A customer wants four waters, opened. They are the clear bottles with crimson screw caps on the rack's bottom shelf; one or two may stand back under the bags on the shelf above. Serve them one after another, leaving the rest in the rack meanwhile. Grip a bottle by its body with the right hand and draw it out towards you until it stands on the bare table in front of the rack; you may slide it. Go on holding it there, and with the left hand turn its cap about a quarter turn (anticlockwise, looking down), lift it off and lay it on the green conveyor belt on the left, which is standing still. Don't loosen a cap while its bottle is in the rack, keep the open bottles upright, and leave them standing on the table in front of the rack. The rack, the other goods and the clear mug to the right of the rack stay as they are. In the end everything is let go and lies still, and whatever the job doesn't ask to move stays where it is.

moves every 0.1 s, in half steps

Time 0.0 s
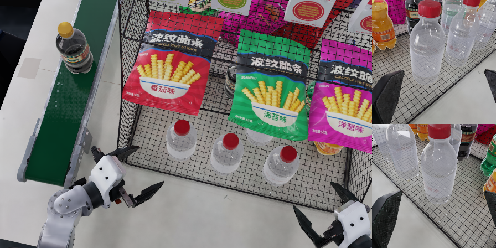C570 R553719295452534581586500550083e563706214 L477719311580530552556493418082e432708241

R486508501500506500500 L494494499500502500500
R471516500502512502500 L487490497500504502500
R434532500504524501500 L470474492501508504490
R406546503504532501500 L457462489501512504490
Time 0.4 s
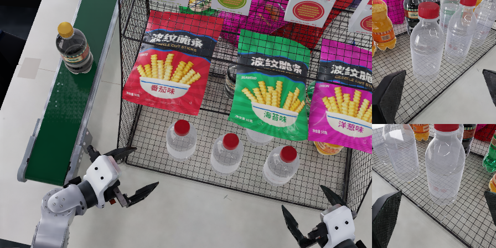C570 R546723295461532586591502541083e557710211 L474716310581532549553495415076e430706242

R383552510506536499500 L440448489501516506485
R379554517507538496500 L431440487501518506489
R377554528509534496500 L431442487501516506487
R379554535509528496500 L440446487503514503492
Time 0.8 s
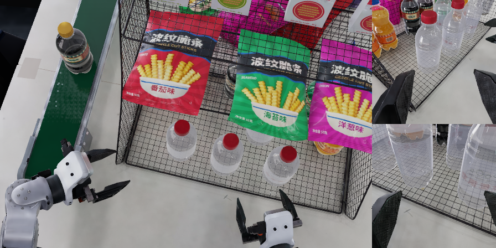C570 R528734299484529594599501516083e539716209 L464708307584536540544497410058e424698243

R404544528505518497500 L455458492502510502494
R425528521505510497500 L469468497502506502500
R455510510 L482480500
R466498505 L490486502
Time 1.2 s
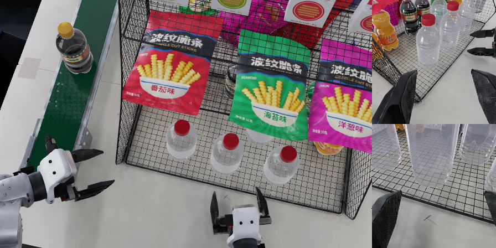C570 R519740302493529596600499508083e531718213 L459704306585537536540498408054e422695244

R478492501 L494490501
R480490500503496503500 L497492503
R480490500503496503500 L497492503
R480488500503496503500 L496494501
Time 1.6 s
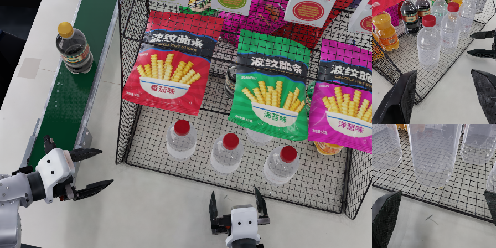C570 R518740302492528596600499508083e531718213 L459703306585537537540498408054e422695244

R484490502 L498496500
R490492502
R496498501
R498498500
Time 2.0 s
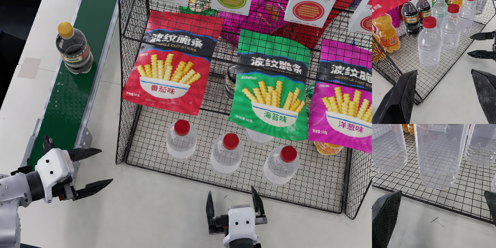C570 R517739303491528596600500509083e531718214 L458703306586536537540499408054e422695244

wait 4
R498502519500494500500
R496504536500490500500
R494514563498490500500
R493524577496492501500
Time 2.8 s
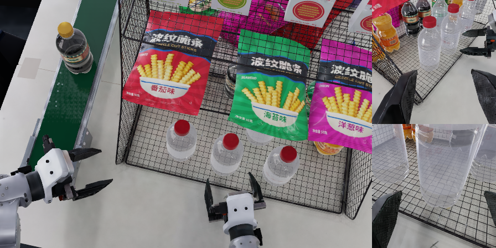C570 R515738311486525596599498515083e531719221 L458703306585537537540499408054e422695244

R490522576494496501500
R494522565494498501500
R499520543 Le493488497
R502516528 Le493486497
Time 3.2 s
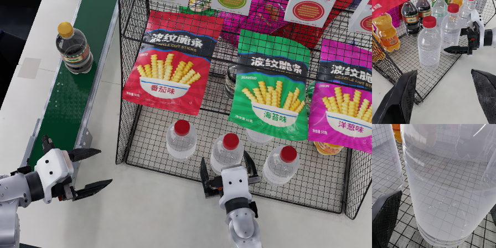C570 R513740322484527595598498517083e531718233 L458703306585537537540499408054e422694244

R503510512498502502475
R503504505498502502475
R503500503500502502474
R501500504500502502483
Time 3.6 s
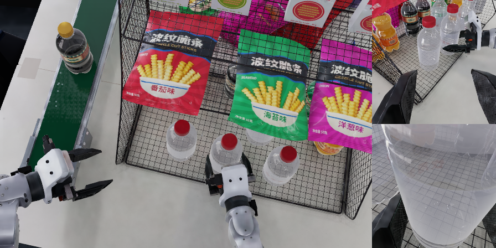C570 R513741323485527595599498516063e531718234 L458703306586537537540498408054e422693244

R498496500500498502483
R495492497500496502483
R478488484500484502490
R463482473500474502490
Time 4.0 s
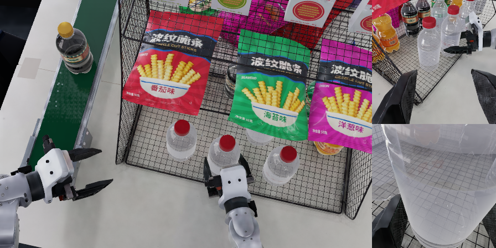C570 R511741321480529594598498522063e531718233 L459703306586536537540499408054e421693244

R442482462502460502490
R428484453503452503490
R416484453505448503490 Le496488499
R408484457505446503490 Le494488499
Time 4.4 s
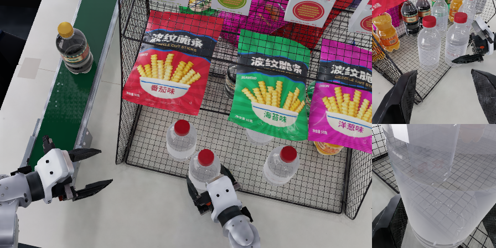C570 R499741313454530584588499548063e534718231 L458703306585537537540499408054e421692244

R404486464503446503490 L504500499500506500500
R403488470503444503490 L508502498498510502500
R402492475503446503490 L517506494496522511500
R402494475503446505490 L523512491496530517500
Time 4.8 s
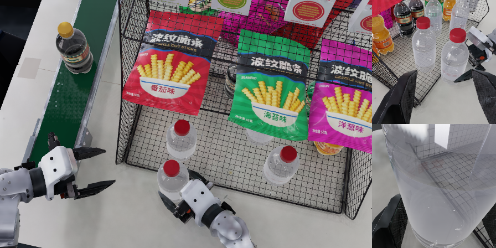C570 R482741307429530564567499575063e534717236 L461703306587539529532499405054e421690246

R413496478503454505490 L526518490495536524500
R429500483501462506490 L528524488494538526500
R455506492501476506490 L526524488494538526500
R474508495501486506490 L524526487495536524500e506466544
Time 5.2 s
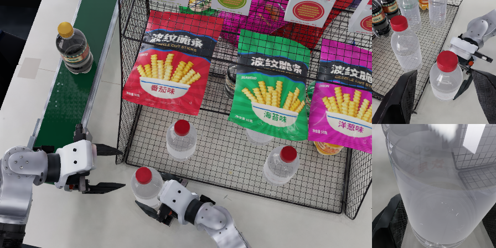C570 R470742304416529547549500587063e531715244 L467704305586551508509501400054e422687255

R488506501501494504490 L516522490496528519500e503468530
R494508501 L510516490497520513500
R500508502 L507510494497510505500
R502506502 L500504498
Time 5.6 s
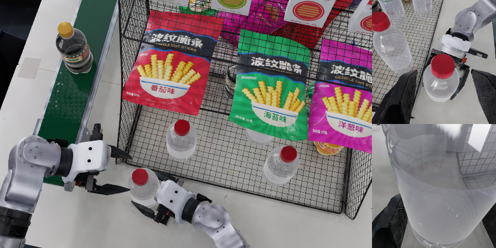C570 R468742304415527545546499589063e530714245 L469707303582557497497499400054e423684258

R504506501 L496502501
R504506501 L497500503
R504506501 L497500503
R504506501 L497500503
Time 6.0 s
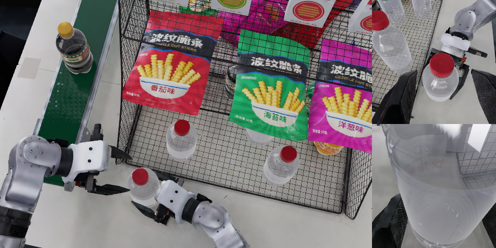C570 R468742304415527545546499589063e530714245 L469707303582557497497499400054e423683259

R502506502 L497498503
R502506502
R502506500
R504504499
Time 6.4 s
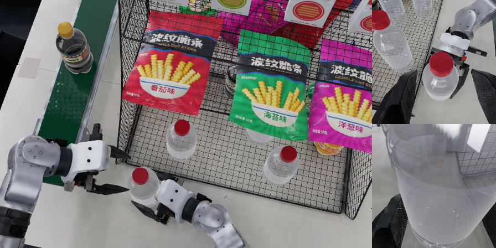C570 R468742304415526545546500589063e530714246 L469707303582557497497499400054e423683259

R504504499
R504504499 L506506501
R504504499 L513510501500504500500
R504504499 L529522500500508500500
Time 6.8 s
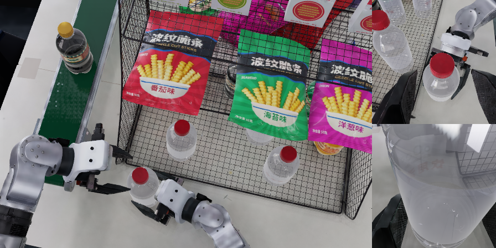C570 R468742304415527545546500589063e530714245 L470708303582557496495500400054e423684259

R502504500 L538532498498512498500
R502504500 L532534497498510500500e510506516
R502504500 L524526499498506500500e507498513
R502504500 L514514497498504500460
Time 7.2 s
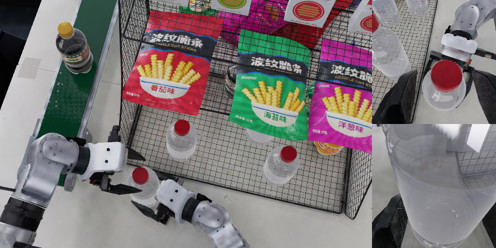C570 R468742304415527545547500589063e530714245 L475713303581559492490500400047e425685262

L509506496497502497460
L505502497497500497472
L505500497499500496483
L505500497499500496483
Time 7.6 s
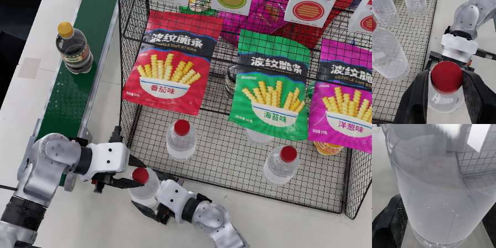C570 R468742304415526545547500589063e530714245 L475713303581558492490500401030e425685262

L504500499498500498483
L504500499498490498490
L504498499498478498490
L502498502500464498490
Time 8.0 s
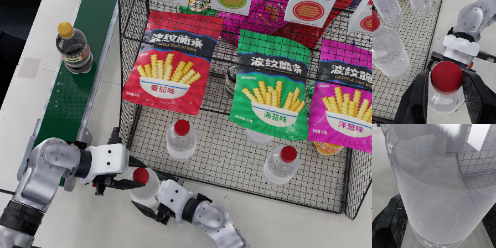C570 R469742304415526545546500589063e530714245 L475713303582558498498500400030e423684260

L503498503500456498490
L503496503498454500490
L501496506498452500490
L501496504498452500490
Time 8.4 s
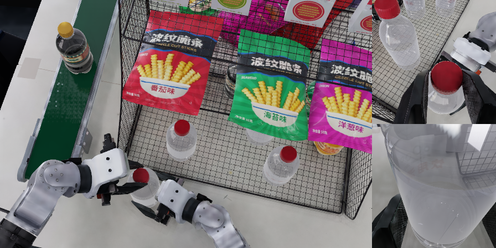C570 R469742304415526545546500589063e530714245 L475713304579558521526499404030e420680253

L499496504500452500490
L499496504500452500490
L499496504500452500490
L497496505500452500490
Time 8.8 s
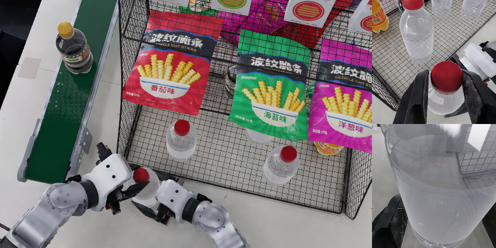C570 R469742304414526545546500589063e530714245 L475713305569558543554499416030e418680247

L497496505500454502490
L497496503500454502490
L497496503500454502490
L497496503502452500490
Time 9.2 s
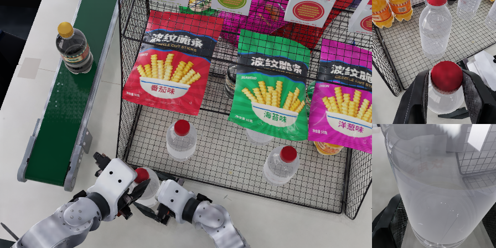C570 R469742304414526545546500589063e530714245 L474713305553559561576499435030e418683245

L497496503500452500490
L497496503502452500490
L498496502502452500490
L498492502503452497490
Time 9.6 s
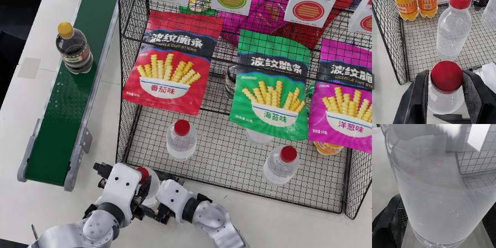C570 R469742304415526545547500588063e530714245 L474712306533558574591501459030e420687248

L496492501505452495490
L497482497507468494490
L500472498511484495490
L500480498508496498490
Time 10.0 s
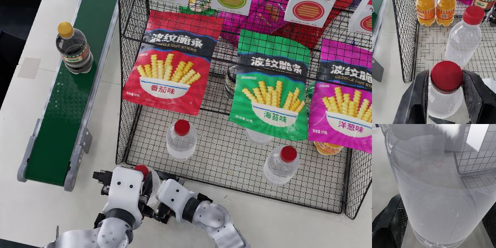C570 R469742304415526546547500588063e530714245 L473708306521553582597500475030e422691251

L500492498
L498496500
hold
hold
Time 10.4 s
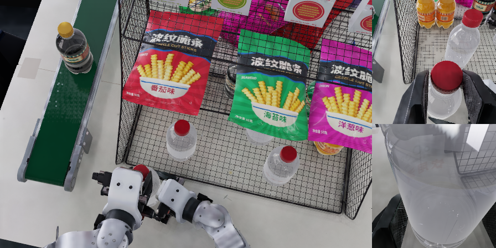C570 R469742304415526546547500588063e530714245 L473708306521553582597500476030e422691251

hold
L495500505506498501490
L489500513510496500490
L474496528522490497490
L458492540530484495490
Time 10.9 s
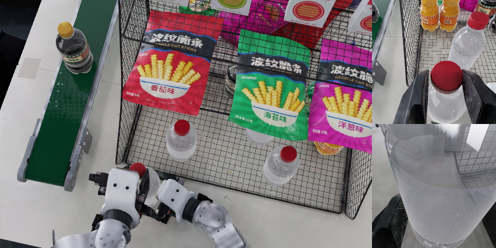C570 R469742304415526546547500588063e530714245 L471709308519548586598499479030e422692247

L429490547528480496490
L405488550524478499490
L389498556511480502490
L387502564504480501490
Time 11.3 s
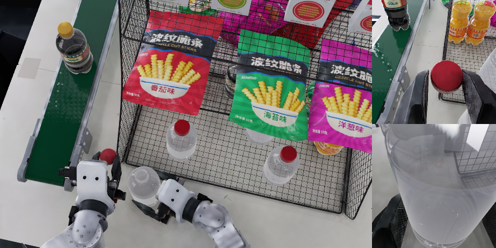C570 R469742304415526546547500588063e530714245 L455710316508540591600500491030e421692240

L399520578493484504490
L411536586486486501490
L425550586480490500490
L428570580474490502490
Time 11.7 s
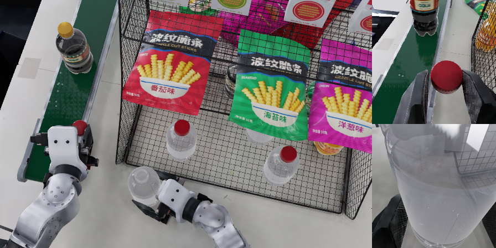C570 R469742304415526546547500588063e530714245 L441714331502545589600499498030e422691248

L435566574476492501490
L435564568476492503490
L443560556479492505490
L449556548480492504490
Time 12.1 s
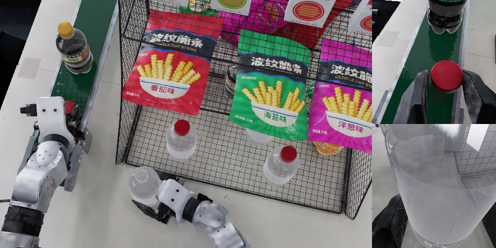C570 R469742304415526546547500588063e530714245 L433723344500555584600498502030e426691260

L461552529487496505490
L473546516491498504490
L485536505
L493520506
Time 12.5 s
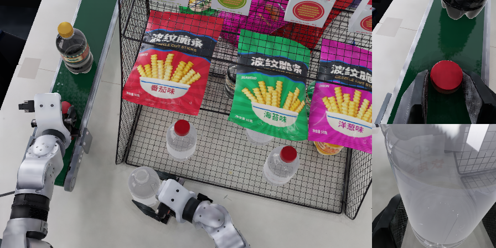C570 R469742304415526546547500588063e530714245 L429731346498560580600499504030e430692265

L497508505
L499502506
R500500498500498500520 L501498504502500502518
R500500498500498500520 L501500504500500502518
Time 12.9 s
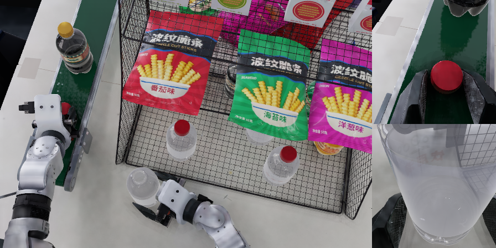C570 R470745303416530544547502588073e530714245 L428733347498559581600499504039e431693265

R496490501505498503515 L503498503500500502514
R489476507510498506500 L503498503
R491480506507498505500 L503496503
R495486505 L503496503
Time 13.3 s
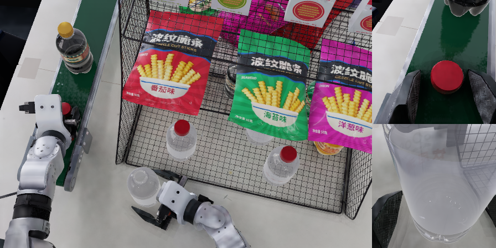C570 R469744303415528544546500589082e530714245 L428733347497559580600500504047e431693265

R497490503 L502498502
R496492501 L502496502
R498494500 L502496502
hold
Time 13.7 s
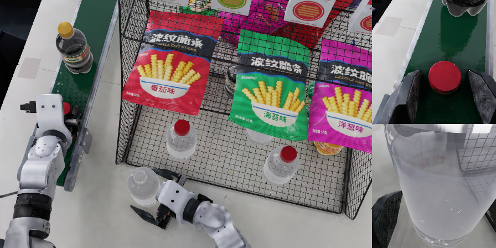C570 R469743304415527544546500589082e530714245 L429733347497559580600500503047e431693265

hold
hold
hold
R505500497500502500500 L500484498
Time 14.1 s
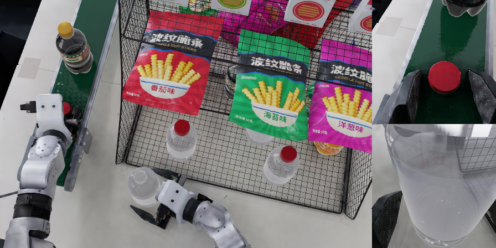C570 R469743304415527544546500589082e530714245 L429732347497559580600500503047e430693265

R513500495500504500500 L499470494
R531498485500510500500 L506450482505508497500
R546498475500514500500 L512440471507516496500
R561488470502520500500 L530438459515530495500
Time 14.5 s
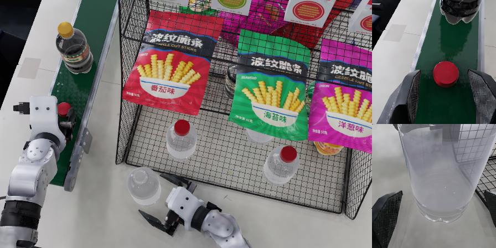C570 R475743300418527550552502585082e534716238 L428725343501558582600502498047e426690260

R571484470502524500500 L539442454521538493500
R577482489502528498500 L546446451526544490500
R572478510504532499500 L549440454530544489500
R567482542502536500500 L547438453530544487500
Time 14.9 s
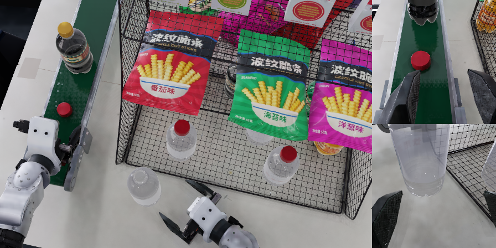C570 R487740299427527563566500575082e539718229 L435720332524549584596499473047e420686249

R565488561500540500500 L544436451530544489500
R558494569498536500500 L539440452528544490506
R552494566498534500500 L535438455530542489506
R539504547496524499500 L523456466523530491500
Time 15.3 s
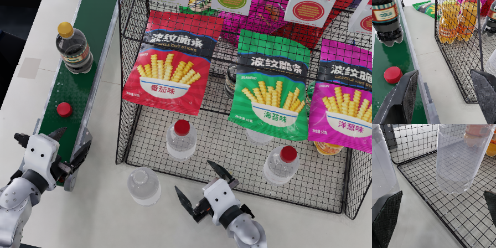C570 R497737311442526577580499560082e538718231 L443712324549534580586498449052e418684242

R529506530496518499500 L515468474515520495500
R516508515498510500500 L506480488507510496500
R508506506 L497490495
R504506501 L494496499
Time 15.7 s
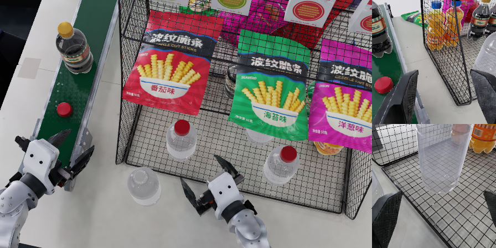C570 R499737314447527580583500555082e537718233 L445709321556530578581499442052e418684240

R502502500 L490498500
L490498500
L490498500
L492498500
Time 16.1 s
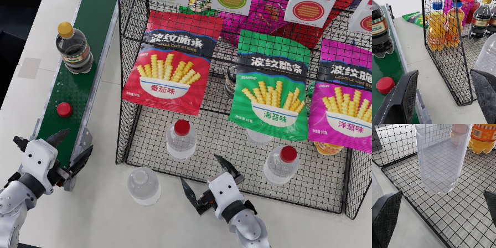C570 R499737314447527581583500555082e537718233 L444709321555529578582499443052e418684240

L496500499
hold
hold
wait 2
R490506510
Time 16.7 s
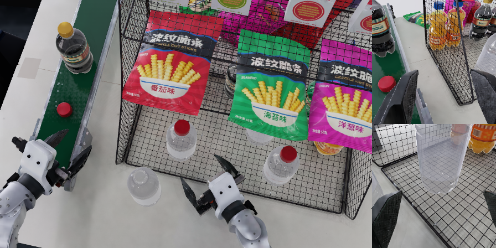C570 R499738314447527581584500555082e537718234 L444709321555529578582499443052e418684240

R483512524
R466514549
R455516563
R459520563
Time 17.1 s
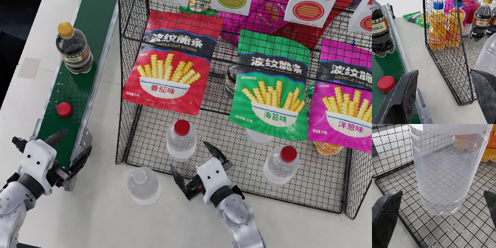C570 R493739323446525580583500556082e532715243 L444709321555529578582499443052e418684240

R465520555
R479516535 L507496496502506500500
R486512522 L515492493502512500500
R496506509498500498476 L531484485502526500500
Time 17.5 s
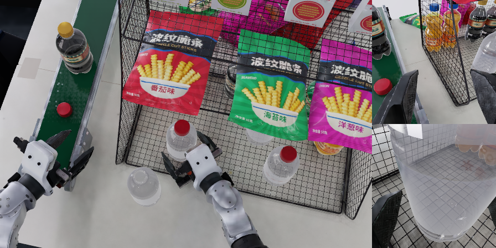C570 R489741329447527580583500555077e528710252 L446708320559528576579498439052e418684240

R495500505500500500476 L544478478502536500500
R497496503500500500474 L555470473504546499500
R495496503500498500483 L559470470502550498500
R496492501500498500484 L560478468500550500500
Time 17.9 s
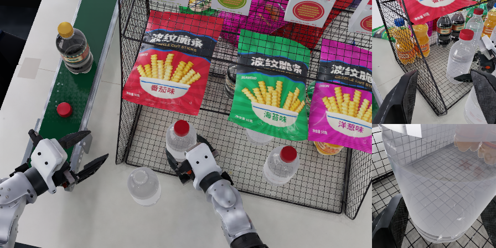C570 R489742330448528581584500555063e528710252 L456702316578525557559500420052e418682244

R497488497500496500484 L558488466497550503500
R503482479502492500490 L558500465494550508500
R510478461502486500490 L556508465491550514500
R515478431504476501490 L553520463490548519500
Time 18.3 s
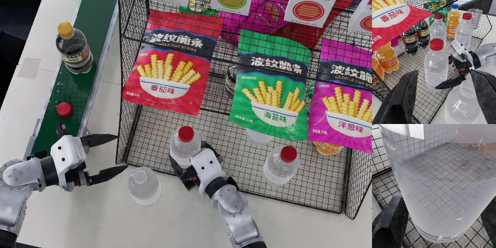C570 R492742324444529578581501558063e532713246 L467698311591528530531501405052e419681251

R515476411504468501490 L551524464490548521500
R495476397507466503490 L549526464493546522500
R476478395505468503490 L549528464493546522500
R460486413505474503490 L547534465494546526500
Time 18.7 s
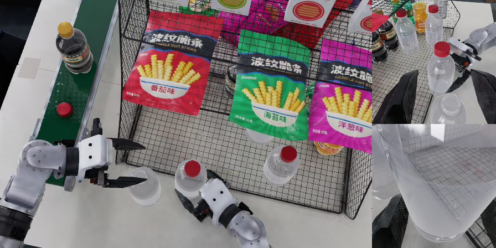C570 R493741306432530567570501571063e539718233 L478700305593537502502502400052e422682259

R459492435507482503490 L546534467494544528500
R470498466507490503490 L539540471497540533500
R480496484509494502490 L533544474500536535500
R490498494506496501490 L524538480500526529500
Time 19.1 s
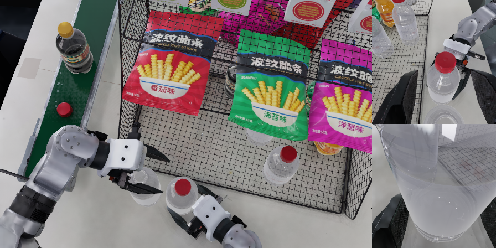C570 R488743300428529563566501575063e539718229 L486704300584551481477501403052e427683267

R493500495 L515530486501518522500
R493500497 L505518493501508514500
R496500499 L502510498502504508500
R495500497 L500504500
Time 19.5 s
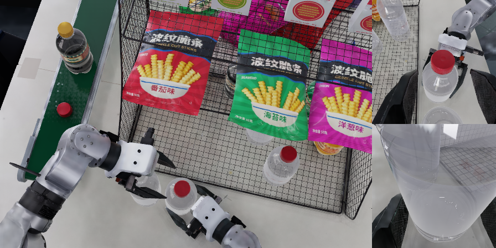C570 R488742300427528563565500576063e539718229 L487707299579557476471499404052e429683269

R498500498 L498502502
R498498498
R498500498
R498500498
hold
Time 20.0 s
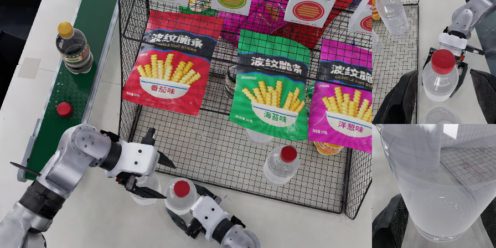C570 R488742300427528563565500576063e539718229 L487707299578557476471499404052e429683269

hold
hold
L506506499500502500500
R500502498 L514510497500506500500
L529520491500512500500
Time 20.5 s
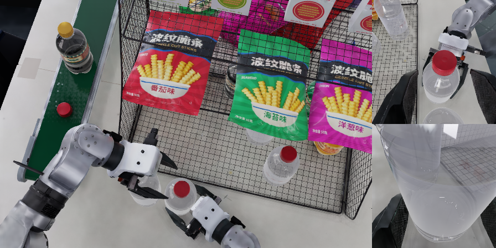C570 R488742299427527563565500576063e539718229 L489708298578558474469499405052e430684270

L540528485500518500500
L534528486500518500500
L524522488500514500500
L511512495500506500460e506492507
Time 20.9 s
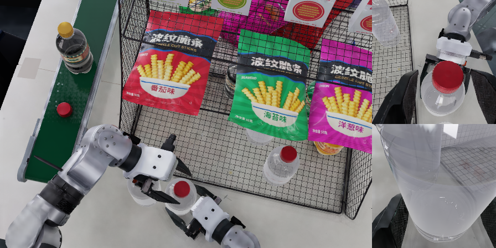C570 R488742299427527563565500576063e539718229 L494713296575558467461499408046e434687273

L505504497500504500460e499488504
L503500497500502498474
L505500497499500496483
L505500497499500496483
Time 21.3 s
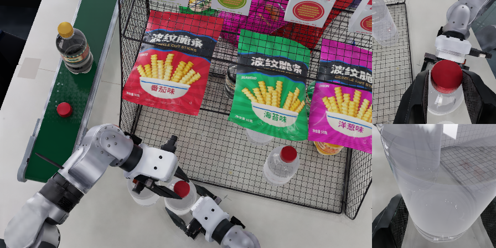C570 R488742299427527563566500575063e539718229 L494713296574559467460499409030e433685273

L505498497499500496483
L506498499500490498490
L506498499500478498490
L506498501500466498490
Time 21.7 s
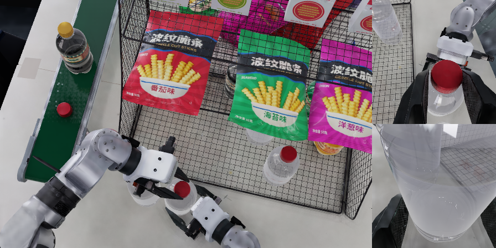C570 R488742299427527563565500576063e539718229 L494713296577558473467499405030e431684271

L505496503500458498490
L505496503498454500490
L505496503498452500490
L503496503500452500490
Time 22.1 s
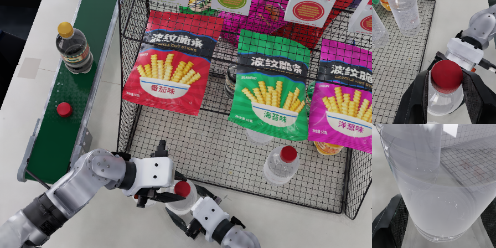C570 R488742299427527563565500576063e539718229 L494713297581558495495499400030e426682265

L503496503500452498490
L501496506500452500490
L501496504500452500490
L501496504502452500490
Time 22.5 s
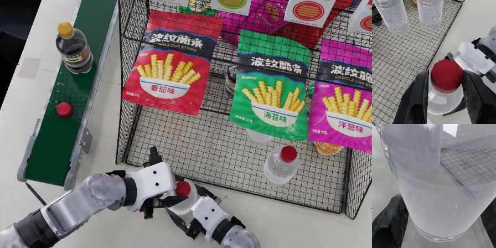C570 R488742299427527563566500575063e539718229 L494713298579559519525499403030e423680261

L499496504502452500490
L499496504500454500490
L497496505500454500490
L497496505500452500490
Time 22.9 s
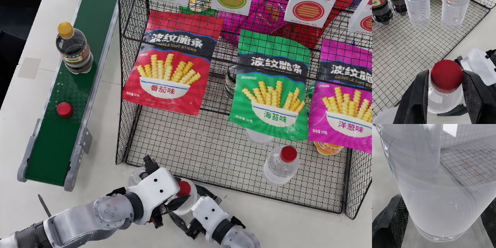C570 R488742299427527563566500575063e539718229 L494713298569559541551499414030e422680259

L497496505502452500490
L497494505502452500490
L497494505502452498490
L497490505503452497490
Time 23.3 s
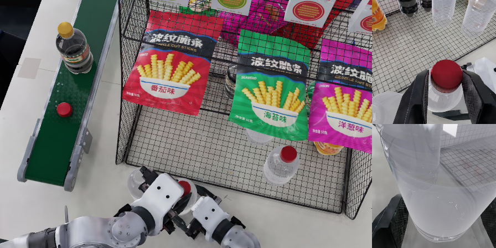C570 R488742299427527563566500575063e539718229 L493712298554559560574500433030e424685261

L497488505505452495490
L497476503509468494490
L498466502510484492490
L500472502511496493490
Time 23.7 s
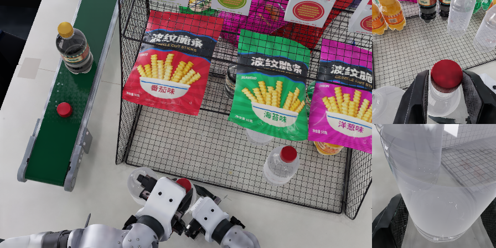C570 R488742299427527563565499576063e539718229 L493708299545554571585500447030e428690263

L500488500
hold
hold
hold
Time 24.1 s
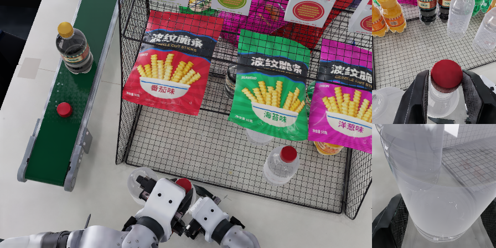C570 R487742299427527563565499576063e539718229 L493708299545553572585500447030e428690263

hold
hold
hold
hold
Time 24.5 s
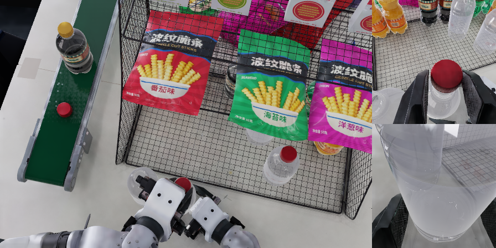C570 R487742299427527563565499576063e539718229 L493707299545552572585501447030e427690263

L497494513503498497490
L493486524507496494490
L477474552518488490490
L463462572526482486490
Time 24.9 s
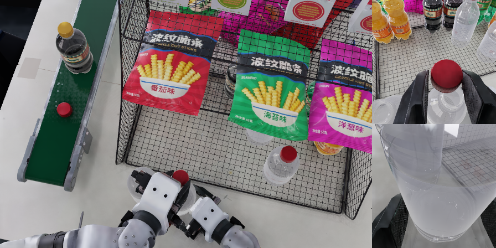C570 R487742299427527563565499576063e539718229 L491705304544547576587500450030e426689261

L437464576524476488490
L419466569521474491490
L400476555513472495490
L394478548509472496490
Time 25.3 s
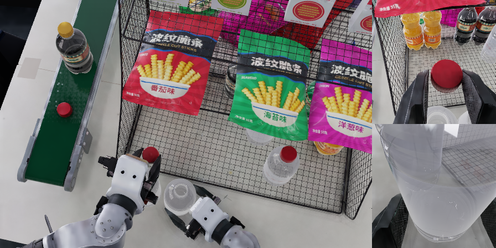C570 R487742299427527563565499576063e539718229 L476704313532541586594500465030e421684252

L385476546508470498490
L382472549510470498490
L381488553504472499490e492494465
L384502557502474498490e498506482
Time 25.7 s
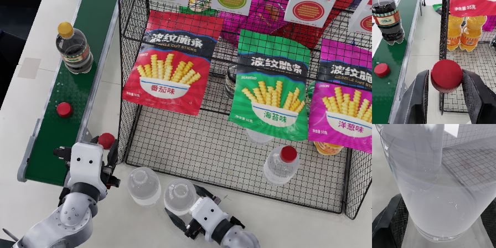C570 R487742299427527563565499576063e539718229 L455704321517540590598499482030e418679245

L390536557490480502490
L394564557482484504490
L402582555477488505490
L403592552475488506490
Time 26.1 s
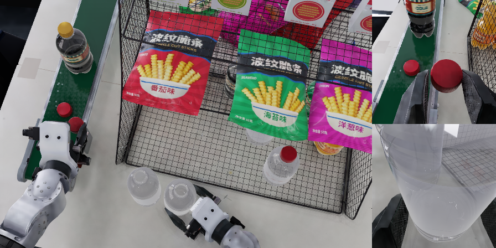C570 R487742299427527563565499576063e539718229 L439713331510547588599498490030e419681248

L411590542475490506490
L419588532475490506490
L440574517480492504490
L457558510487494505490
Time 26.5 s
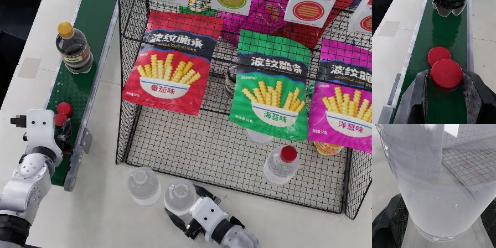C570 R487742299427527563565499576063e539718229 L429727337506557582600498494030e422686255

L476540501493498504490
L484524502
L492510502
L495500505
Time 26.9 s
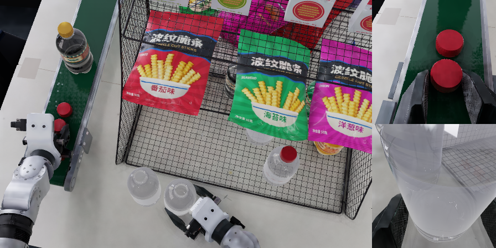C570 R487742299427527563565499576063e539718229 L427732337505560580600499494030e423689256

R500500500500500500521 L497498505502498502518
R500500500500500500521 L497498503502498500518
R498498500502500502515 L497496503502498500514
R497494503 L495494503
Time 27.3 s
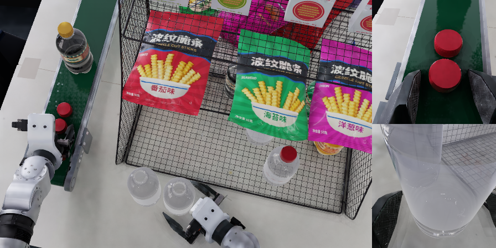C570 R488744299427528562565500576082e539718229 L427733337505559580600499494047e424689256

R497494503 L495494503
R496494501 L495494503
R497494503 L495494503
R498496502 L497496503
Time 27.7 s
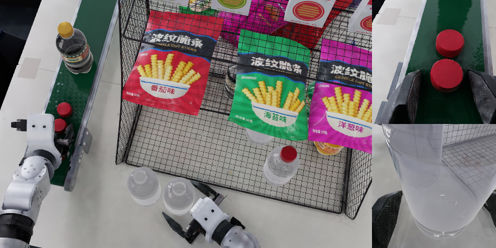C570 R488743299427528563565500576082e538718229 L427733337505559580600499495047e424689257

L498496502
L498496502
L500496502
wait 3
R513498487498504500500 L500482498
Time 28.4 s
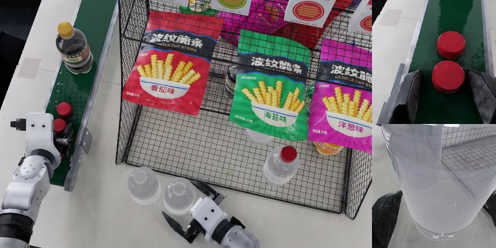C570 R488743299427527563565500576082e539718227 L426732337504559581600500495047e423688256

R527498475498508500500 L501466494
R564492457500520500500 L512448481506512499500
R595490448500528500500 L526440470509520496500
R623484464502540500500 L545438465519534494500
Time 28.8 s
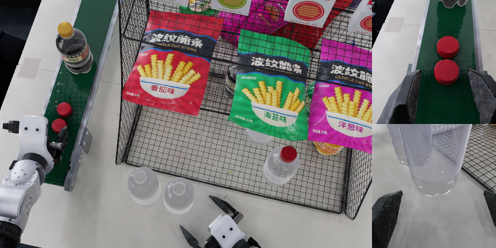C570 R500744291436529571574501567082e542717216 L427724333509557582599502488047e420682252

R634476493506546501500 L560438468526542490500
R644476513506552501500 L564440465530548487500
R650482520502554500500 L562438466532548487500
R648486522502554500500 L558440465532546489505
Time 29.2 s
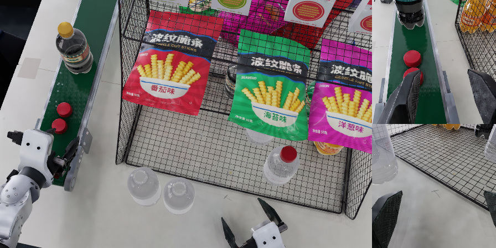C570 R524740293460526588591500541082e545715208 L437716326535543583592498462048e418678245

R648490520500554500500 L553444463530544487505
R618498513498542498500 L539460471523534491500
R587504505496532499500 L526470478517524492500
R547506498496516499500 L511486487507512496500
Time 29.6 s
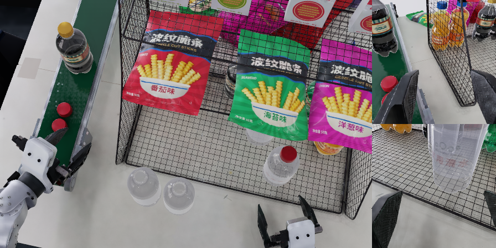C570 R542738296482526595598500519082e546714208 L444708322553529579583499444051e417679242

R524504497498508498500 L503498493
R511506495 L497502497
R509506496 L497504497
R507506496 L497504497
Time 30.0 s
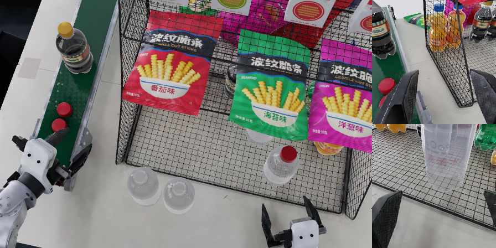C570 R543739296483526595599500517082e546714208 L444708322555529579582499443051e417679241

R507504496 L497504497
R505504497 L498504498
R503504497
R503504497
R502502498
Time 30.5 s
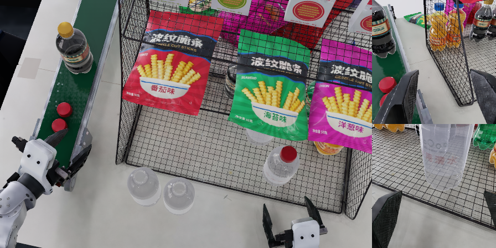C570 R544739296484526595599500517082e546714208 L444708322554529579582499443051e417679241

hold
hold
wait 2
R498500519
R498502535
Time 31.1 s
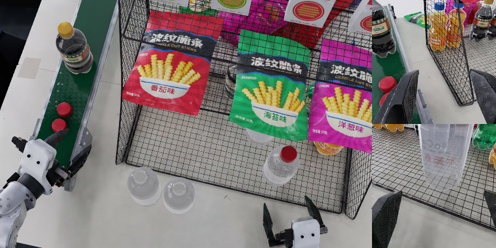C570 R544739298484526595599499517082e546715210 L444708322554529579583499444051e417679241

R492506565
R486512583
R485514581
R485518569
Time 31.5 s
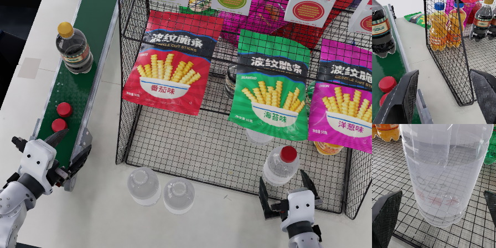C570 R543739312484525595599500516082e546717222 L444708322554529579583499444051e417679241

R490516545 L509494496502506500500
R491512531 L519490492502514500500
R493508514498498500476 L541478483502528498500
R492500510500498500476 L560468476503540497500
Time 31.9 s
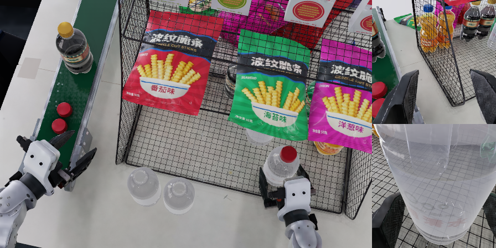C570 R542741316485528595599501516068e546717227 L448707319563528572576499435051e417678242

R492496508502498500474 L573462471503548497500
R492494508502498500483 L579462468503552497500
R489492507502496500483 L580478464498552500500
R486488503502496500483 L578490462495552503500
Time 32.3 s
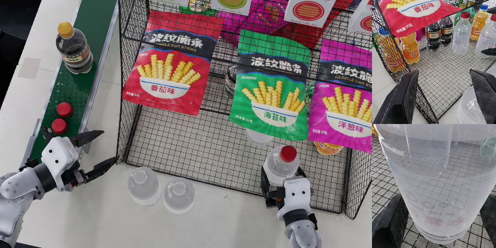C570 R542741316485528595599501516063e546717227 L462699315583525550552501414051e418677247

R470482492502488500490 L578504462492552508500
R455478481504478499490 L575514461490552512500
R429478467504466499490 L571522460489550515500
R413478458506458501490 L568524458491550514500
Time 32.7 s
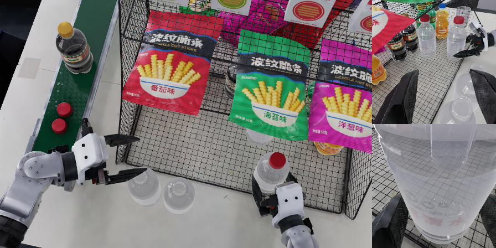C570 R535741311473530591596502528063e547717224 L477698309593530521521502402051e421679255

R397478451508450500490 L568526458491550514500
R392480448508448500490 L569524460491550516500
R394482448508448500490 L567524462494550518500
R396484447509450502490 L567520462496550517500
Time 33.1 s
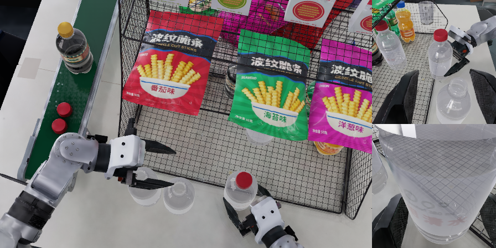C570 R518741301448530580584502555063e547716220 L491700303593536490489502401051e427683266

R415490458507460503490 L564524465499548521500
R433494466507468503490 L560526468501546522500
R457498481506480501490 L551534472504540528500
R473504490506488501490 L546538475507536531500
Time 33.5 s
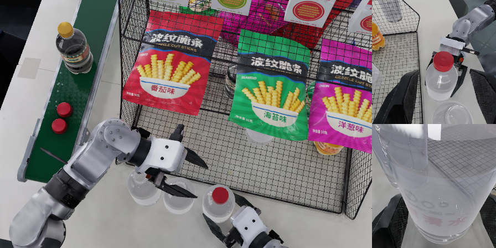C570 R508742295435529570573501568063e547716219 L503703297581547466461501408051e436685275

R485504497506494501490 L531532483508524527500
R489500498504494501490 L520524489507516521500
R490500500 L507514494505508511500
R492500500 L506504499503504505500
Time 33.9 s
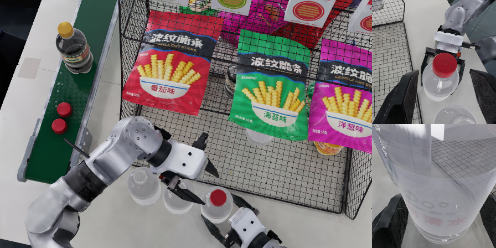C570 R507742295433528569572500569063e547716220 L506707295572557460452499412051e441685279

R494500499
R494498499 L504496499
R494498499 L504494499
R494500499 L504494499
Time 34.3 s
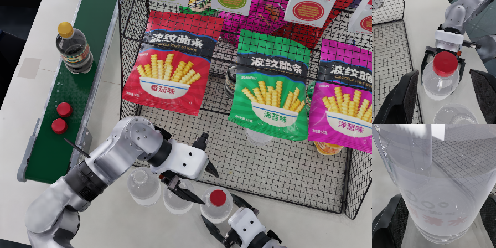C570 R507742295433528569572500570063e547716220 L506708295572558460452499412051e441684279

R494500499 L504496499
hold
hold
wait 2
L503504495500504500500
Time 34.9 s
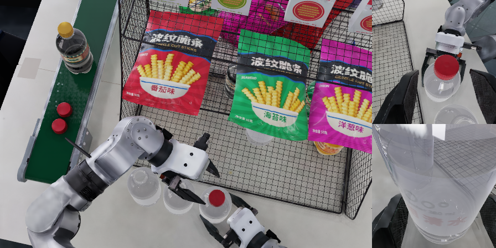C570 R506742295433527569572500570063e547716220 L506707295571558460452499412051e442684280

R500502500 L508510492500506500500
L517522486500514500500
L523530483500518500500
L517528486500516500500
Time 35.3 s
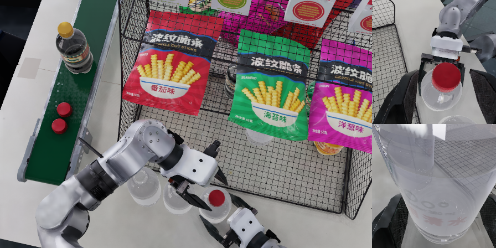C570 R506742295432527569571500570063e547717220 L510711292568557454445499417051e445686281

L510522492502510500500e512496508
L503512497502506500460e503490505
L503504495498502498460
L502502498498500498475
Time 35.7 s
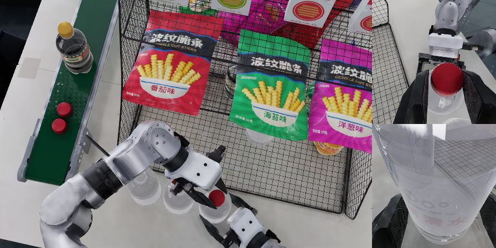C570 R506742295432527569571500570063e547717220 L511713291565558452441499419030e446686281

L502500498498500498483
L502500498498500498483
L502500500498500498483
L502500500498488498490
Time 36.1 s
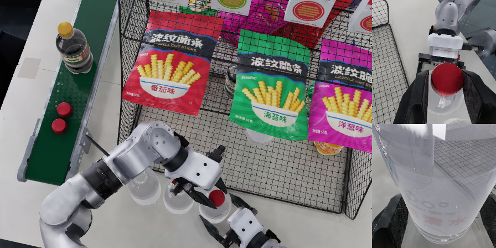C570 R506742295432527569571500570063e547717220 L511713291566558452442499419030e445686281

L502498502498478500490
L502498502500464500490
L502498502498456500490
L502498502500452500490
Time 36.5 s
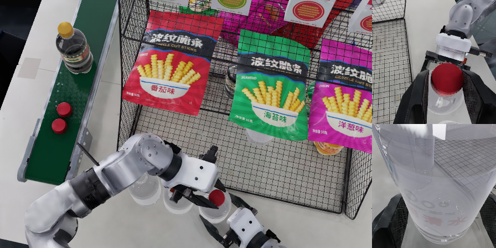C570 R506742295432527569571500570063e547717220 L511713292575558468461499408030e440685278

L503496503498452500490
L501496504500454500490
L500498502500454500490
L500498502500452500490
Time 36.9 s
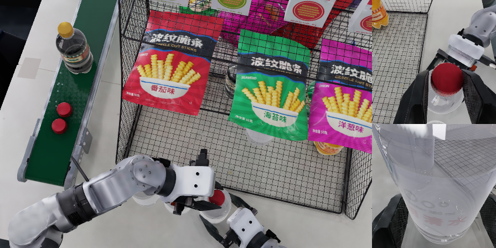C570 R506742295432527569571500570063e547717220 L511713293581558491489500401030e435685274

L498496502498452500490
L498496502500452500490
L497498503500452500490
L497496503500454500490
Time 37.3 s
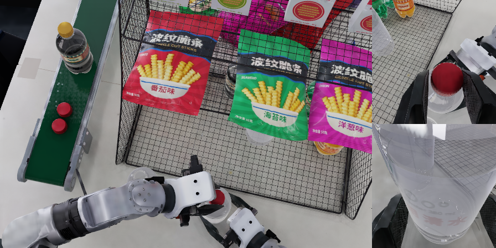C570 R506742295432527569571500570063e547717220 L511713293580558515519500402030e433687271

L497498503500454500490
L497498503500454500490
L497498503500452500490
L495496503500452500490
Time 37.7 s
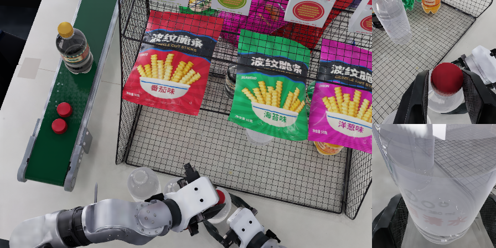C570 R506742295432527569571500570063e547717220 L510713294572559538546501411030e435692271

L496496501500452498490
L496492501501452496490e535540502
L496492501501452496490e541542501
L496482501505468493490
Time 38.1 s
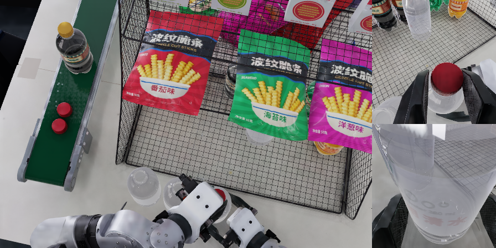C570 R506742295432527569571500570063e547717220 L510711295559556558569501428030e440697272

L498470498506486490490
L498478498507498494490
L498488500
hold
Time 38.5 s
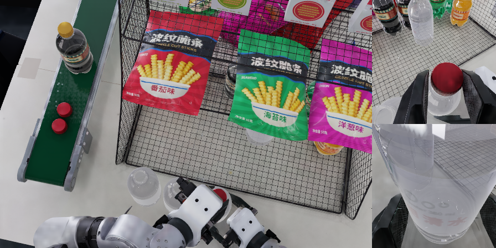C570 R506742295433527569571500570063e547717220 L510708294560553560571500430030e441698272

hold
hold
L495492515505496495490
L492484528508492490490
L472470559517484484490
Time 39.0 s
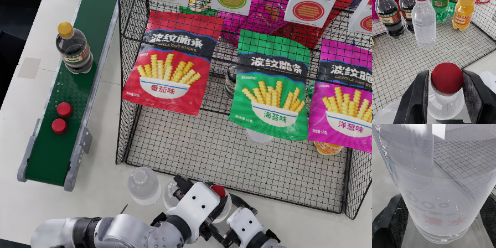C570 R506742295433527569571500570063e547717220 L509706297560549563572500431030e439697270

L457460583524480480490
L423464585523474485490
L399470572518470488490
L378476558511468493490
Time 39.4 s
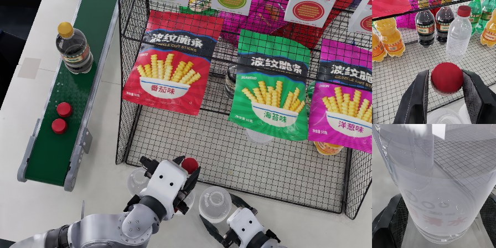C570 R506742295433527569571500570063e547717220 L494704309552540576583500444030e429694261

L374478549509470494490
L369478548507470496490
L365476549510470498490
L362474551510470500490
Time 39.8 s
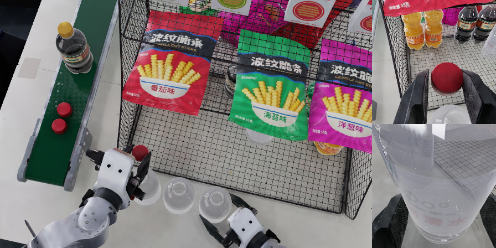C570 R506742295433527569571500570063e547717220 L471704315537541583592498460030e420687247

L358480550508468500490
L361502548503472503490
L364528543495476505490
L371560535485482507490
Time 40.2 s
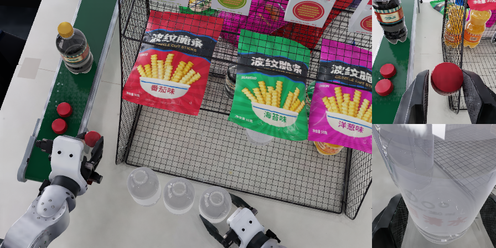C570 R506742295433527569571500570063e547717220 L448707323524542587597498474030e419686241

L376582530479484509490
L382596522474486510490
L389598519474490510490
L413584513479492509490
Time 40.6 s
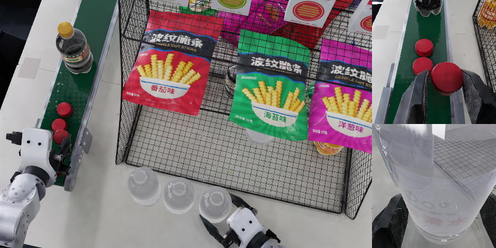C570 R506742295433527569571500570063e547717220 L430722328517554582598497481030e419687244

L435574504485494507490
L465556498491498506490
L480542494495498505490
L489522496
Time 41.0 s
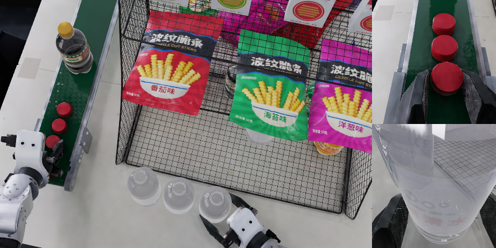C570 R506742295433527569571500570063e547717220 L425731328515558580599497483030e421690247

L491512498
R500500500500500500520 L492504500499500504519
R500500500500500502520 L494502499499500504519
R500498500502500502515 L494500499499500504513
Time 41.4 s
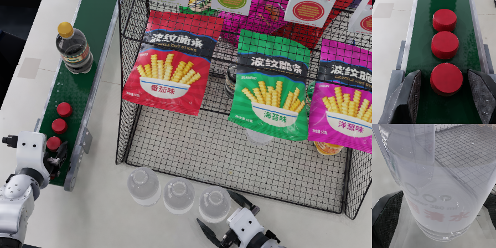C570 R506743295432528568571501570081e547717220 L425732328515559580599498483046e421690247

R500494502 L491500498
R500494502 L493500497
L493500497
L494500499
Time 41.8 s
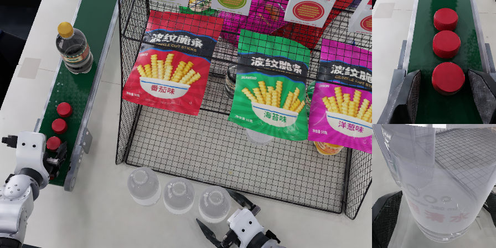C570 R506743295432527568571500570082e547717220 L425732328514559580599499483047e421690247

hold
hold
hold
hold
R513500487500504500500 L500486498
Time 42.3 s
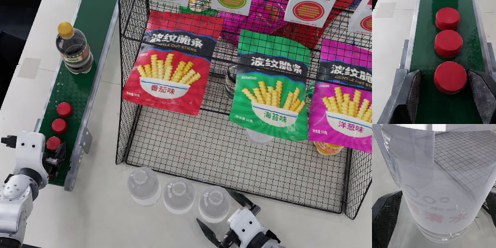C570 R506743295433527569572501570082e547716219 L424732328514559579599500483047e421689247

R527498473500506500500 L501472496
R560490458500512500500 L514450489505508497500
R589484449502516500500 L526432488511514493500
R604478487504528501500 L544428488521524491500
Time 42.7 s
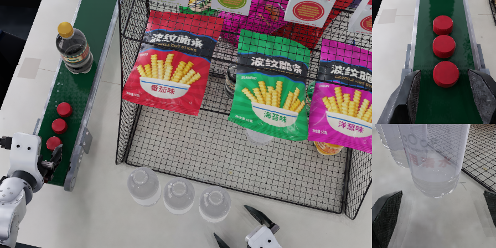C570 R518744287439529574577501564082e550714211 L425725325517558579598501478047e419685244

R605474530507536503500 L560428493528532488500
R586478583504546501500 L566434493533536484500
R571488613500552500500 L565440489532538487500
R555498627496554501500 L563444488532538487506
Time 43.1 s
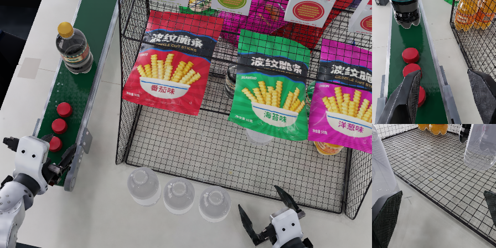C570 R531738302460524588591500541082e549715216 L436715323539542582591499458048e418685240

R550504624494554499500 L560448486528536486506
R539510594493542497500 L544462488520526487500
R529510565495530497500 L531472491514518491500
R521512530495516497500 L516482496509510494500
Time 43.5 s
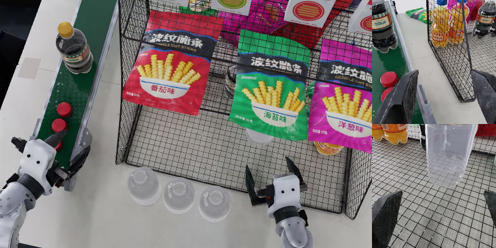C570 R536739318482526595598501519082e545717228 L443709321553531579583499444052e419686239

R509504514497506497500 L508490498505504497500
R505500505 L502494500
R501496504
R501494506
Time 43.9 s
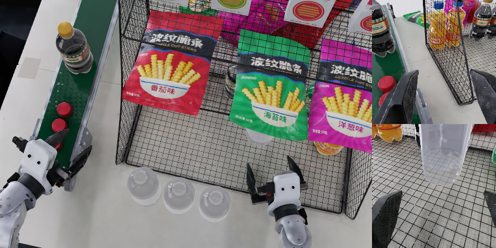C570 R537740318484528595599501517082e544717229 L444708321555530578582499443052e419686239

R501494506
R501494504
hold
hold
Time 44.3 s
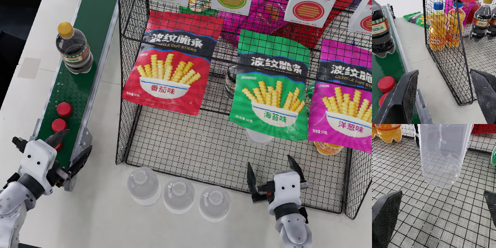C570 R537740319484528595599500517082e544717230 L444708321555529578582499443052e419686239

hold
hold
R496500519500502500500
R492502537500506500500
R488510564498508500500
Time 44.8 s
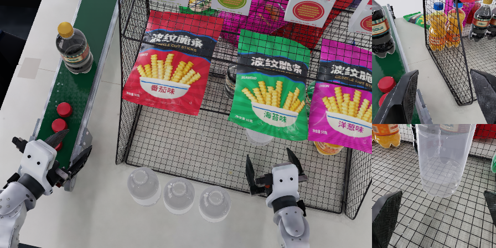C570 R536738324485526595599500515082e544716235 L444708321555529579582499443052e419686239

R487516579498506502500
R491518578 L510496498500506500500
R496524564 L521490493502512500500
R497522540 L549478483502528498500
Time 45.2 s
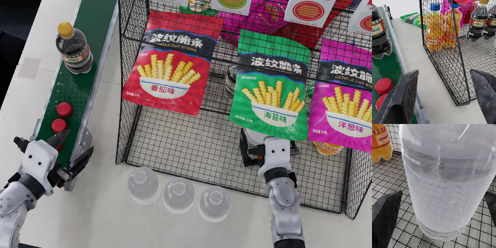C570 R535739338487526596599500513082e540711249 L446707320558529576580499440052e419686239

R497520523 L570464476503540497500
R495514507498500500476 L586462471503548497500
R495508503498500500476 L591468467502552498500
R494502501500498500474 L595484464496554501500
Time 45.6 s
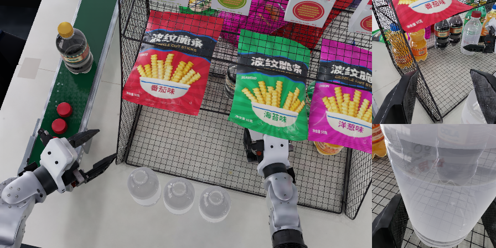C570 R535741340488527595599500513063e539708253 L461700316578525557559501419052e418684244

R494500501500498500483 L592498461493552504500
R493496497500498500484 L589510459491552506500
R494492493500496500484 L589516459492552508500
R491486469500488500490 L587520460492552512500
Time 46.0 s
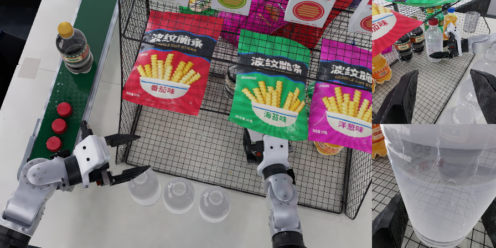C570 R534741338487528595599500514063e540710251 L478698310592527529530502405052e421684253

R493482448500480500490 L585524460491550514500
R487480413500464500490 L583526459491552514500
R479482388500454502490 L583526459491552516500
R471480369503448503490 L580526462493550516500
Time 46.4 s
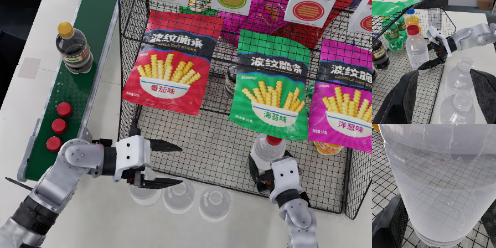C570 R535741321469531590595499533063e547715235 L495698304595532498497501400052e427686265

R465480364503446505490 L580526464496550517500
R459482370503446505490 L580524466498550517500
R452482378503450505490 L578524466500550516500
R454492406503462505490 L575526469502548518500
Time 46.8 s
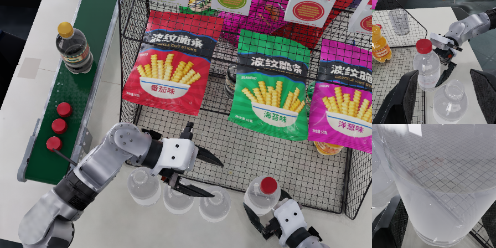C570 R529741298444532576580501559063e553714219 L511700297587537468465500406052e440688277

R462498433503474503490 L573526471504546520500
R478500466507486503490 L566532475510542524500
R490504482507492503490 L559538479514538528500
R498508492504496501490 L540536487513528524500
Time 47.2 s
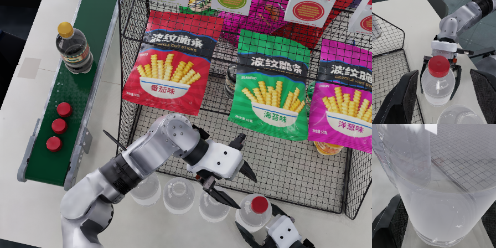C570 R525742291436530571574500567063e554713215 L523704291571548449442499418052e455687284

R499508494 L525530494512518518500
R501508496 L510516500508508510500
R501508496 L504506501506504507500
R503506495 L502498502505504503500
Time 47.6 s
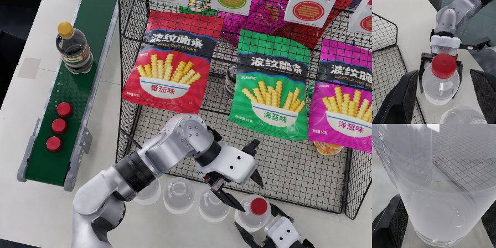C570 R524742291435529570573499568063e553713215 L525708291566553447438498421052e459686285

R503506495 L504496501
R503506495 L504496499
R503508495 L504496499
R503508495
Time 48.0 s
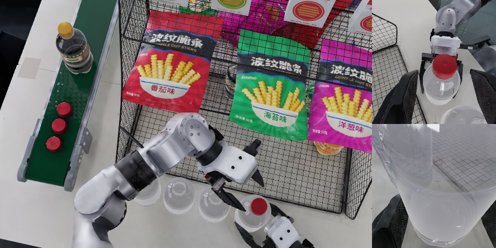C570 R524742291435529571573499568063e553713215 L525707291565554447437499422052e460686285

R503506497
R502506498
R502506498
R502506498
R502506498
R502504498
R502504498 L503506497500502500500
R502504498 L508512492500504500500
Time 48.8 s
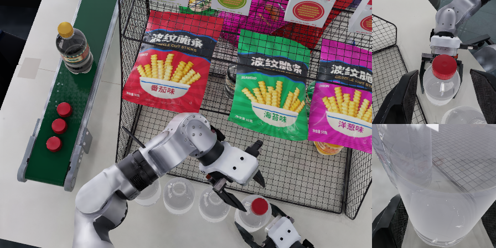C570 R524742291435528571574499568063e553713215 L526708291565555446437499423052e461686285

R502504498 L517522484500510500500
R502504498 L521530477500514500500
L518528480500514500500
L511522487500510502500e517494502
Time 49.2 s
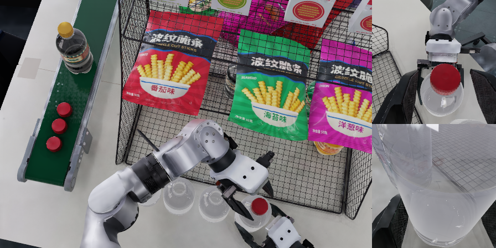C570 R524742291435528571574499568063e553713215 L529712287560555442431499428052e465687285

L505514495500504502460e507492503
L503504495498502498460
L500502498498500498474
L500500498498500498483
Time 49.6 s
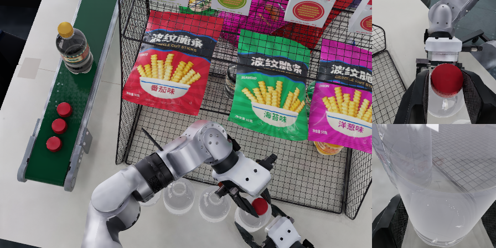C570 R524742291435528571574499568063e553713215 L530713287559556441430499429030e466686285

L500500498498500498483
L500500498498500498483
L500498500498490498490
L500498500500478498490
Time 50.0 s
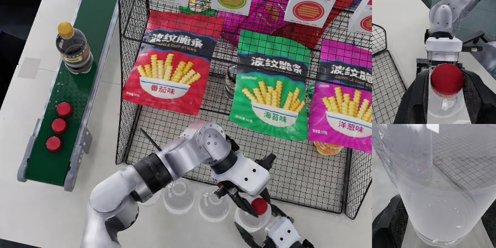C570 R524742291435528571574500568063e553713215 L530713287561555443432499427030e464686285

L500498502500464500490
L504498501500458500490
L504498501498454500490
L504496501498452500490
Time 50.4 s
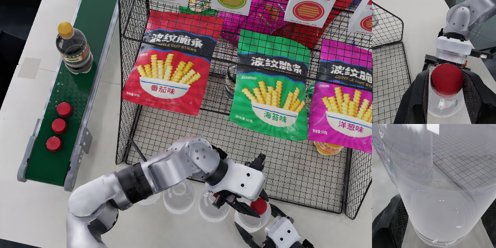C570 R524742291435528571574500568063e553713215 L530713287574555460453500412030e456688284

L502496502498452500490
L502496502500452502490
L501496504500452500490
L499496504500452500490
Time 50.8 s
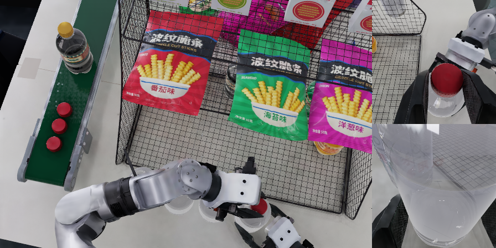C570 R524742291435528571574500568063e553713215 L530713288582555484481499402030e451691281

L498496502500452500490
L498496502500452502490
L497496503500454502490
L497496503500454500490
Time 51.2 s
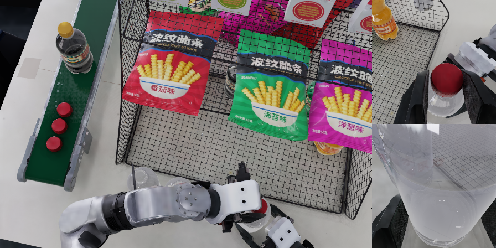C570 R524742291435528571574500568063e553713215 L530713289582556509511500401030e452697278

L495496503500454500490
L495496503500454500490
L495496503502454500490
L494494501502454500490e530528479
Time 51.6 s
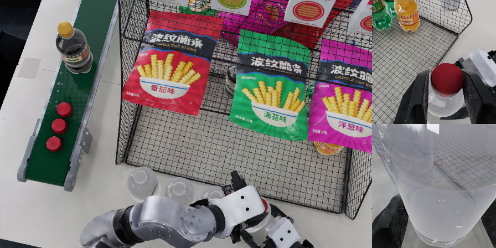C570 R524742291435528571574500568063e553713215 L530712290577555533539500408030e459705273

L493492504504454499490e527520482
L496492499501454496490
L498482498505468493490
L497474497506486490490
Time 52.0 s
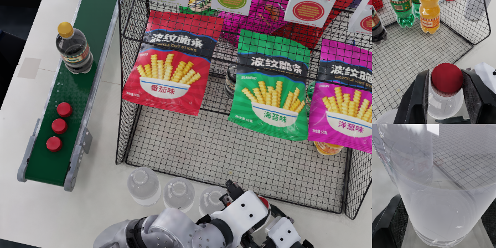C570 R524742291435528571574500568063e553713215 L529710290569552551560500420030e464708270

L497480497507498494490
L501490496
hold
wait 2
L497490513503496495490
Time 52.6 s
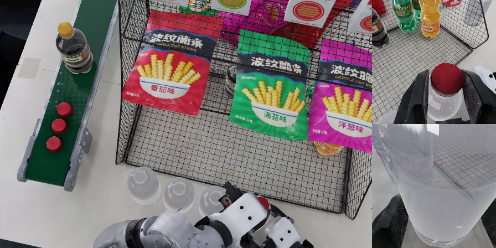C570 R524742291435528571574500568063e553713215 L529708290570550552559500420030e463708270

L492484528506494492490
L474470557513486485490
L458460579516480480490
L425466578515474484490
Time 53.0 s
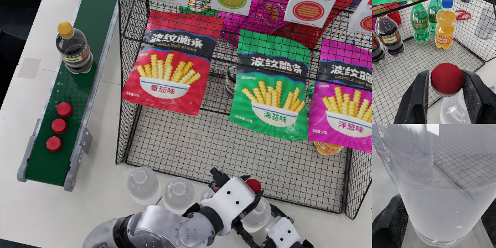C570 R524742291435528571574500568063e553713215 L524703300569541560566501425030e458707270

L402474567510470490490
L380484551506470492490
L374488541503470495490
L367490536502470498490
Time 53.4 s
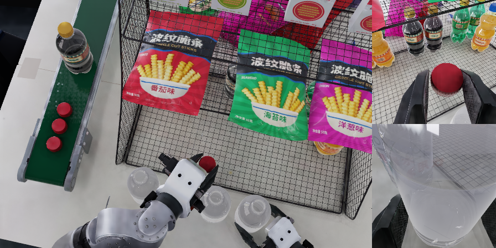C570 R524742291435528571574500568063e553713215 L502702309556538574579501439030e443706264

L369488536501472496490
L367490536501470496490
L364486541503468497490
L360486544506466499490
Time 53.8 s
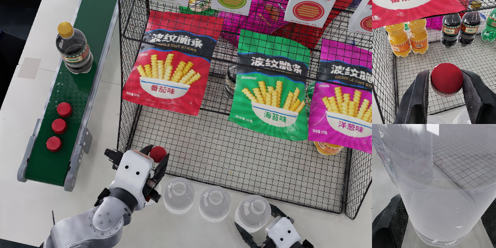C570 R524742291435528571574500568063e553713215 L480703314544539581588499453030e431703253

L354490545504466501490
L353498541502468502490
L355502537501468504490
L362528523495472505490
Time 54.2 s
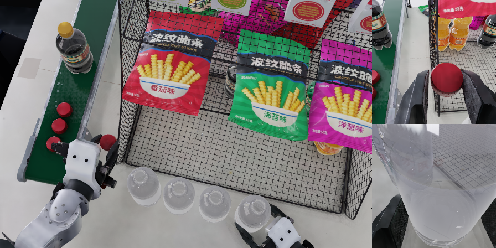C570 R524742291435528571574500568063e553713215 L456704320529540587595498469030e426700243

L369548511491478506490
L372570498486484509490
L377580493484486510490
L387582489482488510490
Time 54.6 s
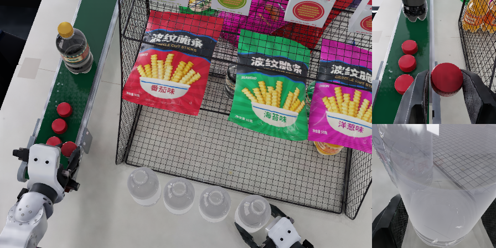C570 R524742291435528571574500568063e553713215 L436717320520548585598497479030e424698236

L397580488482490510490
L424572490485492507490
L445560492491494506490
L470542494495498505490
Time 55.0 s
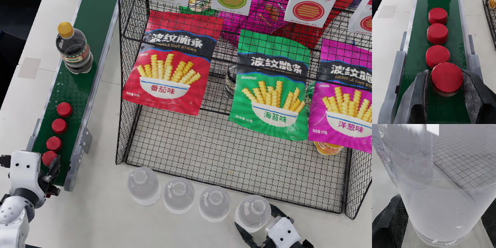C570 R524742291435528571574500568063e553713215 L425728318516555582599497483030e424698236

L482532494497500507490
L489518496
L491512496
R500500500500500500521 L491504496499500504519
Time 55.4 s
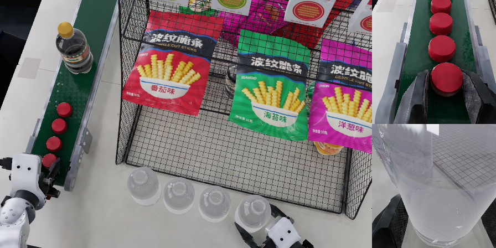C570 R524743291435529570574501567065e553713215 L424731318516555582598498483031e425699236

R500500500500500500521 L491504496498498502519
R498494502504500501515 L491502496498498502513
R496482509508498500500 L491502496
R495484507508498500500 L491502496
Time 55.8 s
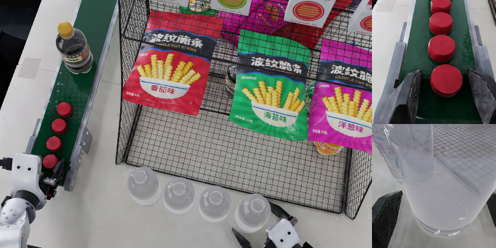C570 R525744290436531570574502567082e553713214 L424732318516555582598497483046e425699236

R497488505 L491502496
R497492505 L491500496
R499494504 L493500497
L496498499
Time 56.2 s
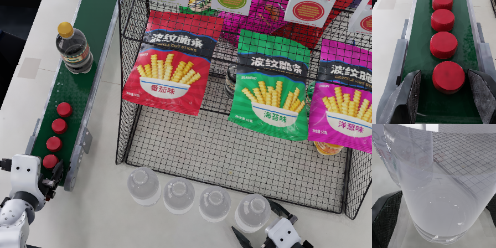C570 R524743291435529570574500568082e553713215 L424732318515556582599498483046e425699236

hold
hold
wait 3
R513496485 L499484496
R526492472 L499468494
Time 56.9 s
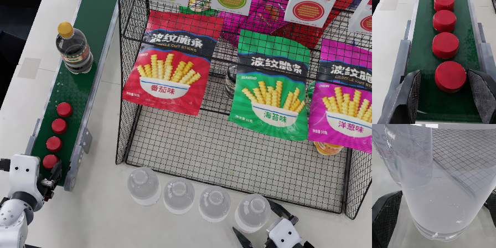C570 R526743289436530570574500567082e554712213 L423731317514556582599500483046e424698235

R552480441 L499434488
R573470422 L500408484
R567468432 L503416485
R551470454 L504434489
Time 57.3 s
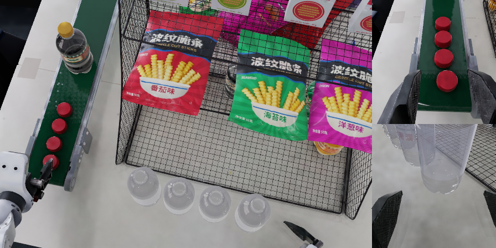C570 R536740277435530570574501568082e557707204 L422717315514556581599501483046e421692233

R530482479 L503464493
R516492490 L502484498
R509498496
R507502494
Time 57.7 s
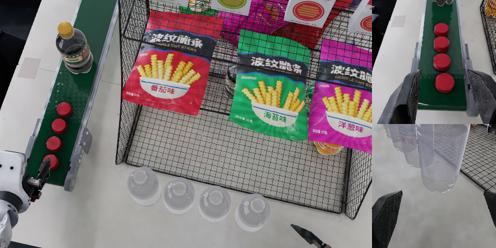C570 R538737276435528571573500568082e558706203 L422714314514556582599500483046e420691233

R507504494
R507504494
R505502497
R503502497
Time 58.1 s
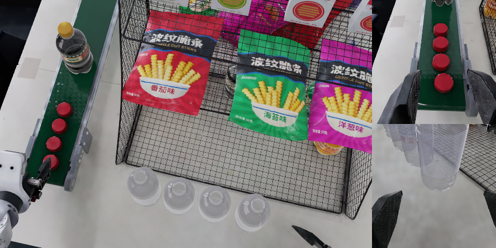C570 R539738275435529571574500568082e558706202 L423714314514556582599499483046e420691233

hold
hold
hold
hold
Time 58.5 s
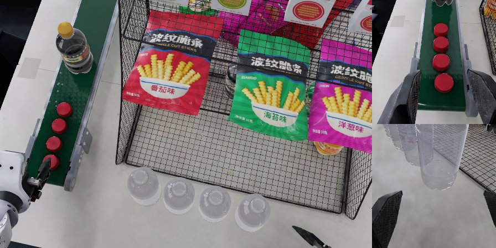C570 R539738275435529571574500567082e558705202 L422714314514556582599499483046e420691233

hold
hold
hold
hold
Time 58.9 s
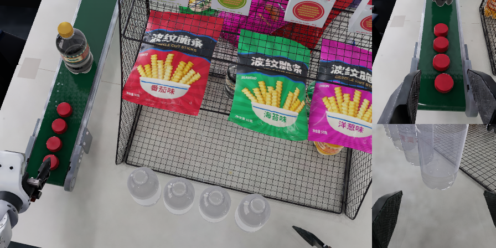C570 R539738275435529571574500567082e558705202 L422714314514556582599499483046e420691233

hold
hold
hold
hold
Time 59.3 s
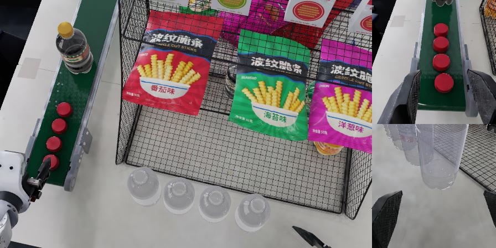C570 R539738275435529571574500567082e558705202 L422714314514556582599499483046e420691233

done
